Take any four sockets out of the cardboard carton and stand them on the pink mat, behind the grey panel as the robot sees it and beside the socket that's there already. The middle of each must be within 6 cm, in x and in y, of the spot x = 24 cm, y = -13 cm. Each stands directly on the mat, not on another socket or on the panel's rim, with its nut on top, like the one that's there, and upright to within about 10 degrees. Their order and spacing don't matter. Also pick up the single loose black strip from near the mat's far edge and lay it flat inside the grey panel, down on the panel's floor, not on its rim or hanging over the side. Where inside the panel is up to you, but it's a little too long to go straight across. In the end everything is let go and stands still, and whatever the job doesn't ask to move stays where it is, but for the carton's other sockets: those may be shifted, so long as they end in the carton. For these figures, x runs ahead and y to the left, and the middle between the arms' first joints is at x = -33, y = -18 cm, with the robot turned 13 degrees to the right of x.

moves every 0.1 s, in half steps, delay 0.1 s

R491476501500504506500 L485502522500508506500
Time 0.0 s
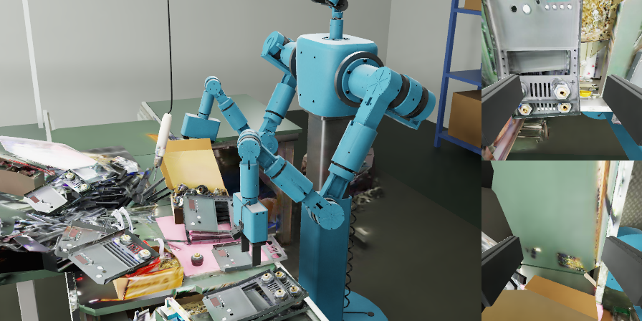C520 R449689793474596493592527530072e512674786 L504688583502600499465501594072e557661597

R478454501502510513500 L468502540499514515500
R464424500503518520500 L449504569500522523500
R454400498505522527500e441472500 L432506592499530532500
R449384488505524532500e436466494 L427508605500534534500
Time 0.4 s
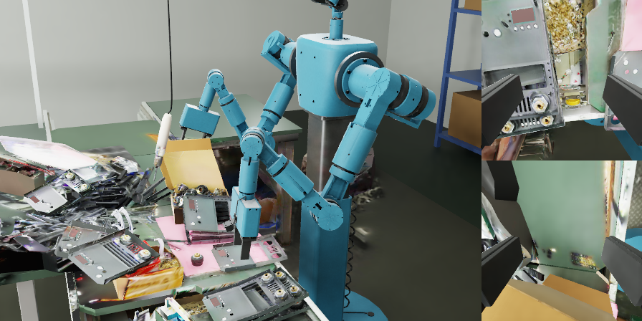C520 R444677793463593498591537521072e507671783 L495689596488599500479497598072e558665602

R450378480505524534500 L425510611500536534500
R459392444505522532500 L423510612500536536500
R470408414506522530500 L423508612500534536500
R490448400503514520500 L432508603499532532500
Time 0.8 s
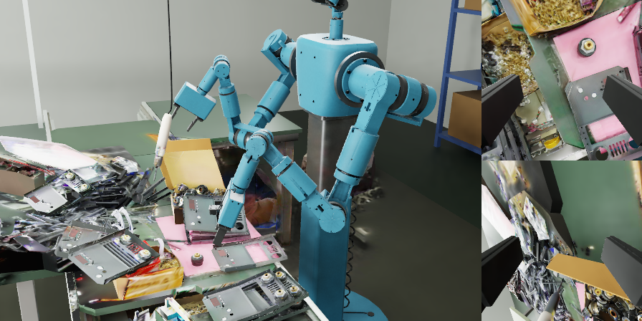C520 R435653784442581511582557506072e498664777 L478690621461592508508495600072e563670611

R506486398502506511500e520494473 L438508592498530529500
R507500424502504505500e505500498 L455506564499520521500
R502502454 L472506541500514513500
R499500478 L483502517500506506500
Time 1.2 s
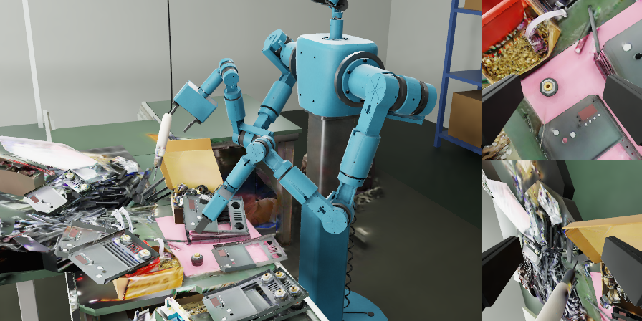C520 R436648766437576516577564502072e501661770 L466691639446583517529499596072e566674615

R498500495e493500508
Re492502510 L498500495
R495500502 L497498497
L497498497
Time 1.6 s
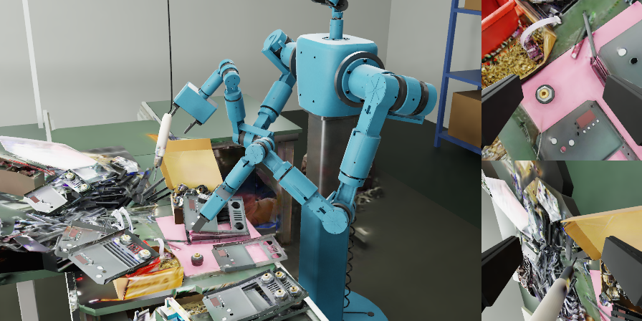C520 R436649764437576516577563502072e501661770 L465692641445582518530499595072e566674616

L498500495
L498500495
L498498495
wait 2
R516508485493508495500 L480498514500496494462
R530516471487516489500 L461496530500490487462
R548528450479520482500e499486478 L434496552498486482475
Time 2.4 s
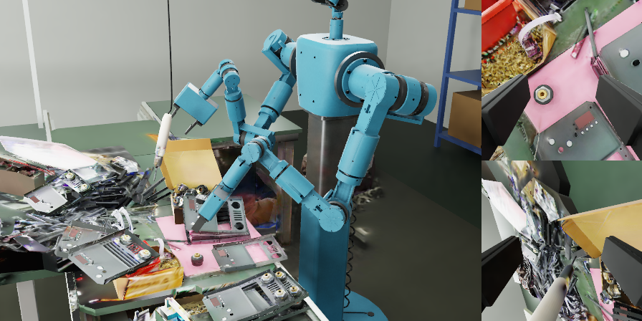C520 R438650762440578516579562497072e501660768 L463692642449584516527498596051e561671618

R561536433475522476500e486486493 L414502566497484478490e387426542
R557548425482506474500 L401520568501488481500e394416527
R554562417486492474500 L394540561499494485500
R545576418494472475500 L407550549499496491500
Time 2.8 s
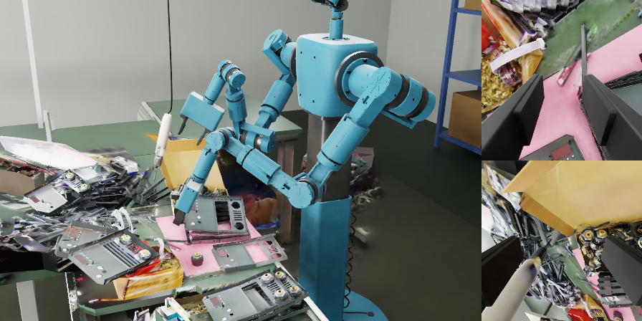C520 R450659747457590508588544480072e502659766 L444697656461591511517496598034e541657627

R533582421501452479500 L421552541499500496500e436422519
R525578431506448483500e504520531 L445542529e446432502
R517570442507448488500e483514541 L465526508497500497500
R507550464507460492500 L483512505
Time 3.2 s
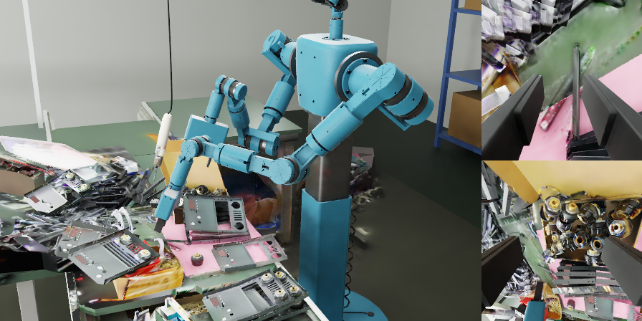C520 R457676730470595496595530513072e506663769 L429708664464593511516495599034e528643632

R504534478507474494500 L496500501
R500516487501488498500 Le494492481
Re486500514 Le495492479
Re485498512 L498500493
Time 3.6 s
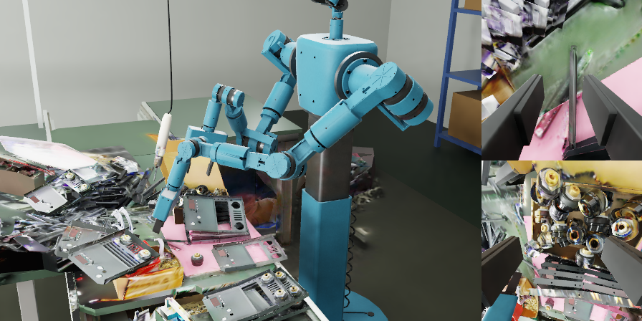C520 R458682725475597494592526530072e504664773 L428708666465593511516495598034e526639632

hold
hold
hold
R494504493491510497500 L494520511502500501495
R488508485479520494500 L491540520504502501495
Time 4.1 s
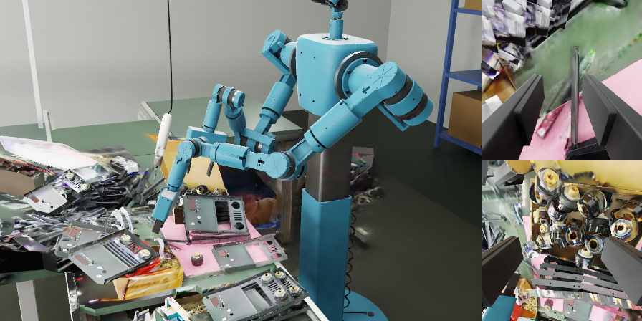C520 R458682725475597493592526528072e503664775 L428709665465593511516495599032e525639632

R480514480465532491500 L494544521504502501494
R474520473455542490500e509526544 L495542519e490484511
R471524470449550488500e516532555 L497530514e489480507
R465526472445552486500 L499520504
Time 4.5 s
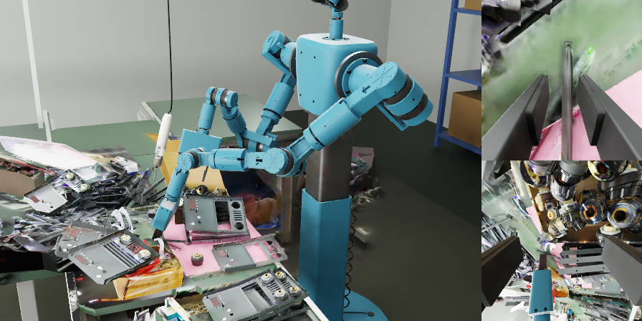C520 R453685719476592470597523493072e507668779 L426718670464592513517493598025e524637635

R472522473450546486500 L498514506
R477522477457540489500 L499510504
R485516484469530491500e525522541 L499508504
R493512491481520493500e501516549 L501506504
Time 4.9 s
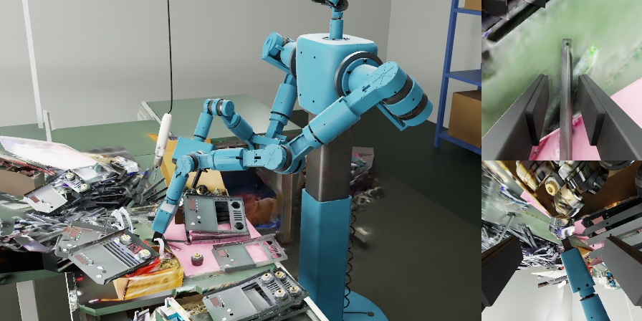C520 R446689712470580448589505456072e517675785 L426721671464592513517493598025e523635637

R493508502494508500500 L499502502500500500495
R499504502 L500500500500500500495
L500502500500500500493
L500502500500500500493
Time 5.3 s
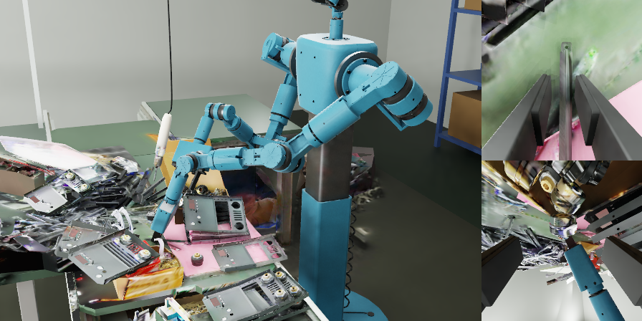C520 R445690712467577445586501450072e518676790 L425721671464592513517493598019e523635638

L500500500500500500493
L502500501500502500494
L502498501500500500495
L500500500500500500495
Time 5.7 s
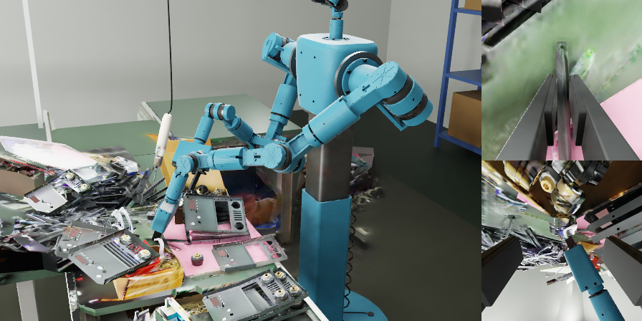C520 R445690712467577445586501450072e518676790 L425721671464592513517493598010e523635637

L500500500500500500495
L500500500500500500495
L501500498500500500506
hold
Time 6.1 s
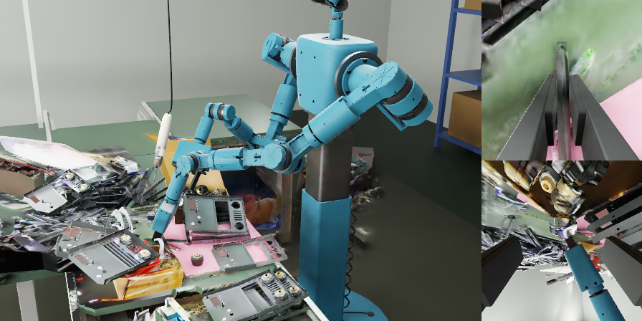C520 R445690712467577445586501450072e518676790 L426721671464592513517493598010e523635637

hold
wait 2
R496520488499502497495 L491490495500502500500
R490540475499502496495 L484480490500506500500
R491538478499502497493e482500521 L475454476499510502500
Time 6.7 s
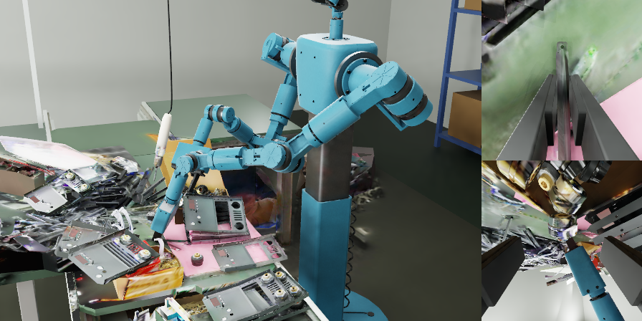C520 R444693710468577445586500449069e517676790 L425720670464592513519493598010e523634636

R490528481500502500493e474500531 L468434465499512502500
R489528490502500501493 L498424454501514503500
R490522488500500500493 L529418449501516503500
R493518489500500500493 L554432445501516503500e536540385
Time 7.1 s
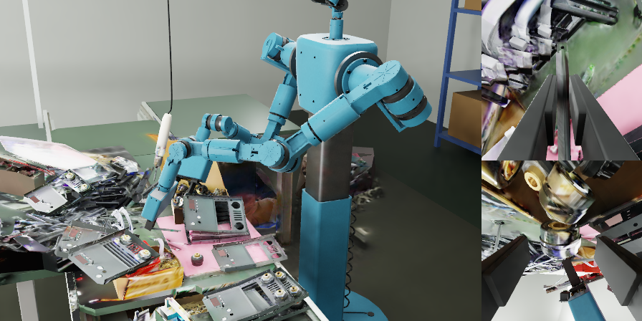C520 R442700706468577445586499448057e514676794 L423705663464592517530493595010e522632627

R495514492500500500495e475496521 L568440448501514503500e540534391
R496510494e470494525 L586466457499514502500
R494506500 L598488466499514502500
R499504497500500500495 L605510475500512500500
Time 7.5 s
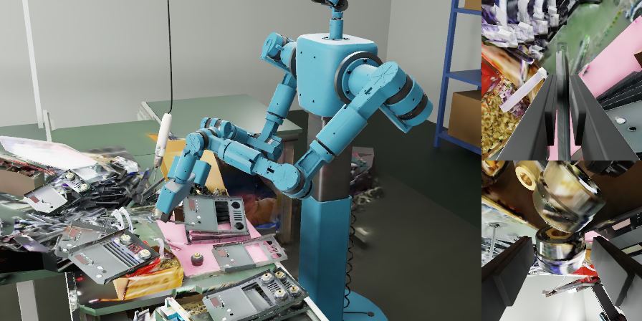C520 R441702704468577445586499449051e511676796 L439694653465591522540493591010e532642605

R501502498500500500495 L604520483500510500500e578570462
R500500500500500500493e481496517 L605530487500510500500e582572475
R500500500500500500493e478494520 L605538494502510501500
R497502503502500501493 L605540494500510500500
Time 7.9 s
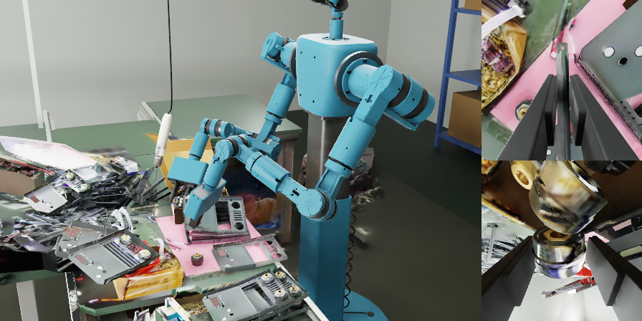C520 R441703704468577445586499449042e509675798 L462698650467591525548493588010e548655596

R497500501500500500493 L605538492500510500500
R500500500500500500493 L600544494500508500500e593554489
R500500500500500500495 L598552495500508500500e598554500
R500500500500500500495e485496512 L563560497
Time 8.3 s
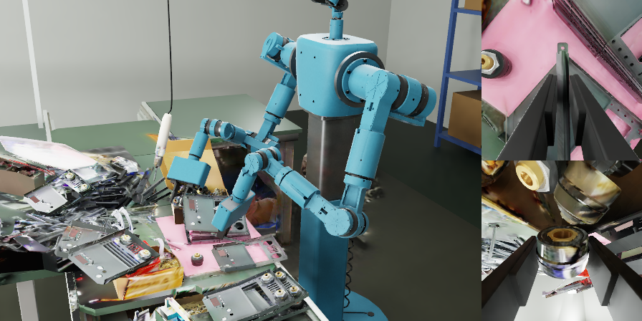C520 R441703704468577445586499449038e508675799 L484707649468591527554494584010e566665591

R500500500501500498506e484496513 L529566498
L511550498
L504532499
L502514501500502500514e510512519
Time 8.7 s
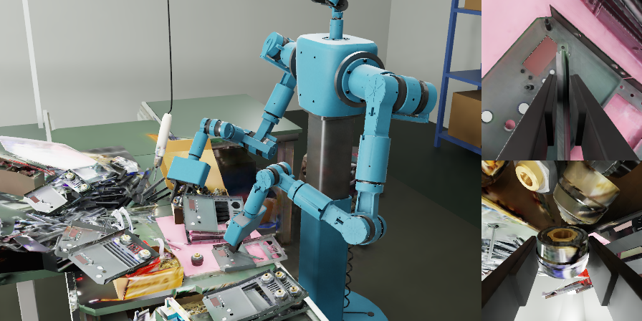C520 R441703704469578445586499449038e506674800 L491718649469591528555493583010e577671591

L503500499500502500514e508512518
L500498500501500498506
Re495498509
Re495498509
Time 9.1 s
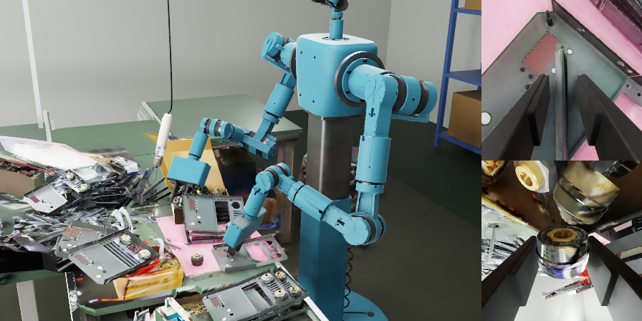C520 R441703704469578445586499449038e506674800 L491719648469591529556493583023e578672593

hold
hold
hold
R507484509 L500476500
R517466519 L500452500
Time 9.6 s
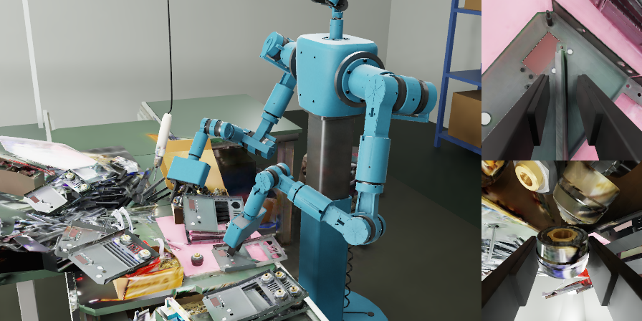C520 R441702704469578445586499449038e505674801 L491718648470591528556493583023e577671593

R527442525497498501500 L488422504505492498500
R534424529 L478400507510486495500
R536414477491480507500 L457388512516474491500
R539406423484460515500 L443384517523464485500
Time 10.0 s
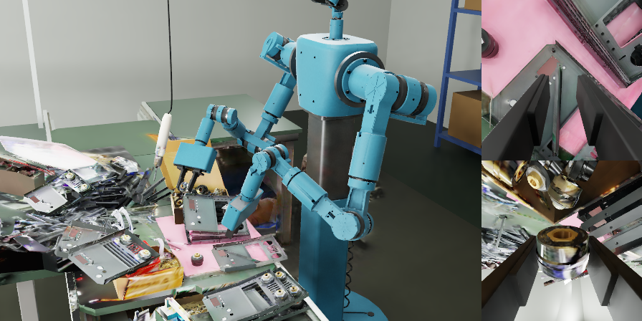C520 R448689707470576443588499453038e504674802 L488701649471591531548486587023e568667594

R538416401480456518500 L437380520523462483529
R536428390479454518500 L437380520523462483529e407454555
R539458382476456519500 L444392518522466487517e421456552
R541480377473460522500e504494465 L451404518519470488500
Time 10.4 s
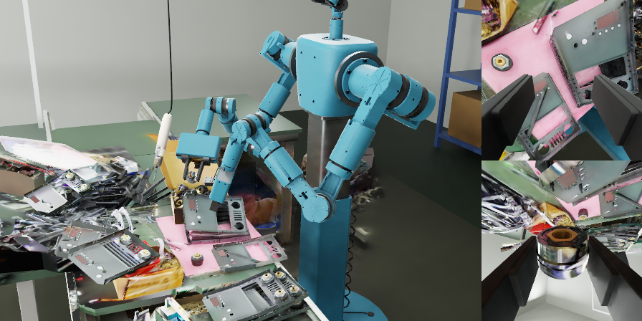C520 R456672685484562423599507485038e498670797 L476676653474589538518466592052e549659603

R541504387475466521500e513498471 L464432512514478492500
R537516399476470519500 L476454508510486497500
R526518429484480513500 L490478503505494498500
R517514455491488507500 L497494501
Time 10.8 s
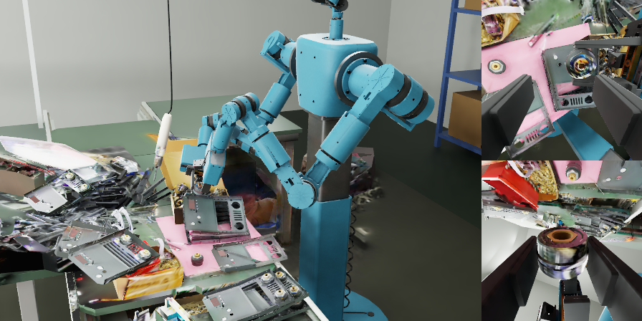C520 R465673661497544410597522508038e498669791 L469663654473587542502457590052e540652608

R509506476494494504500
R501502496 Le500496489
Le500494489
hold
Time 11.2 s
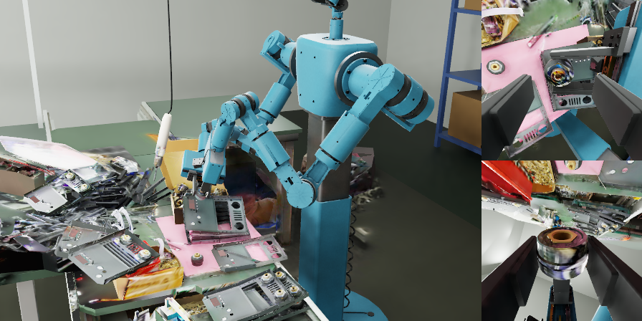C520 R466673657499541409596525511038e498668790 L469663655473586542501456590052e539651608

hold
hold
L493520506504502501500
L488538510508504501500
L488546515507502498500
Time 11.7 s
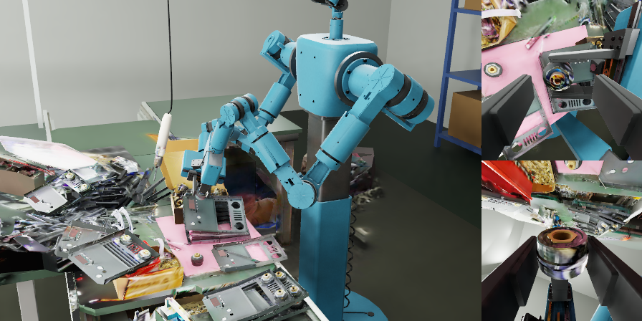C520 R466673657499541409596525511038e498668790 L468665656472585544503455589052e540652608

Re481492510 L486544520
Re479490511 L492534516
L496522511
L497512508e503500491
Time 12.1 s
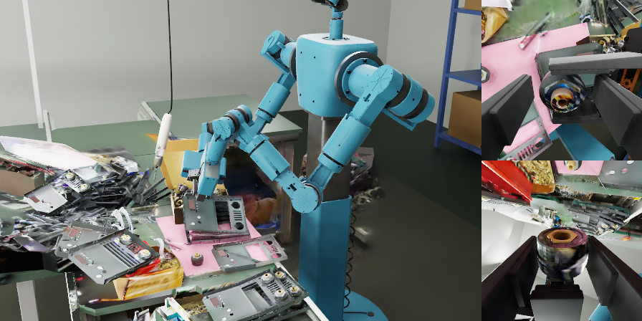C520 R466674657499541409596525510038e496667791 L465673659473584547503452588052e543655609

L499506504e503498486
L500504500500500500495
Re490494505 L500502500500500500495
Re490494505 L500500500500500500493
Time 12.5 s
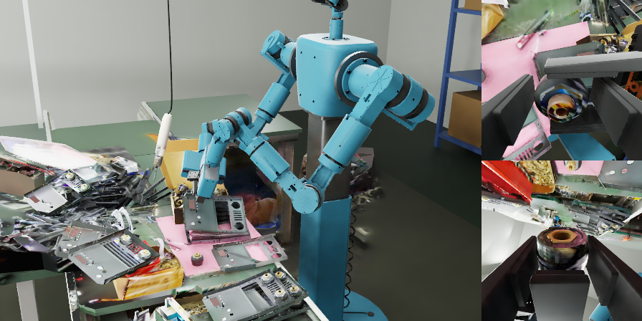C520 R467674657499541409596525510038e496667791 L465675660473584547503452588049e543656608

L500500500500500500493
L500500500500500500493
L500500500500500500493
L500500500500502500493
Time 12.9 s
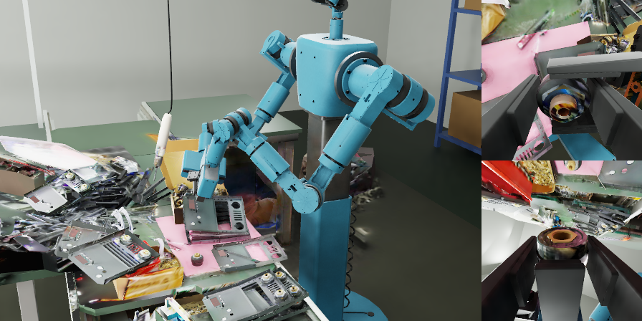C520 R466674657499541409596525510038e495667792 L465675659473584546503452588039e543656608

L500500500500500500493
L500500500499500502495
L500500500500500500495
R500500500500500500516 L500500500500500500506
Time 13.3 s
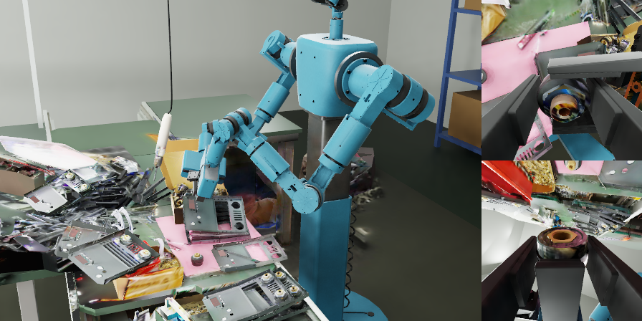C520 R466674657499541409596525510038e495667792 L465675659473584546503453588038e543655608

R499500502500500500516
R501490526500500500524 L507478488
R501478549500500500517 L513456475
R497480571515514482506 L512506466483486487500
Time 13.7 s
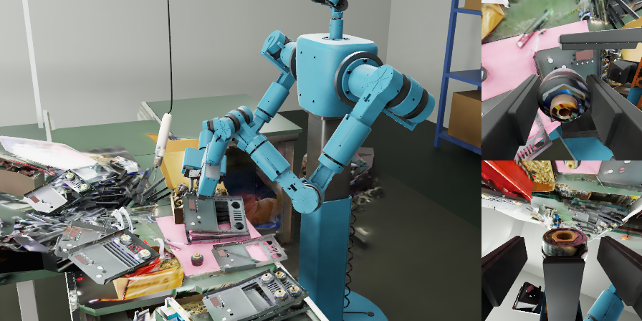C520 R467671660500541409596525511067e494667794 L466672659474584547504453588038e543655608

R494484585530530464500 L510562461467470473500
R495486577539540452500 L507600464465462468500
R495494573544546444500 L504626465466458466500
R494496568543552447500 L509620465471460468500
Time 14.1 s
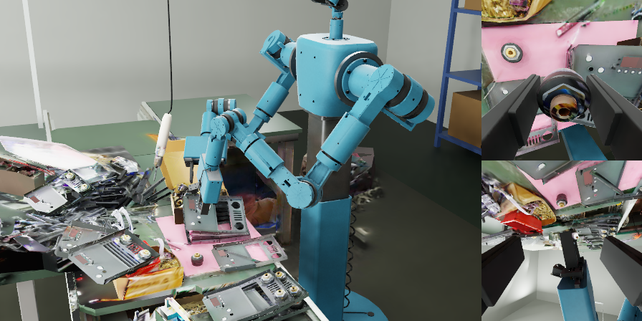C520 R466671679495565424599493487070e493666793 L467687649483596520473476593038e539653610

R494506570543554452500 L509606465474462471500
R492520574543560458500 L508576473482472480500e487490512
R489534577543566463500 L506548483490482488500e490488498
R488548579543568471500e493484478 L500522487496492494500
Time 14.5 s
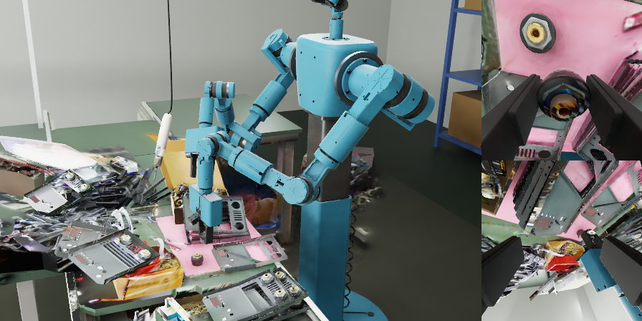C520 R464674696494589454574473439070e489659781 L470707643499600502448498585038e537652616

R489560583542572477500e496490488 L499504497
R486564578540568485500
R488564568536560488500
R495548549526542493500 Le495490485
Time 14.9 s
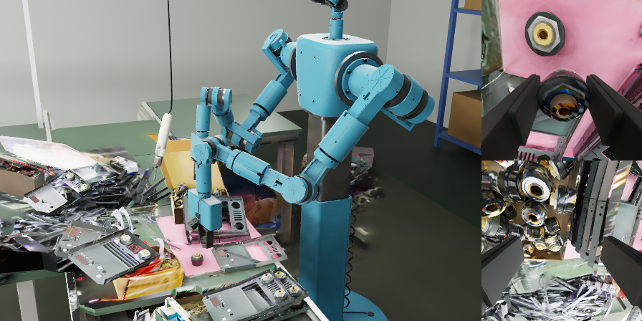C520 R460687714493599488526490404070e489657777 L470709642501600500446500584038e537651615

R497530533518528496500 Le494490481
R498514516510514497500e486494508
Re485494512
R497500503
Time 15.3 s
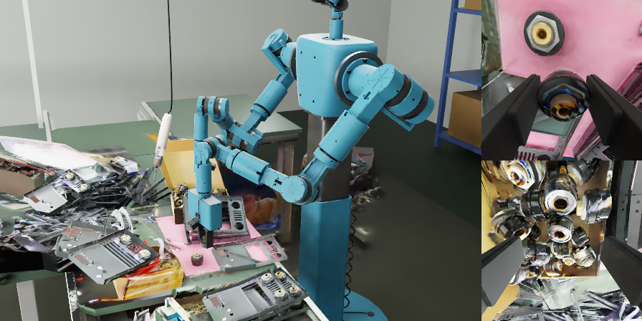C520 R460693720496600501508501400070e490657777 L470709642501600501446500584038e536650613

hold
hold
R500522500492498505495 L498518499497500503500
R499544502485498512495 L497538497495500507500
R500544506492500505493 L503540499
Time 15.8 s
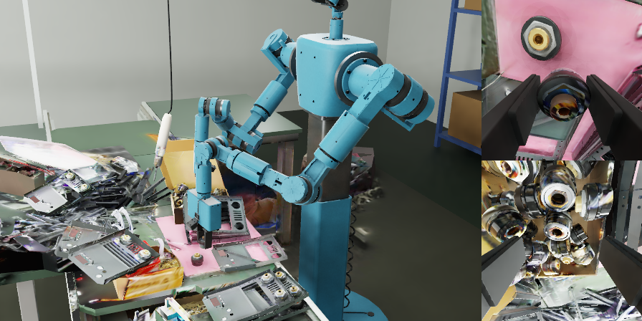C520 R460696720492600496509497400067e491659780 L469711642498600499446500584038e537651613

R501534504498500499493 L504534499
R498528499500500500493e491500520 L503526499
R498528499502500501494e486498520 L500520500
R497522503 L500508500500500500514
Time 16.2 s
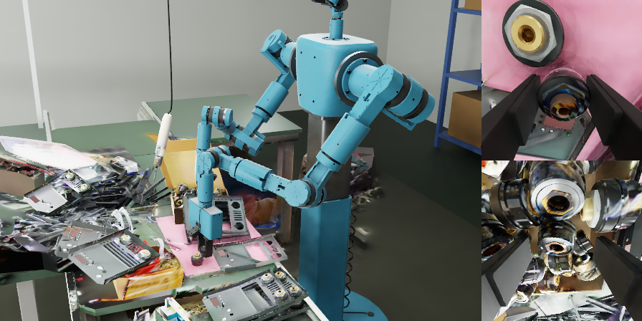C520 R460703720491599494509494401056e492663785 L469718642498600499446500584038e539654614

R497518501 L502498501500500500509
R498514499
R500508500
R500504500500498500495e490498509
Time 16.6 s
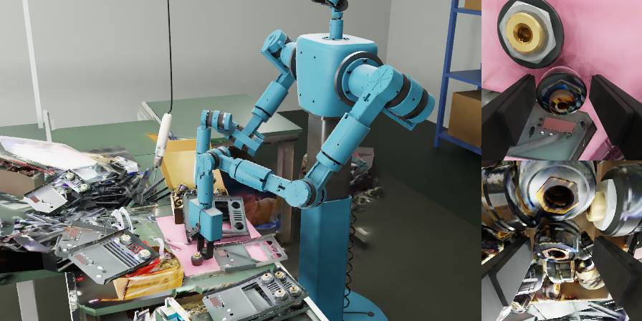C520 R459706720491599494509495401054e492663787 L469718642497600499446499584047e539654614

R499502502500500500495e490496509
R499500502500500500493
R500500500500500500493
R500500500500500500493
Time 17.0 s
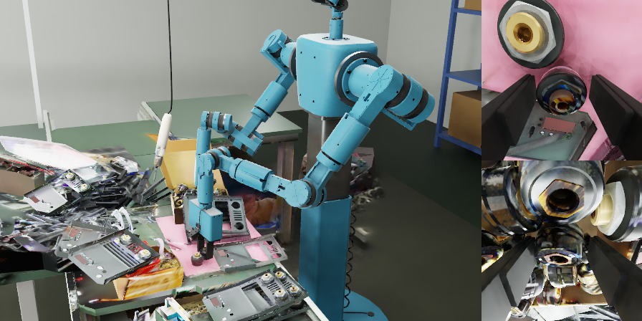C520 R459707720491599494509495401045e491663788 L469718642497600499446500584047e539654614

R500500500500500500493
R500500500500500500493
R500500500500500500493
R500500500500500500495
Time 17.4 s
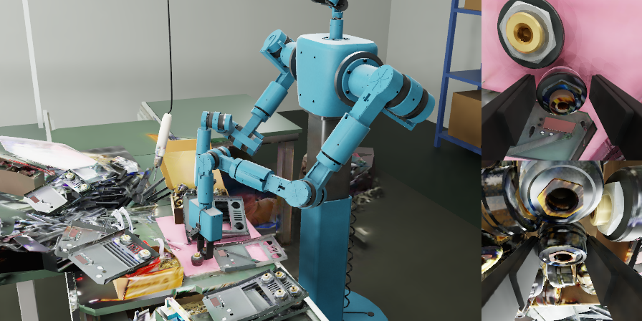C520 R459707720491599494509495401038e491663788 L469718642497600499446500584047e539654614

R500500500500500500495
R500500500500500500506
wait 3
R491480501 L499474497
R485460501 L500448500
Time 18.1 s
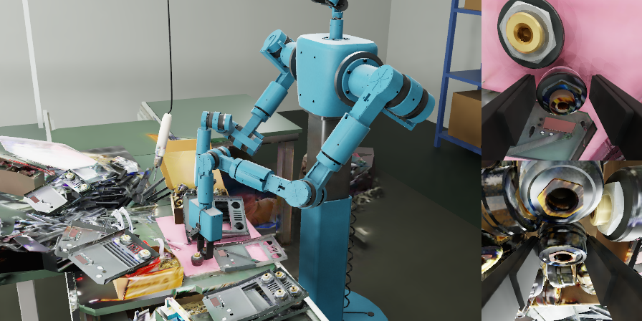C520 R459707720491599494510495401038e490662787 L469718642498600499446500584047e540654613

R479432492495502502500 L502428507516512514500
R477410487490502503500 L506414513534524529500
R521408459463510514500 L516426514548534543500
R568414431436518523500 L519442518556540550500
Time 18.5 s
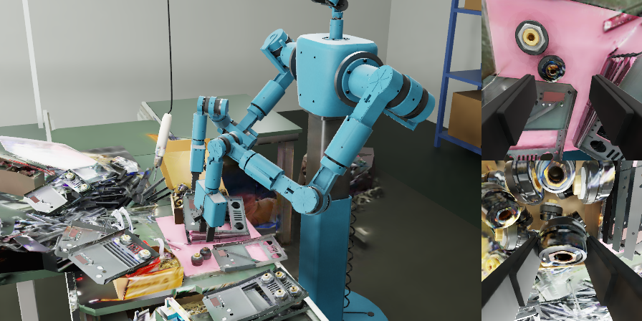C520 R456691717487598486507487401038e488659785 L470701645483597518461476589047e547657604

R580426416433518508500 L525448513556538550500
R571430405435518491500 L524444515557538553500
R547426394441516470500 L525438518556532557506
R531426388444510454500 L524432522556524561506
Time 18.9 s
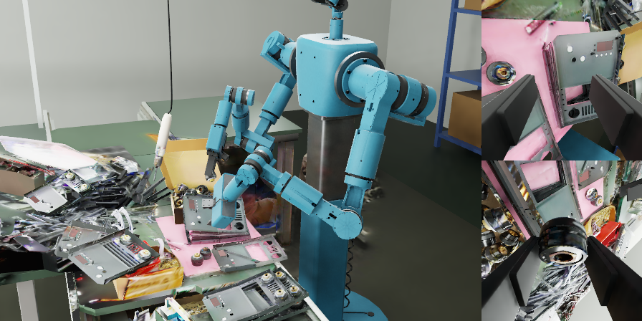C520 R471673697481580443493441420038e502669786 L474687650461564566509431572049e572667591

R514428392452508451500e501486462 L526424529554514567500e594550545
R506438402462504448500e482480468 L524420534552506568500e574554583
R499454432473502463500 L519424535548498562500
R499470455482502474500 L515428533543490556500
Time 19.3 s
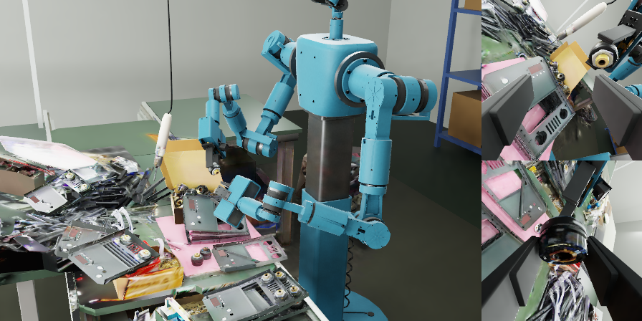C520 R474659675504559420464426444038e504667779 L479669658450507586556426539053e590677600

R500486477492500486500e474492514 L512446526532492541500
R500496494e459494532 L506466517523494525500
R497502503 L503482510510496512500
L501498503
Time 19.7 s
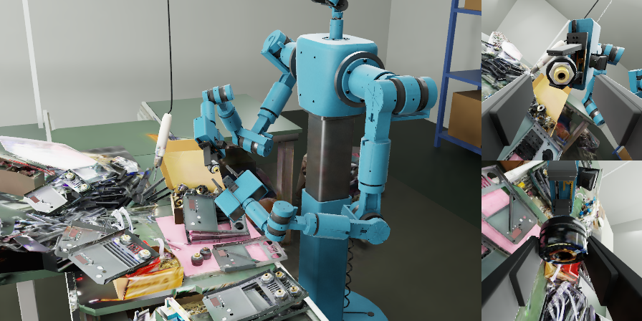C520 R474656671508554417457427448038e500666779 L481658662448474581573438527053e593682616

hold
hold
L484496513498504499500
L471492528494508498500
Re471494528 L470488536496506501500
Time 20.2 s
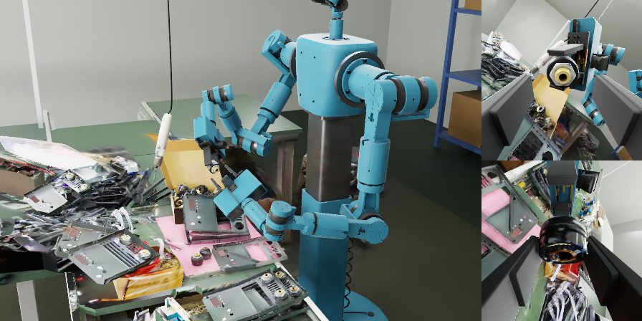C520 R474656671508554417457427448038e499665780 L480658664449475582573438527053e592681617

Re461492537 L472488541
R495504502 L482490532
L489492519
Re480494520 L491496512
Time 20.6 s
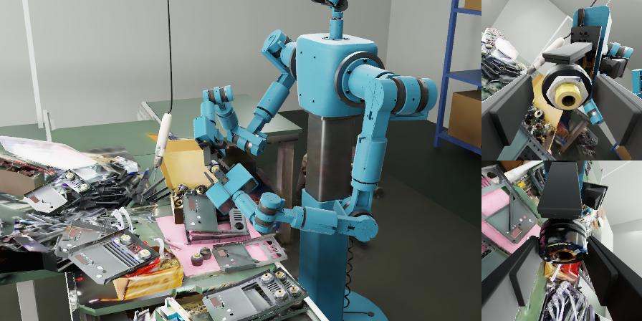C520 R474656671508554416457426448038e494664784 L475656671450476583574438526053e586681619

Re474492525 L495498507
R497502503 L499498504499500497495
L499498502499500497495
L501500503500500500493
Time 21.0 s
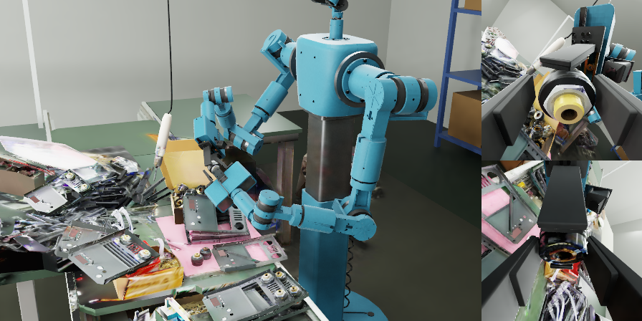C520 R474657671508554417457427448038e492663787 L474655673450477584574438526049e585681620

L500500500500500500493
L500500500500500500493
L500500500500500500493
L500500500500500500493
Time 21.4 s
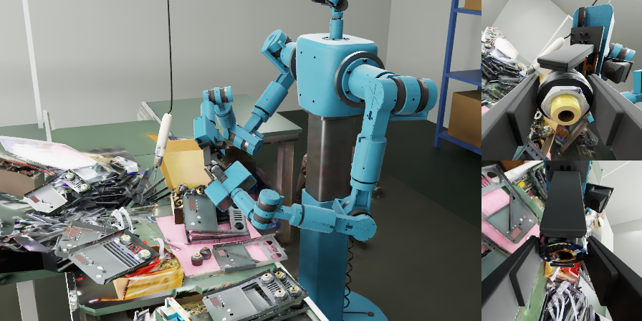C520 R474657671508554417457427448038e491663787 L474655673450477584574438526039e585681620

L500500500500500500493
L500500500500500500495
L500500500500500500495
R499500502500500500516 L500500500500500500506
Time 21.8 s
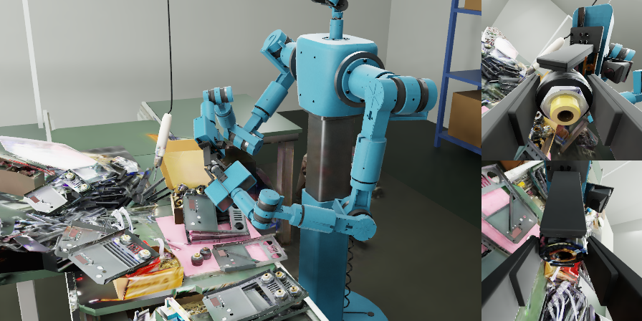C520 R474657671508554417457427448038e491663787 L474655673450477584574438526038e585681620

R501498503500500500516
R498486523500500500524 L512506479
R496474541500500500517e472494537 L527512456
R512476554505478510506e446472542 L513544436485498482500
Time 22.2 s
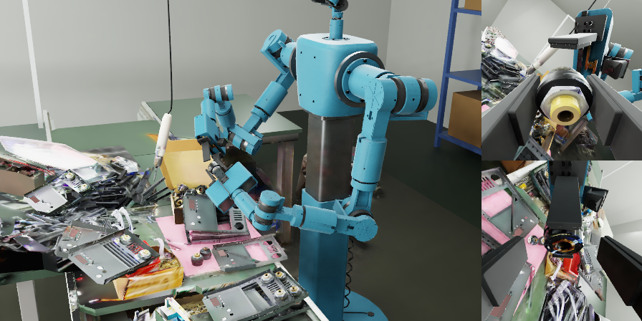C520 R474654674509554416457427448067e489662789 L475655670451477584574438526038e586680616

R529484562511454521500 L494574423470496461500
R539494550516438527500 L474592425456494446500
R549506539519426530500 L460606430447492436500e454456404
R546514536519424530500e454434456 L459596432447486436500e436454432
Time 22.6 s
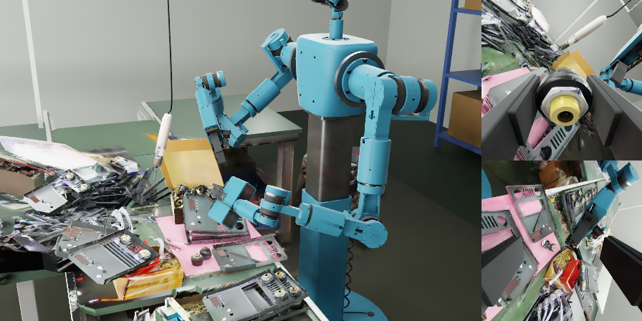C520 R483652686530565430494428431070e476652793 L473674654446517583547425546038e586676599

R540520536519424530500e473440441 L461584432449478436500
R522530534515424529500 L466572434448472438500
R502542535514424531500 L468564435448470438500
R482558538514424531500 L471556440449468441500
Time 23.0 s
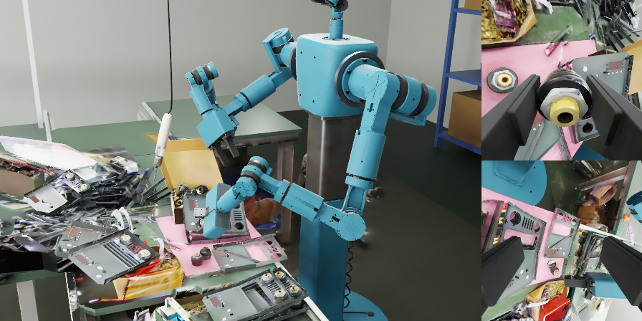C520 R489659695545582464553443437070e469639782 L466694639458572554497439579038e568665591

R463570538515422529500e505464444 L473548441449464443500
R443582539513424528500e515476448 L476542449455466449500
R433592537512426526500 L479534454459468455500
R429586536511436521500 L484524469470476466500
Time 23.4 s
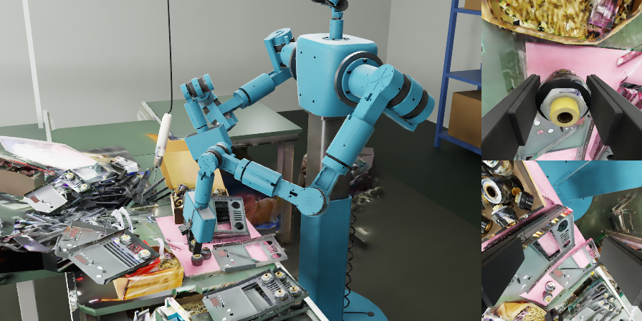C520 R480676704536593499591464479070e469631772 L461707626487598514456482588038e543651598

R433574531510446519500 L490514481480486478500
R452554521505464515500 L495504492491494490500
R469536514503476510500e514514490
R485518507503488503500e514512490
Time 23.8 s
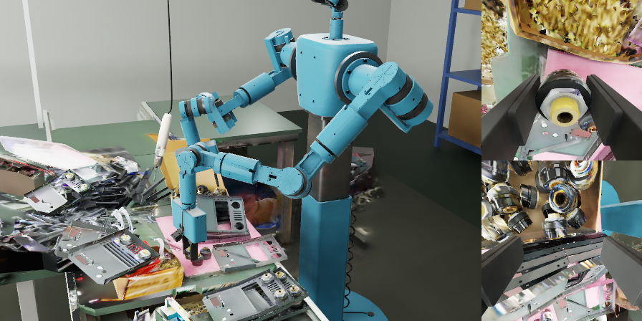C520 R467690709521597515597477512070e470628769 L459709622500600501446499584038e532642606

R503504499
R500500500
hold
hold
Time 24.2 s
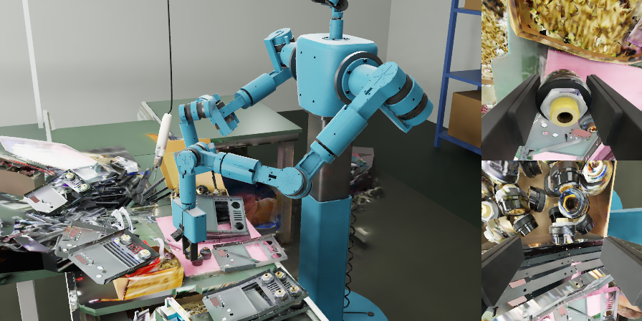C520 R466692710520597517596477514070e472630767 L459709622500600501446499584038e532641606

R505522504504500499495 L499520502501500498500
R511544506507500498495 L497540501504498495500
R511542506505500498493 L500540500
R508534507503500499493 L500536500
R508530507500498500493 L500528500
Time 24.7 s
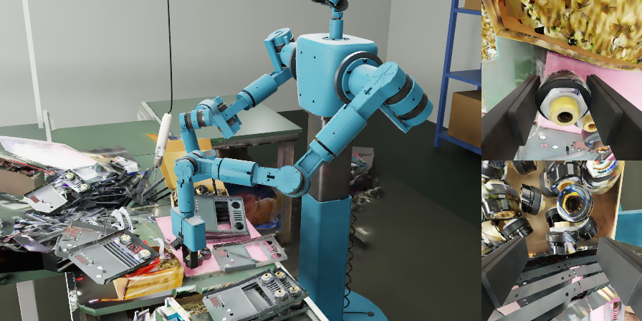C520 R467699711521596520596476513061e474632766 L459716622503600502446500584038e531641607

R506528507500498500493 L502520501
R504522506 L500508500500500500514
R505518504 L500500500500500500509
R503512503
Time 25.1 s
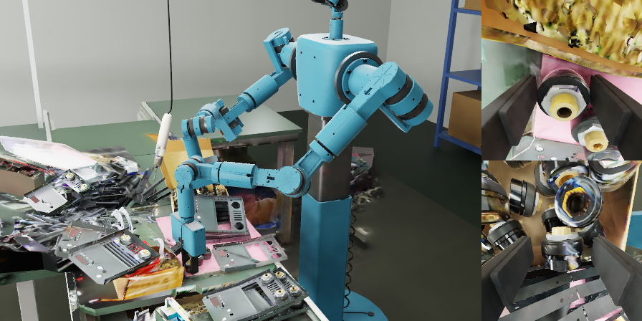C520 R469704712521596520596476514053e475635767 L459720622503600502446500584047e531642608

R501508503
R500504500500500500495 Le497494490
R500500500500500500495 Le497494490
R500500500500500500493
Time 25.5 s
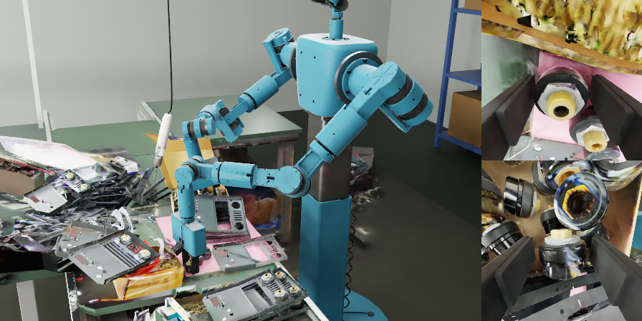C520 R469706712521596520596476514049e476636768 L459720622503600502446500584047e531641608

R500500500500500500493
R500500500500500500493
R500500500500500500493
R499500502500500500493
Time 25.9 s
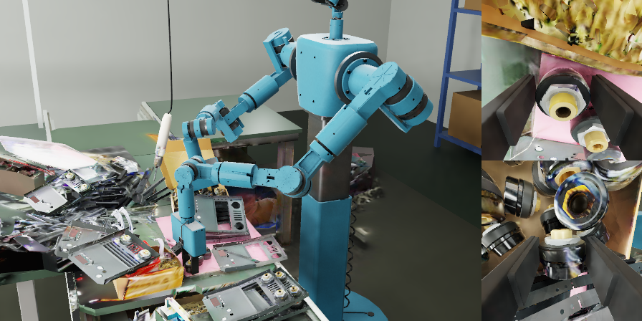C520 R469706712521596520596476514039e476636768 L459720622503600502446500584047e531641607

R499500502500500500495
R500500500500500500495
R500500500500500500506
hold
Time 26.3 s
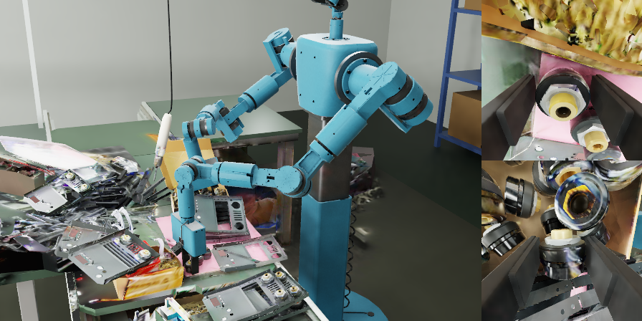C520 R469706712521596520596476514039e475636768 L459720622503600502446500584047e531641607

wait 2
R494482504 L500474500
R486464508 L500448500
R475438510501498503500 L499420515508522503500
R466416511501494504500 L502402530515544506500
R464418489506464524500 L502406546522562510500
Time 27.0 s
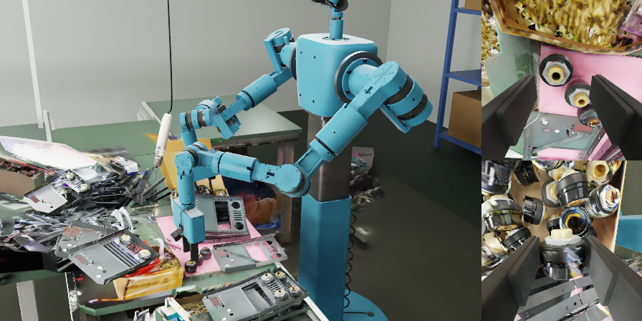C520 R465696715520596521596477515039e473632768 L460707625502600506457496590047e530638604

R466428466514434543500e524460434 L505412557529578513500
R473438452514426548500e537474433 L507414558530580511506
R479448446515426546500 L505414557530580511506
R481452448517426547500 L504414559529580513500
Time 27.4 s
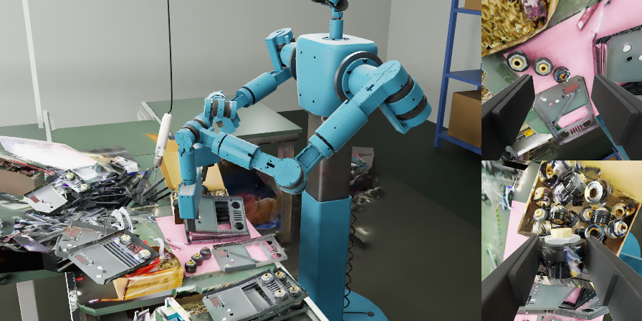C520 R458681707478593530582501558039e476624759 L461687637504596527516473595052e528631599

R481454446517428547500 L505412562529580513500
R488462440517428547500e527520484 L505420555526572510500
R496470435517426547500e526536493 L503428550524564509500
R512486426520428545500 L501446537519548507500
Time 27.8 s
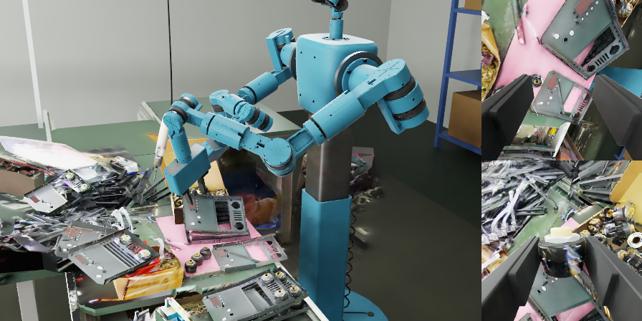C520 R454671694433573514533513593039e480623753 L463670650517589542568459561053e521619602

R514488422521430548500 L502464524511530504500
R523498415521428548500e513528505 L500482513506514502500
R528506406521428548500e513542511 L499494504
R535520415520438544500
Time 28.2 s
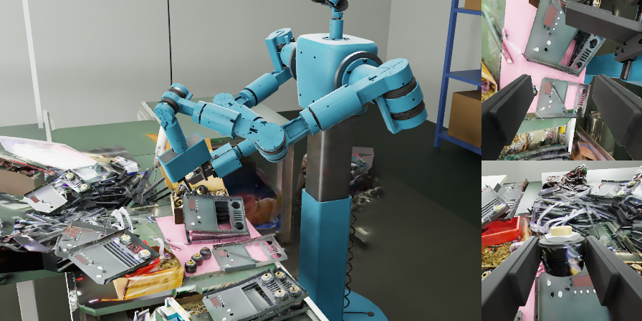C520 R458669675413543478475499597039e482626753 L463663654523587544579456543053e517611607

R536520419518444543500
R526514439512460530500e507526509
R516510461508474520500e508540520
R507510486504488508500
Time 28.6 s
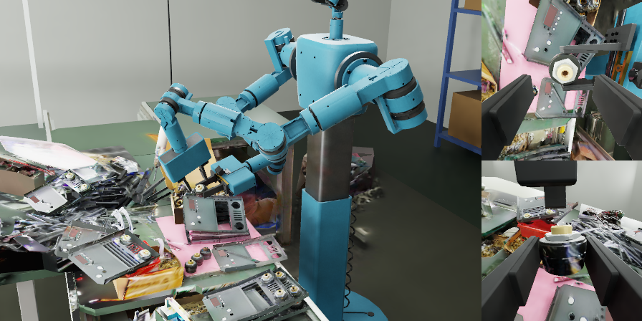C520 R466672659418524449444477580039e483630753 L463663654523586544579456543053e517611607

hold
hold
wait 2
L509520505
L516540508501500496500
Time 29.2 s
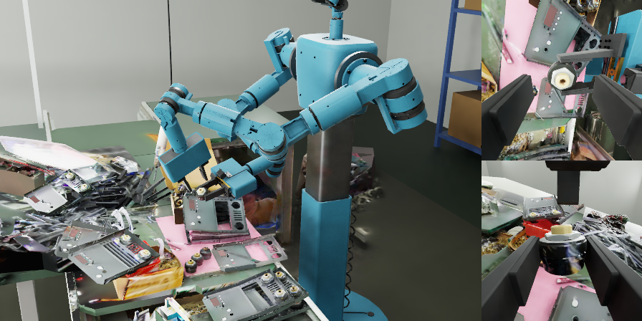C520 R466673658419523446442475577039e484633755 L464663654523586545579457543053e518612607

Re509532516 L518546515
Re513542522 L516546521
R499506502 L511536517
L507522511
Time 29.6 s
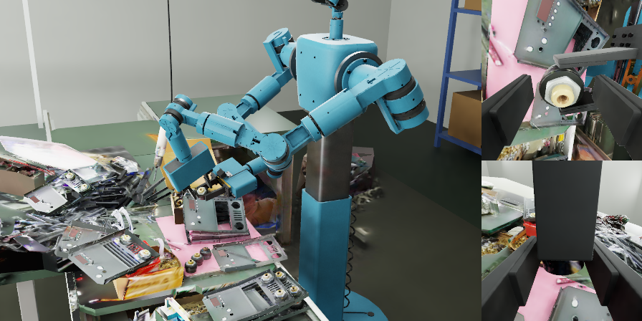C520 R466673658419523446442475577039e485637758 L467672658525585546578455542053e520619607

Re512526513 L504512506
Re515534516 L502508505
R499504502 L501504503500500500495
L500500500500500500495
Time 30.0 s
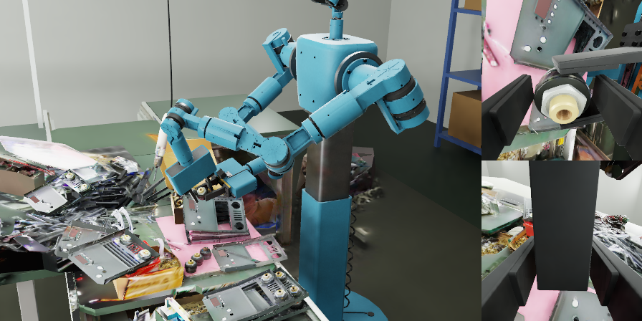C520 R466673658419523446442475577039e487641760 L468675659525586546578455543051e520621608

L500500500500500500493
L500500500500500500493
L500500500500500500493
L500500500500500500493
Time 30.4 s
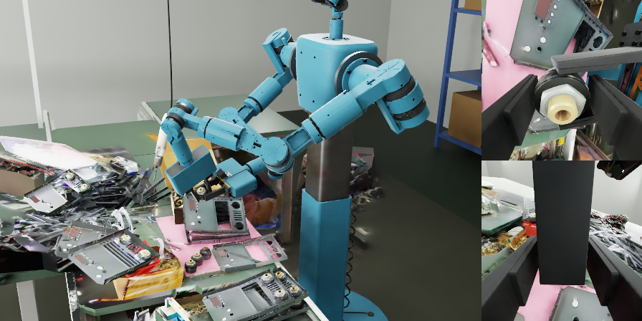C520 R466673658419523446442476578039e487641760 L467675659525586545578455543041e520621608

L500500500500500500493
L500500500500500500493
L500500500500500500495
L500500500500500500495
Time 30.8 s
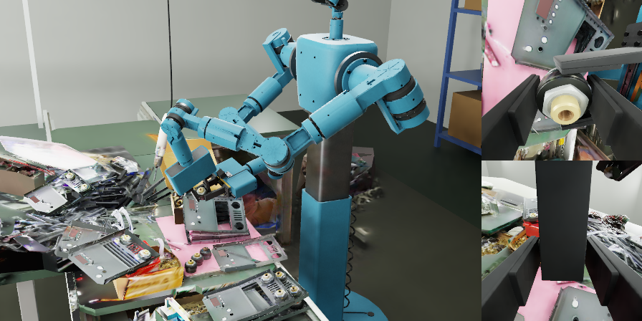C520 R466673658419523446442476578039e487641760 L467675659524586545578455543038e520621608

R501500503500500500515 L500500500500500500506
R503500503500500500515
R520496514500500500524 L494478487
R540490525500500500518e518532515 L487454476
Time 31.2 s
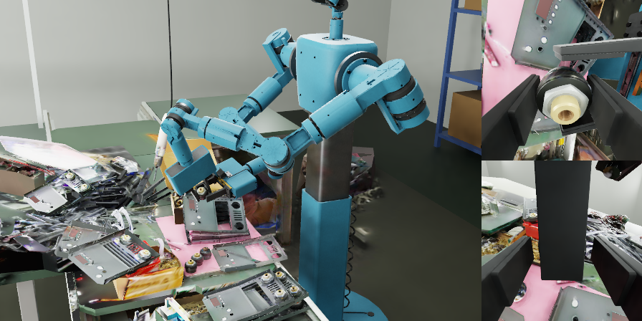C520 R467672659419523446442476578058e487642760 L467674658525586545578455543038e520621607

R532486546499516480506e529538515 L474504465478498513500
R518486568497532463500 L465562457456498527500
R494486568495542449500 L470602461457500525500
R469490567495552438500 L471626464460502522500e516552514
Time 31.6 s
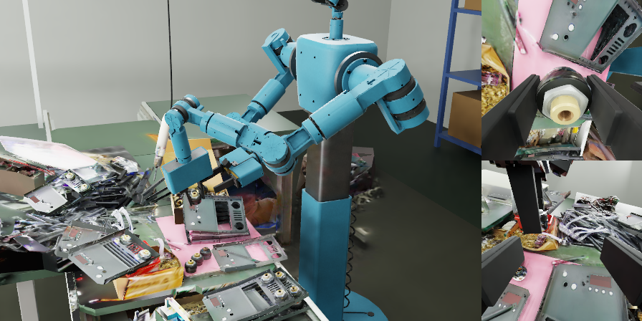C520 R471669671416538460453487587070e492647761 L461679651513595527582475551038e520621607

R467490567493556438500 L476622466467502515500
R470490566493556438500 L479610469473502509500
R475500563494558440500 L485578477481500506500
R482508561497562445500e443426481 L491550488488500504500e510532531
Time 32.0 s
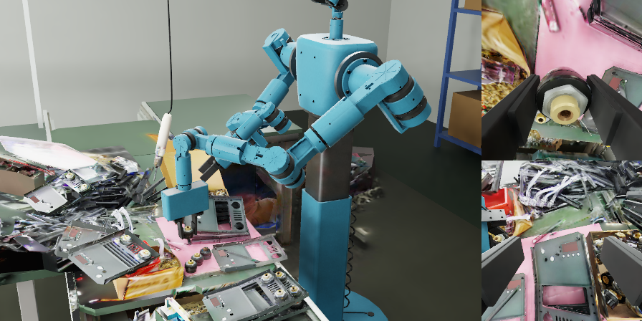C520 R464669686434575492493504600070e494644757 L456705643502600504584496554038e523630611

R486514561501566451500 L496526494e510528525
R489522558501568456500 L502508505
R497534554502570458500
R504542553507572458500
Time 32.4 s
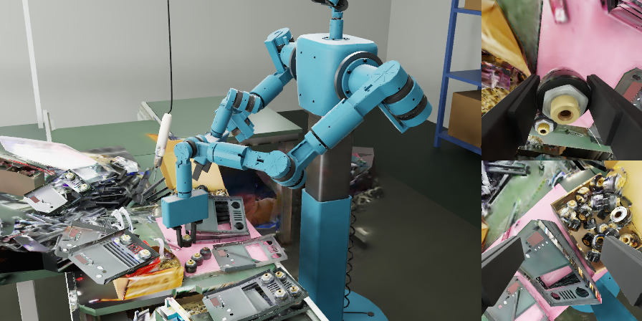C520 R462674700470594518545497589070e485632754 L455710642500600500584500554038e524634615

R511550551508572460500
R516556549509572463500
R519556541510566467500
R517550536510558472500 Le504510508
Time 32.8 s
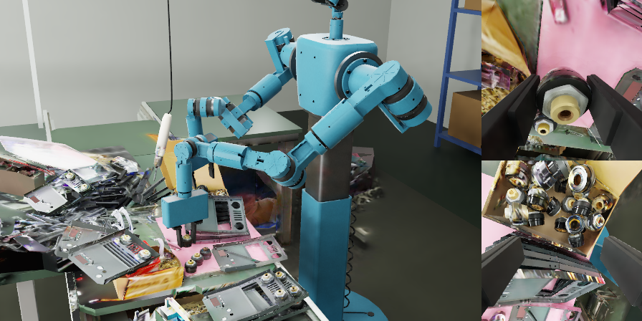C520 R465685711512595530581473552070e482631755 L455710642500600499584500554038e524634615

R514534526508540479500 Le504510508
R508522518505528487500
R504512508503514492500e488494510
Re489492507
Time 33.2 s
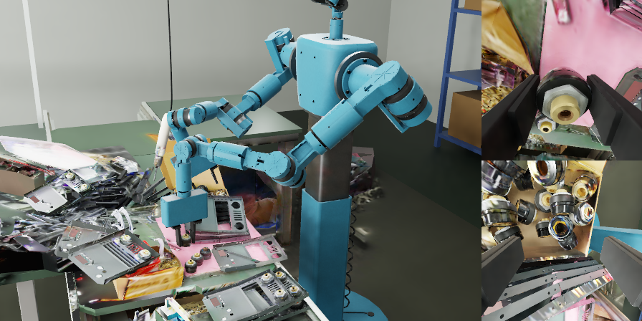C520 R467692716534590528587459526070e481632757 L454709642500600499584501554038e524634616

R497498503
hold
hold
hold
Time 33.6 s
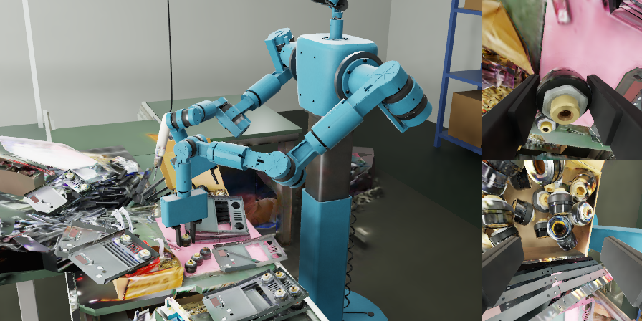C520 R467692716535590528587458525070e480632758 L454709642500600499584501554038e524634617

R501518503502516507495 L501520498497500497500
R504536506506534513495 L501540496492500493500
R507532509510540512493 L502540501495500496500
R509520510513544511493 L502536501
R512526509507526505493 L500528500
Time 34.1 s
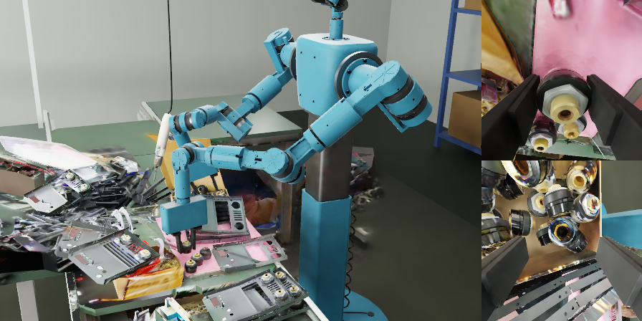C520 R468698717533591525594466499061e481637762 L454716642503600497584499554038e523634621

R514534509502504501494 L500520500
R512530509e496510518 L502508501501500498514
R511526506e491506518 L502498501501500498509
R503522510
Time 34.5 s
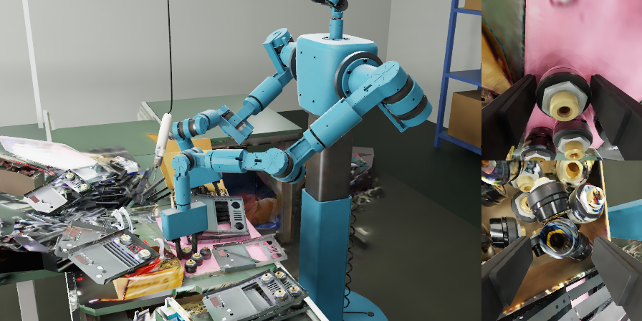C520 R471704719533591524594468492054e482641765 L455720642504600497584499554047e523634622

R506518507
R505512504
R501508503
R502504501500500500495
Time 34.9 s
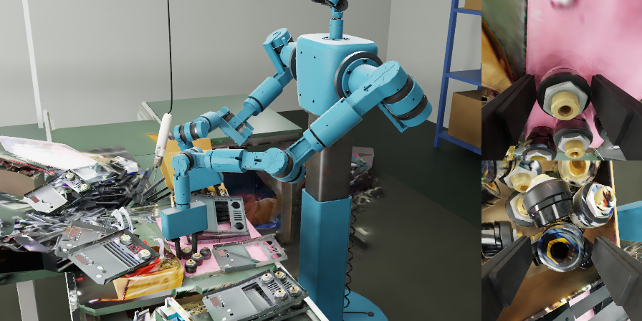C520 R472707720533591524594468492054e482643766 L455720642503600497584499554047e523634622

R502502501500500500495
R500500500500500500493e492494504
R500500500500500500493e492494504
R497500501500500500493
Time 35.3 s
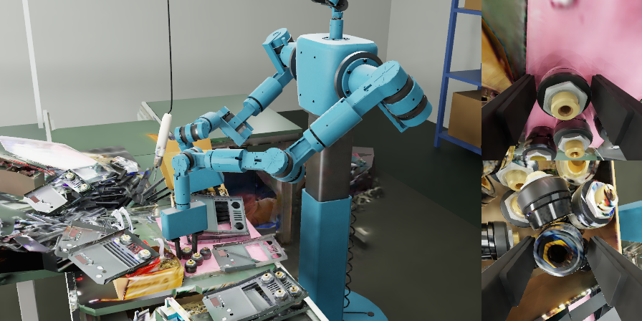C520 R473708720534591524594467492045e482643767 L455720642503600497584499554047e523634622

R498500499500500500493
R500500500500500500493
R500500500500500500493
R500500500500500500495
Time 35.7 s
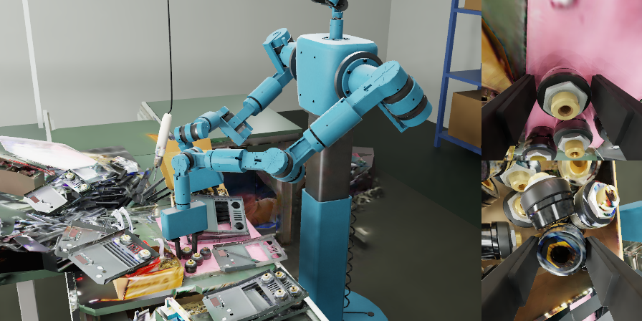C520 R472708720533591524594468492039e481642767 L455720642503600497584499554047e523634622

R500500500500500500495
R500500500500500500506
hold
hold
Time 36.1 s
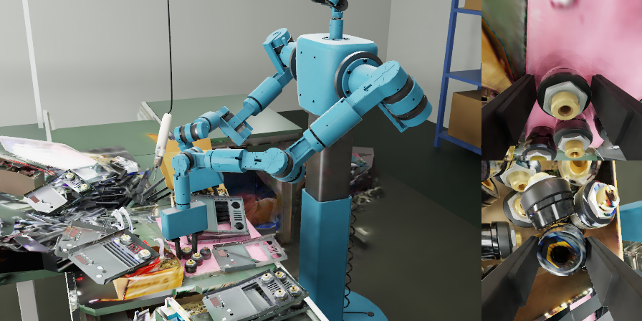C520 R472708720533591524594468492039e481642767 L455720642503600497584499554047e523634622

hold
R498482495 L500474500
R494462487 L500448500
R494436476 L515426506517486494500
R495416468496502499500 L533412510536474483500
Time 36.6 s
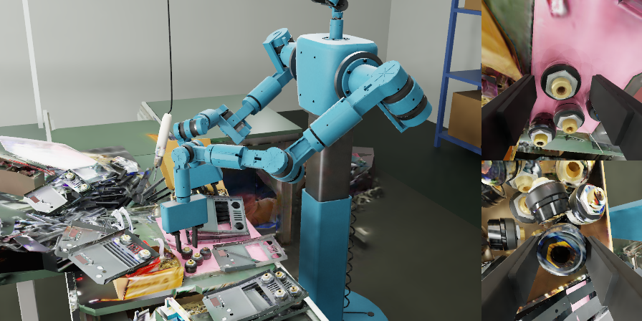C520 R472702718533591524594468492039e480640766 L456712643505600499583496555047e523633619

R518402451482510498500 L546418513551462476500
R542392439470518495500 L558428517562452470500
R554396435462520494500 L560430516567450469500
R561400433458522493500 L561432514567448469500
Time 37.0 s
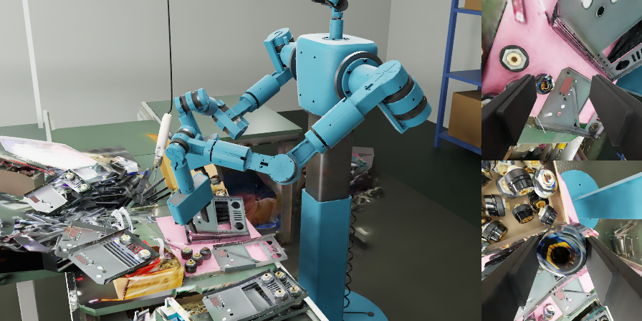C520 R477680707537593506592464488039e478637765 L467694647518588543558455567047e528635607

R563406427447522493500e509538529 L561434514567450469505
R559410419437522498500e514550537 L562434512567450469505
R542440420426516505500 L562436512567450467500
R531466415416510510500 L564438513567450467500
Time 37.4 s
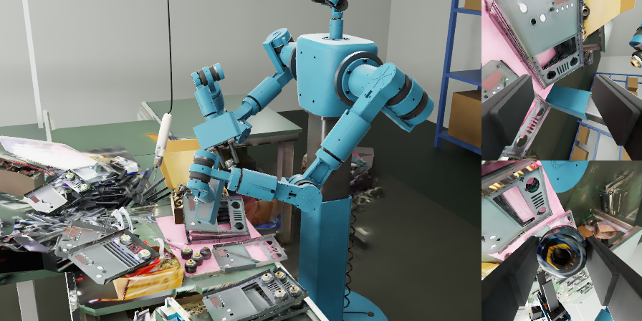C520 R490660689537584459590456491039e482647772 L481678650510549586517414547052e545652601

R519494424417506512500 L557442512560454471500
R508516431418502515500e606608594 L553450511554460475500
R502530443426502516500e599584590 L540466508541470481500
R498538454434502516500 L526480505526480486500
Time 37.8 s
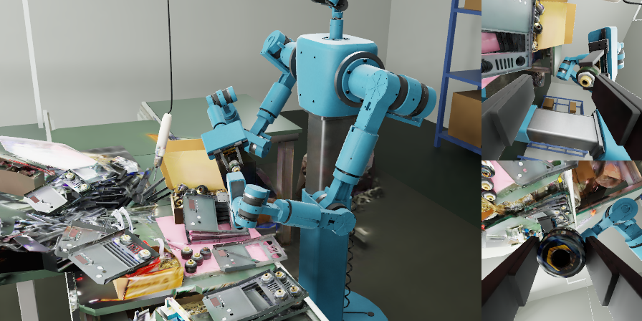C520 R493657671528543414594469515039e501668787 L492665653485508599487401506052e568672610

R499530468453500511500 L514490503513490494500
R499524478473500505500 L504498501
R498510489487500502500e502504513
Re490498511
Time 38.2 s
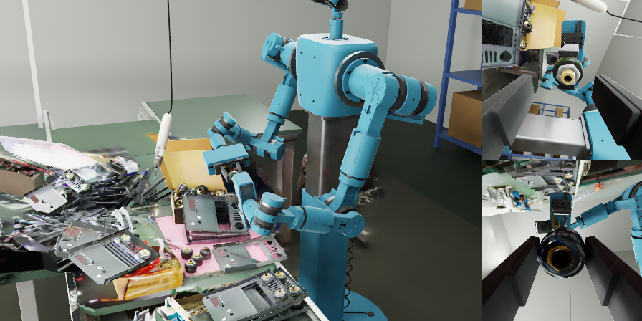C520 R493662664526515405596483523039e513676794 L495663654479500598483402496052e575676615

hold
hold
hold
L498500518502488501500
L494498538506474502500
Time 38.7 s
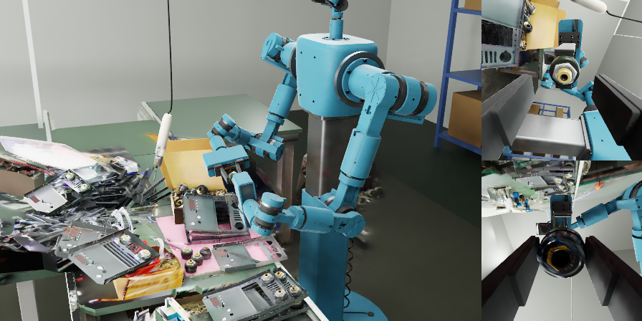C520 R493663664526515404596483523039e512676796 L494662654477500597483401496052e575676617

L492498550506480500500
Re482496515 L489500553504492499500
Re479496518 L490500539e515506512
L492498527e514504490
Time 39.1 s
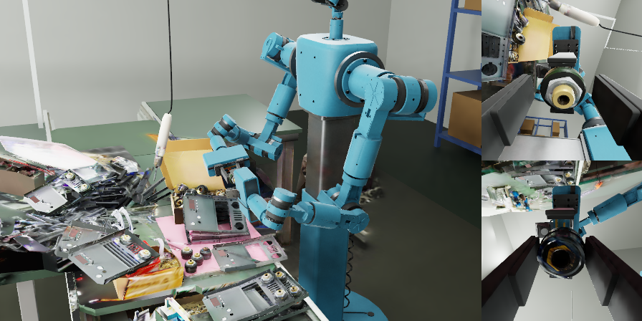C520 R493662664526514404596482523039e511676797 L492662663465496594485402490052e581680629

L496502516
L497500508
L499500504500500500495
Re491498507 L499500502500500500495e509502488
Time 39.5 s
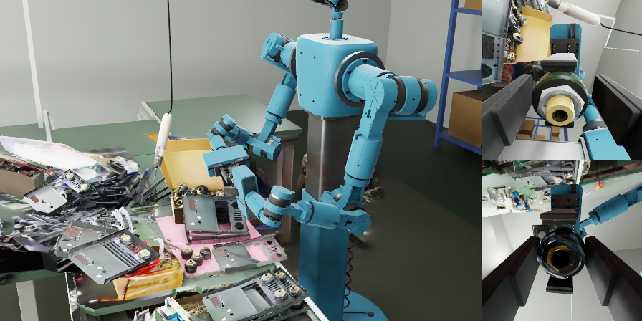C520 R493663664526515404596483523039e510675798 L491662666465496594485402490050e582680628

Re490498509 L500500500500500500493e509502488
L503502499498500499493
L502500501500500500493
L502500501500500500493
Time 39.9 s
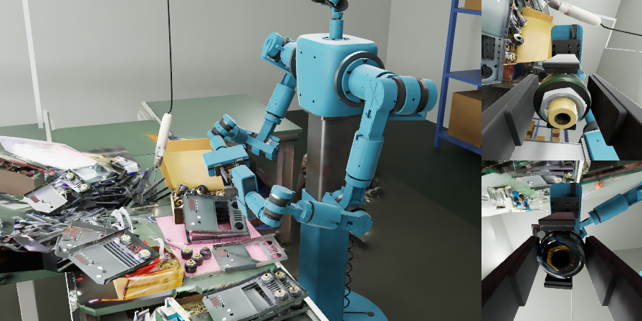C520 R493662664526514404596482523039e509675799 L491662666465497593485402491040e583680627

L500500500500500500493
L500502500500500500495
L500500500500500500495
R499500502500500500515 L500500500500500500506
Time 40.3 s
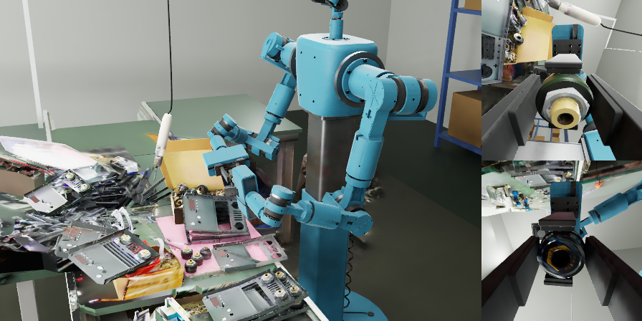C520 R493662664526514404596483523039e508675799 L491662666465497593485402491038e583680627

R499498502500500500515
R494496521500500500507 L508500477
R489494541 L518502456e519500454
R480490565 L501524456487496478500e512496443
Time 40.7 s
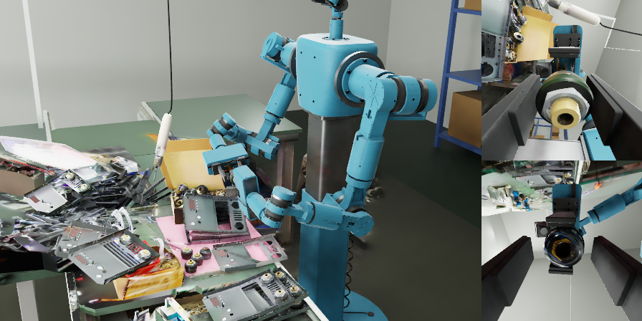C520 R492661667526514404596483523053e508675801 L492662664465496594485402490038e583680624

R474482582 L486546463471494457500
R470478581 L468558484460490445500
R470476576 L454566504456486435500
R477482556 L451566506452480438500
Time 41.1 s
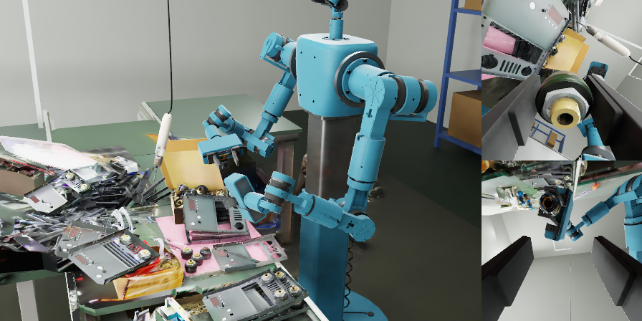C520 R487657683526514405596483523053e505675813 L487674658464531588449414509038e580678615

R484488537 L451568499449474443500
R493496519e505502508 L453568495447470447500
R499500504e508504496 L453566494446466450500
L456566492444464454500
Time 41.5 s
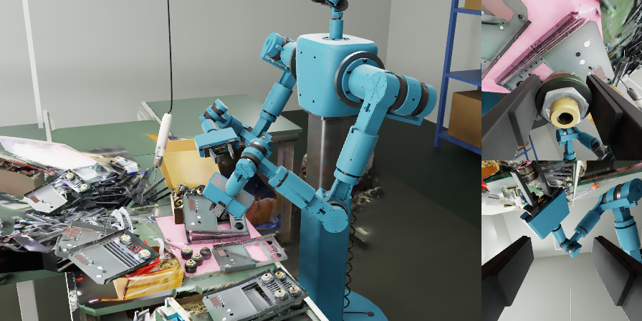C520 R484655690526515404596483523053e504675818 L477690656473577558414454520038e562671616

L458566491444462456500
L463558491450466462500
L467550492454470468500e419432528
L477536494466478477500e435438510
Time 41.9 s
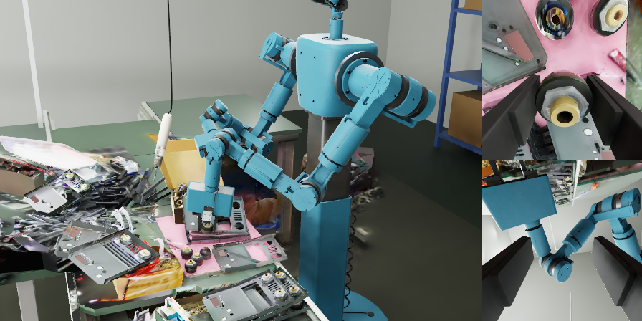C520 R484655690526514404596483523053e505675818 L469705654492598515400491504038e544660626

L484520492478486485500
L493510495490492492500
hold
hold
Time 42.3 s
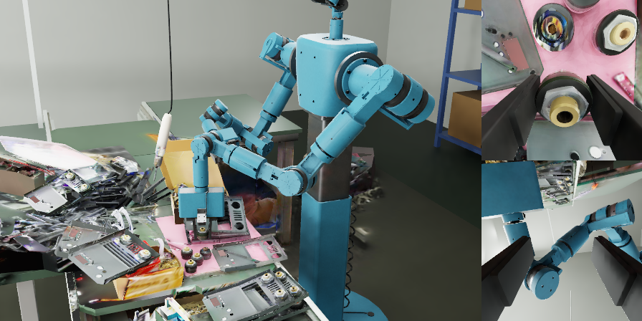C520 R484655690526514404596483523053e505675818 L467709653501600501400501496038e535651629

hold
L499522497494502500500
L499542496489502500500
L501542496494500500500
L502538501e497496480
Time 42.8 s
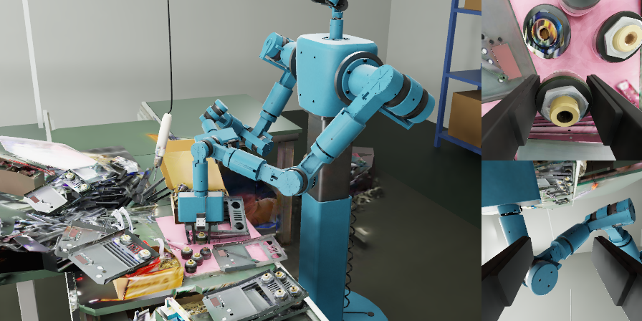C520 R484655690526514404596483523053e505675818 L466714652500600497400500496038e535652629

L502528501e493492472
L500520494
L501510498498500499514
L500500500500500500509
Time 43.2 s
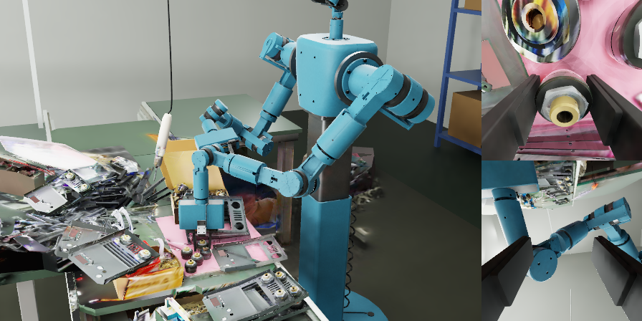C520 R484655690526514404596483523053e505675818 L466720652501600496400501496042e535651626

Le495492485
Le494492487
L499480497
L500462500
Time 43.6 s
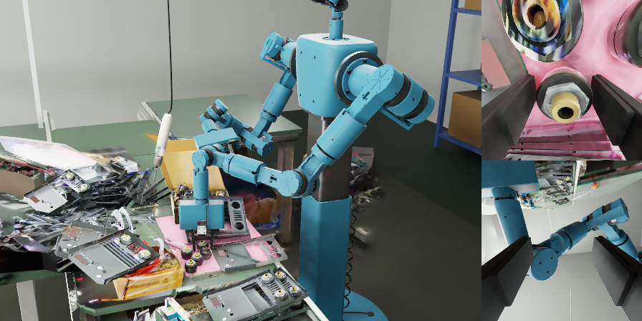C520 R484655690526514404596483523053e505675818 L466719653501600496400501496047e534650625

L505440493
L510424484
L515430471e495486460
L521440461e501490451
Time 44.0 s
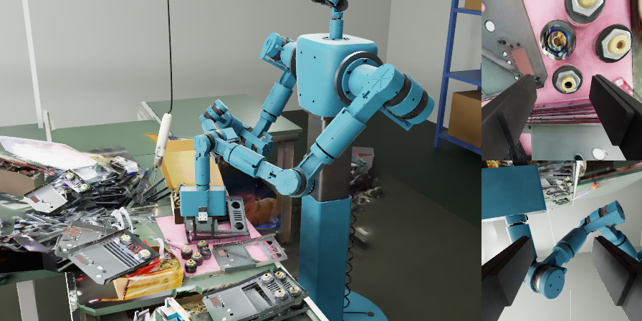C520 R484655690526514404596483523053e505675818 L468706650501600496400501496047e533649622

L517458466
L512474479
L506486489
L501498498
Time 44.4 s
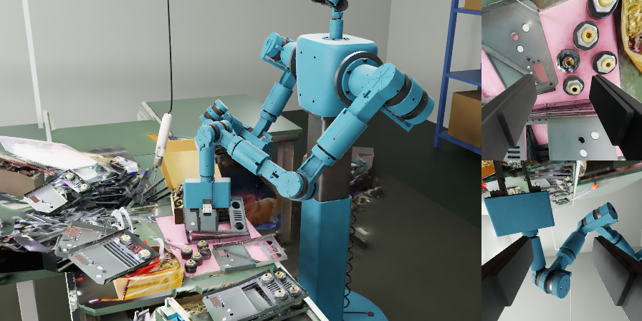C520 R484655690526514404596483523053e505675818 L472698644500600496400500497047e534648615

hold
hold
hold
hold
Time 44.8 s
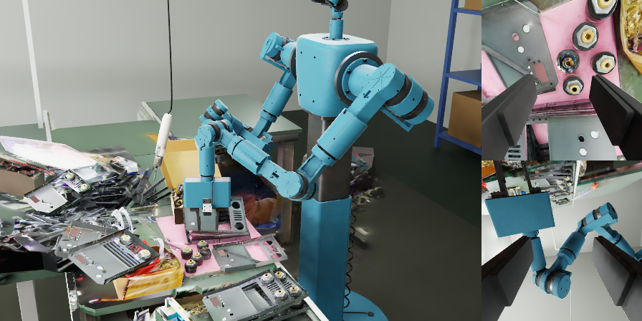C520 R484655690526514404596483523053e505675818 L472698644500600496400500497047e534648615

hold
hold
hold
hold
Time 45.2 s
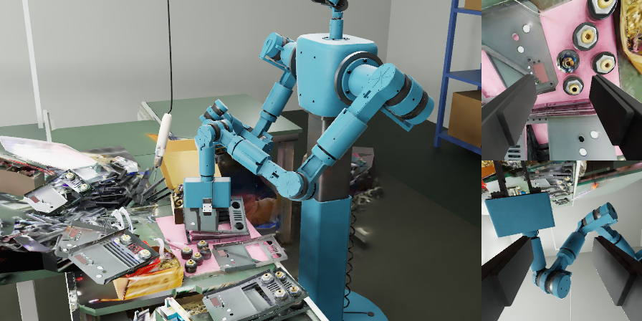C520 R484655690526514404596483523053e505675818 L472698644500600496400500497047e534648615

hold
hold
hold
hold
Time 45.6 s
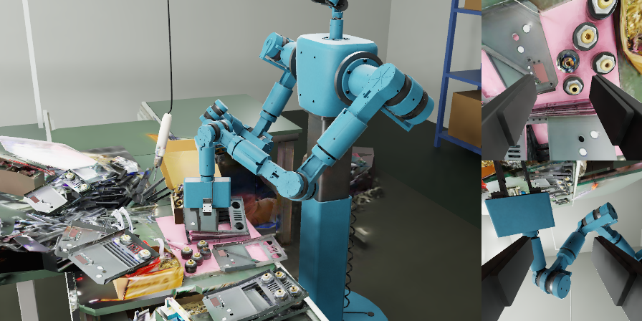C520 R484655690526514404596483523053e505675818 L472698644500600496400500497047e534648615

done
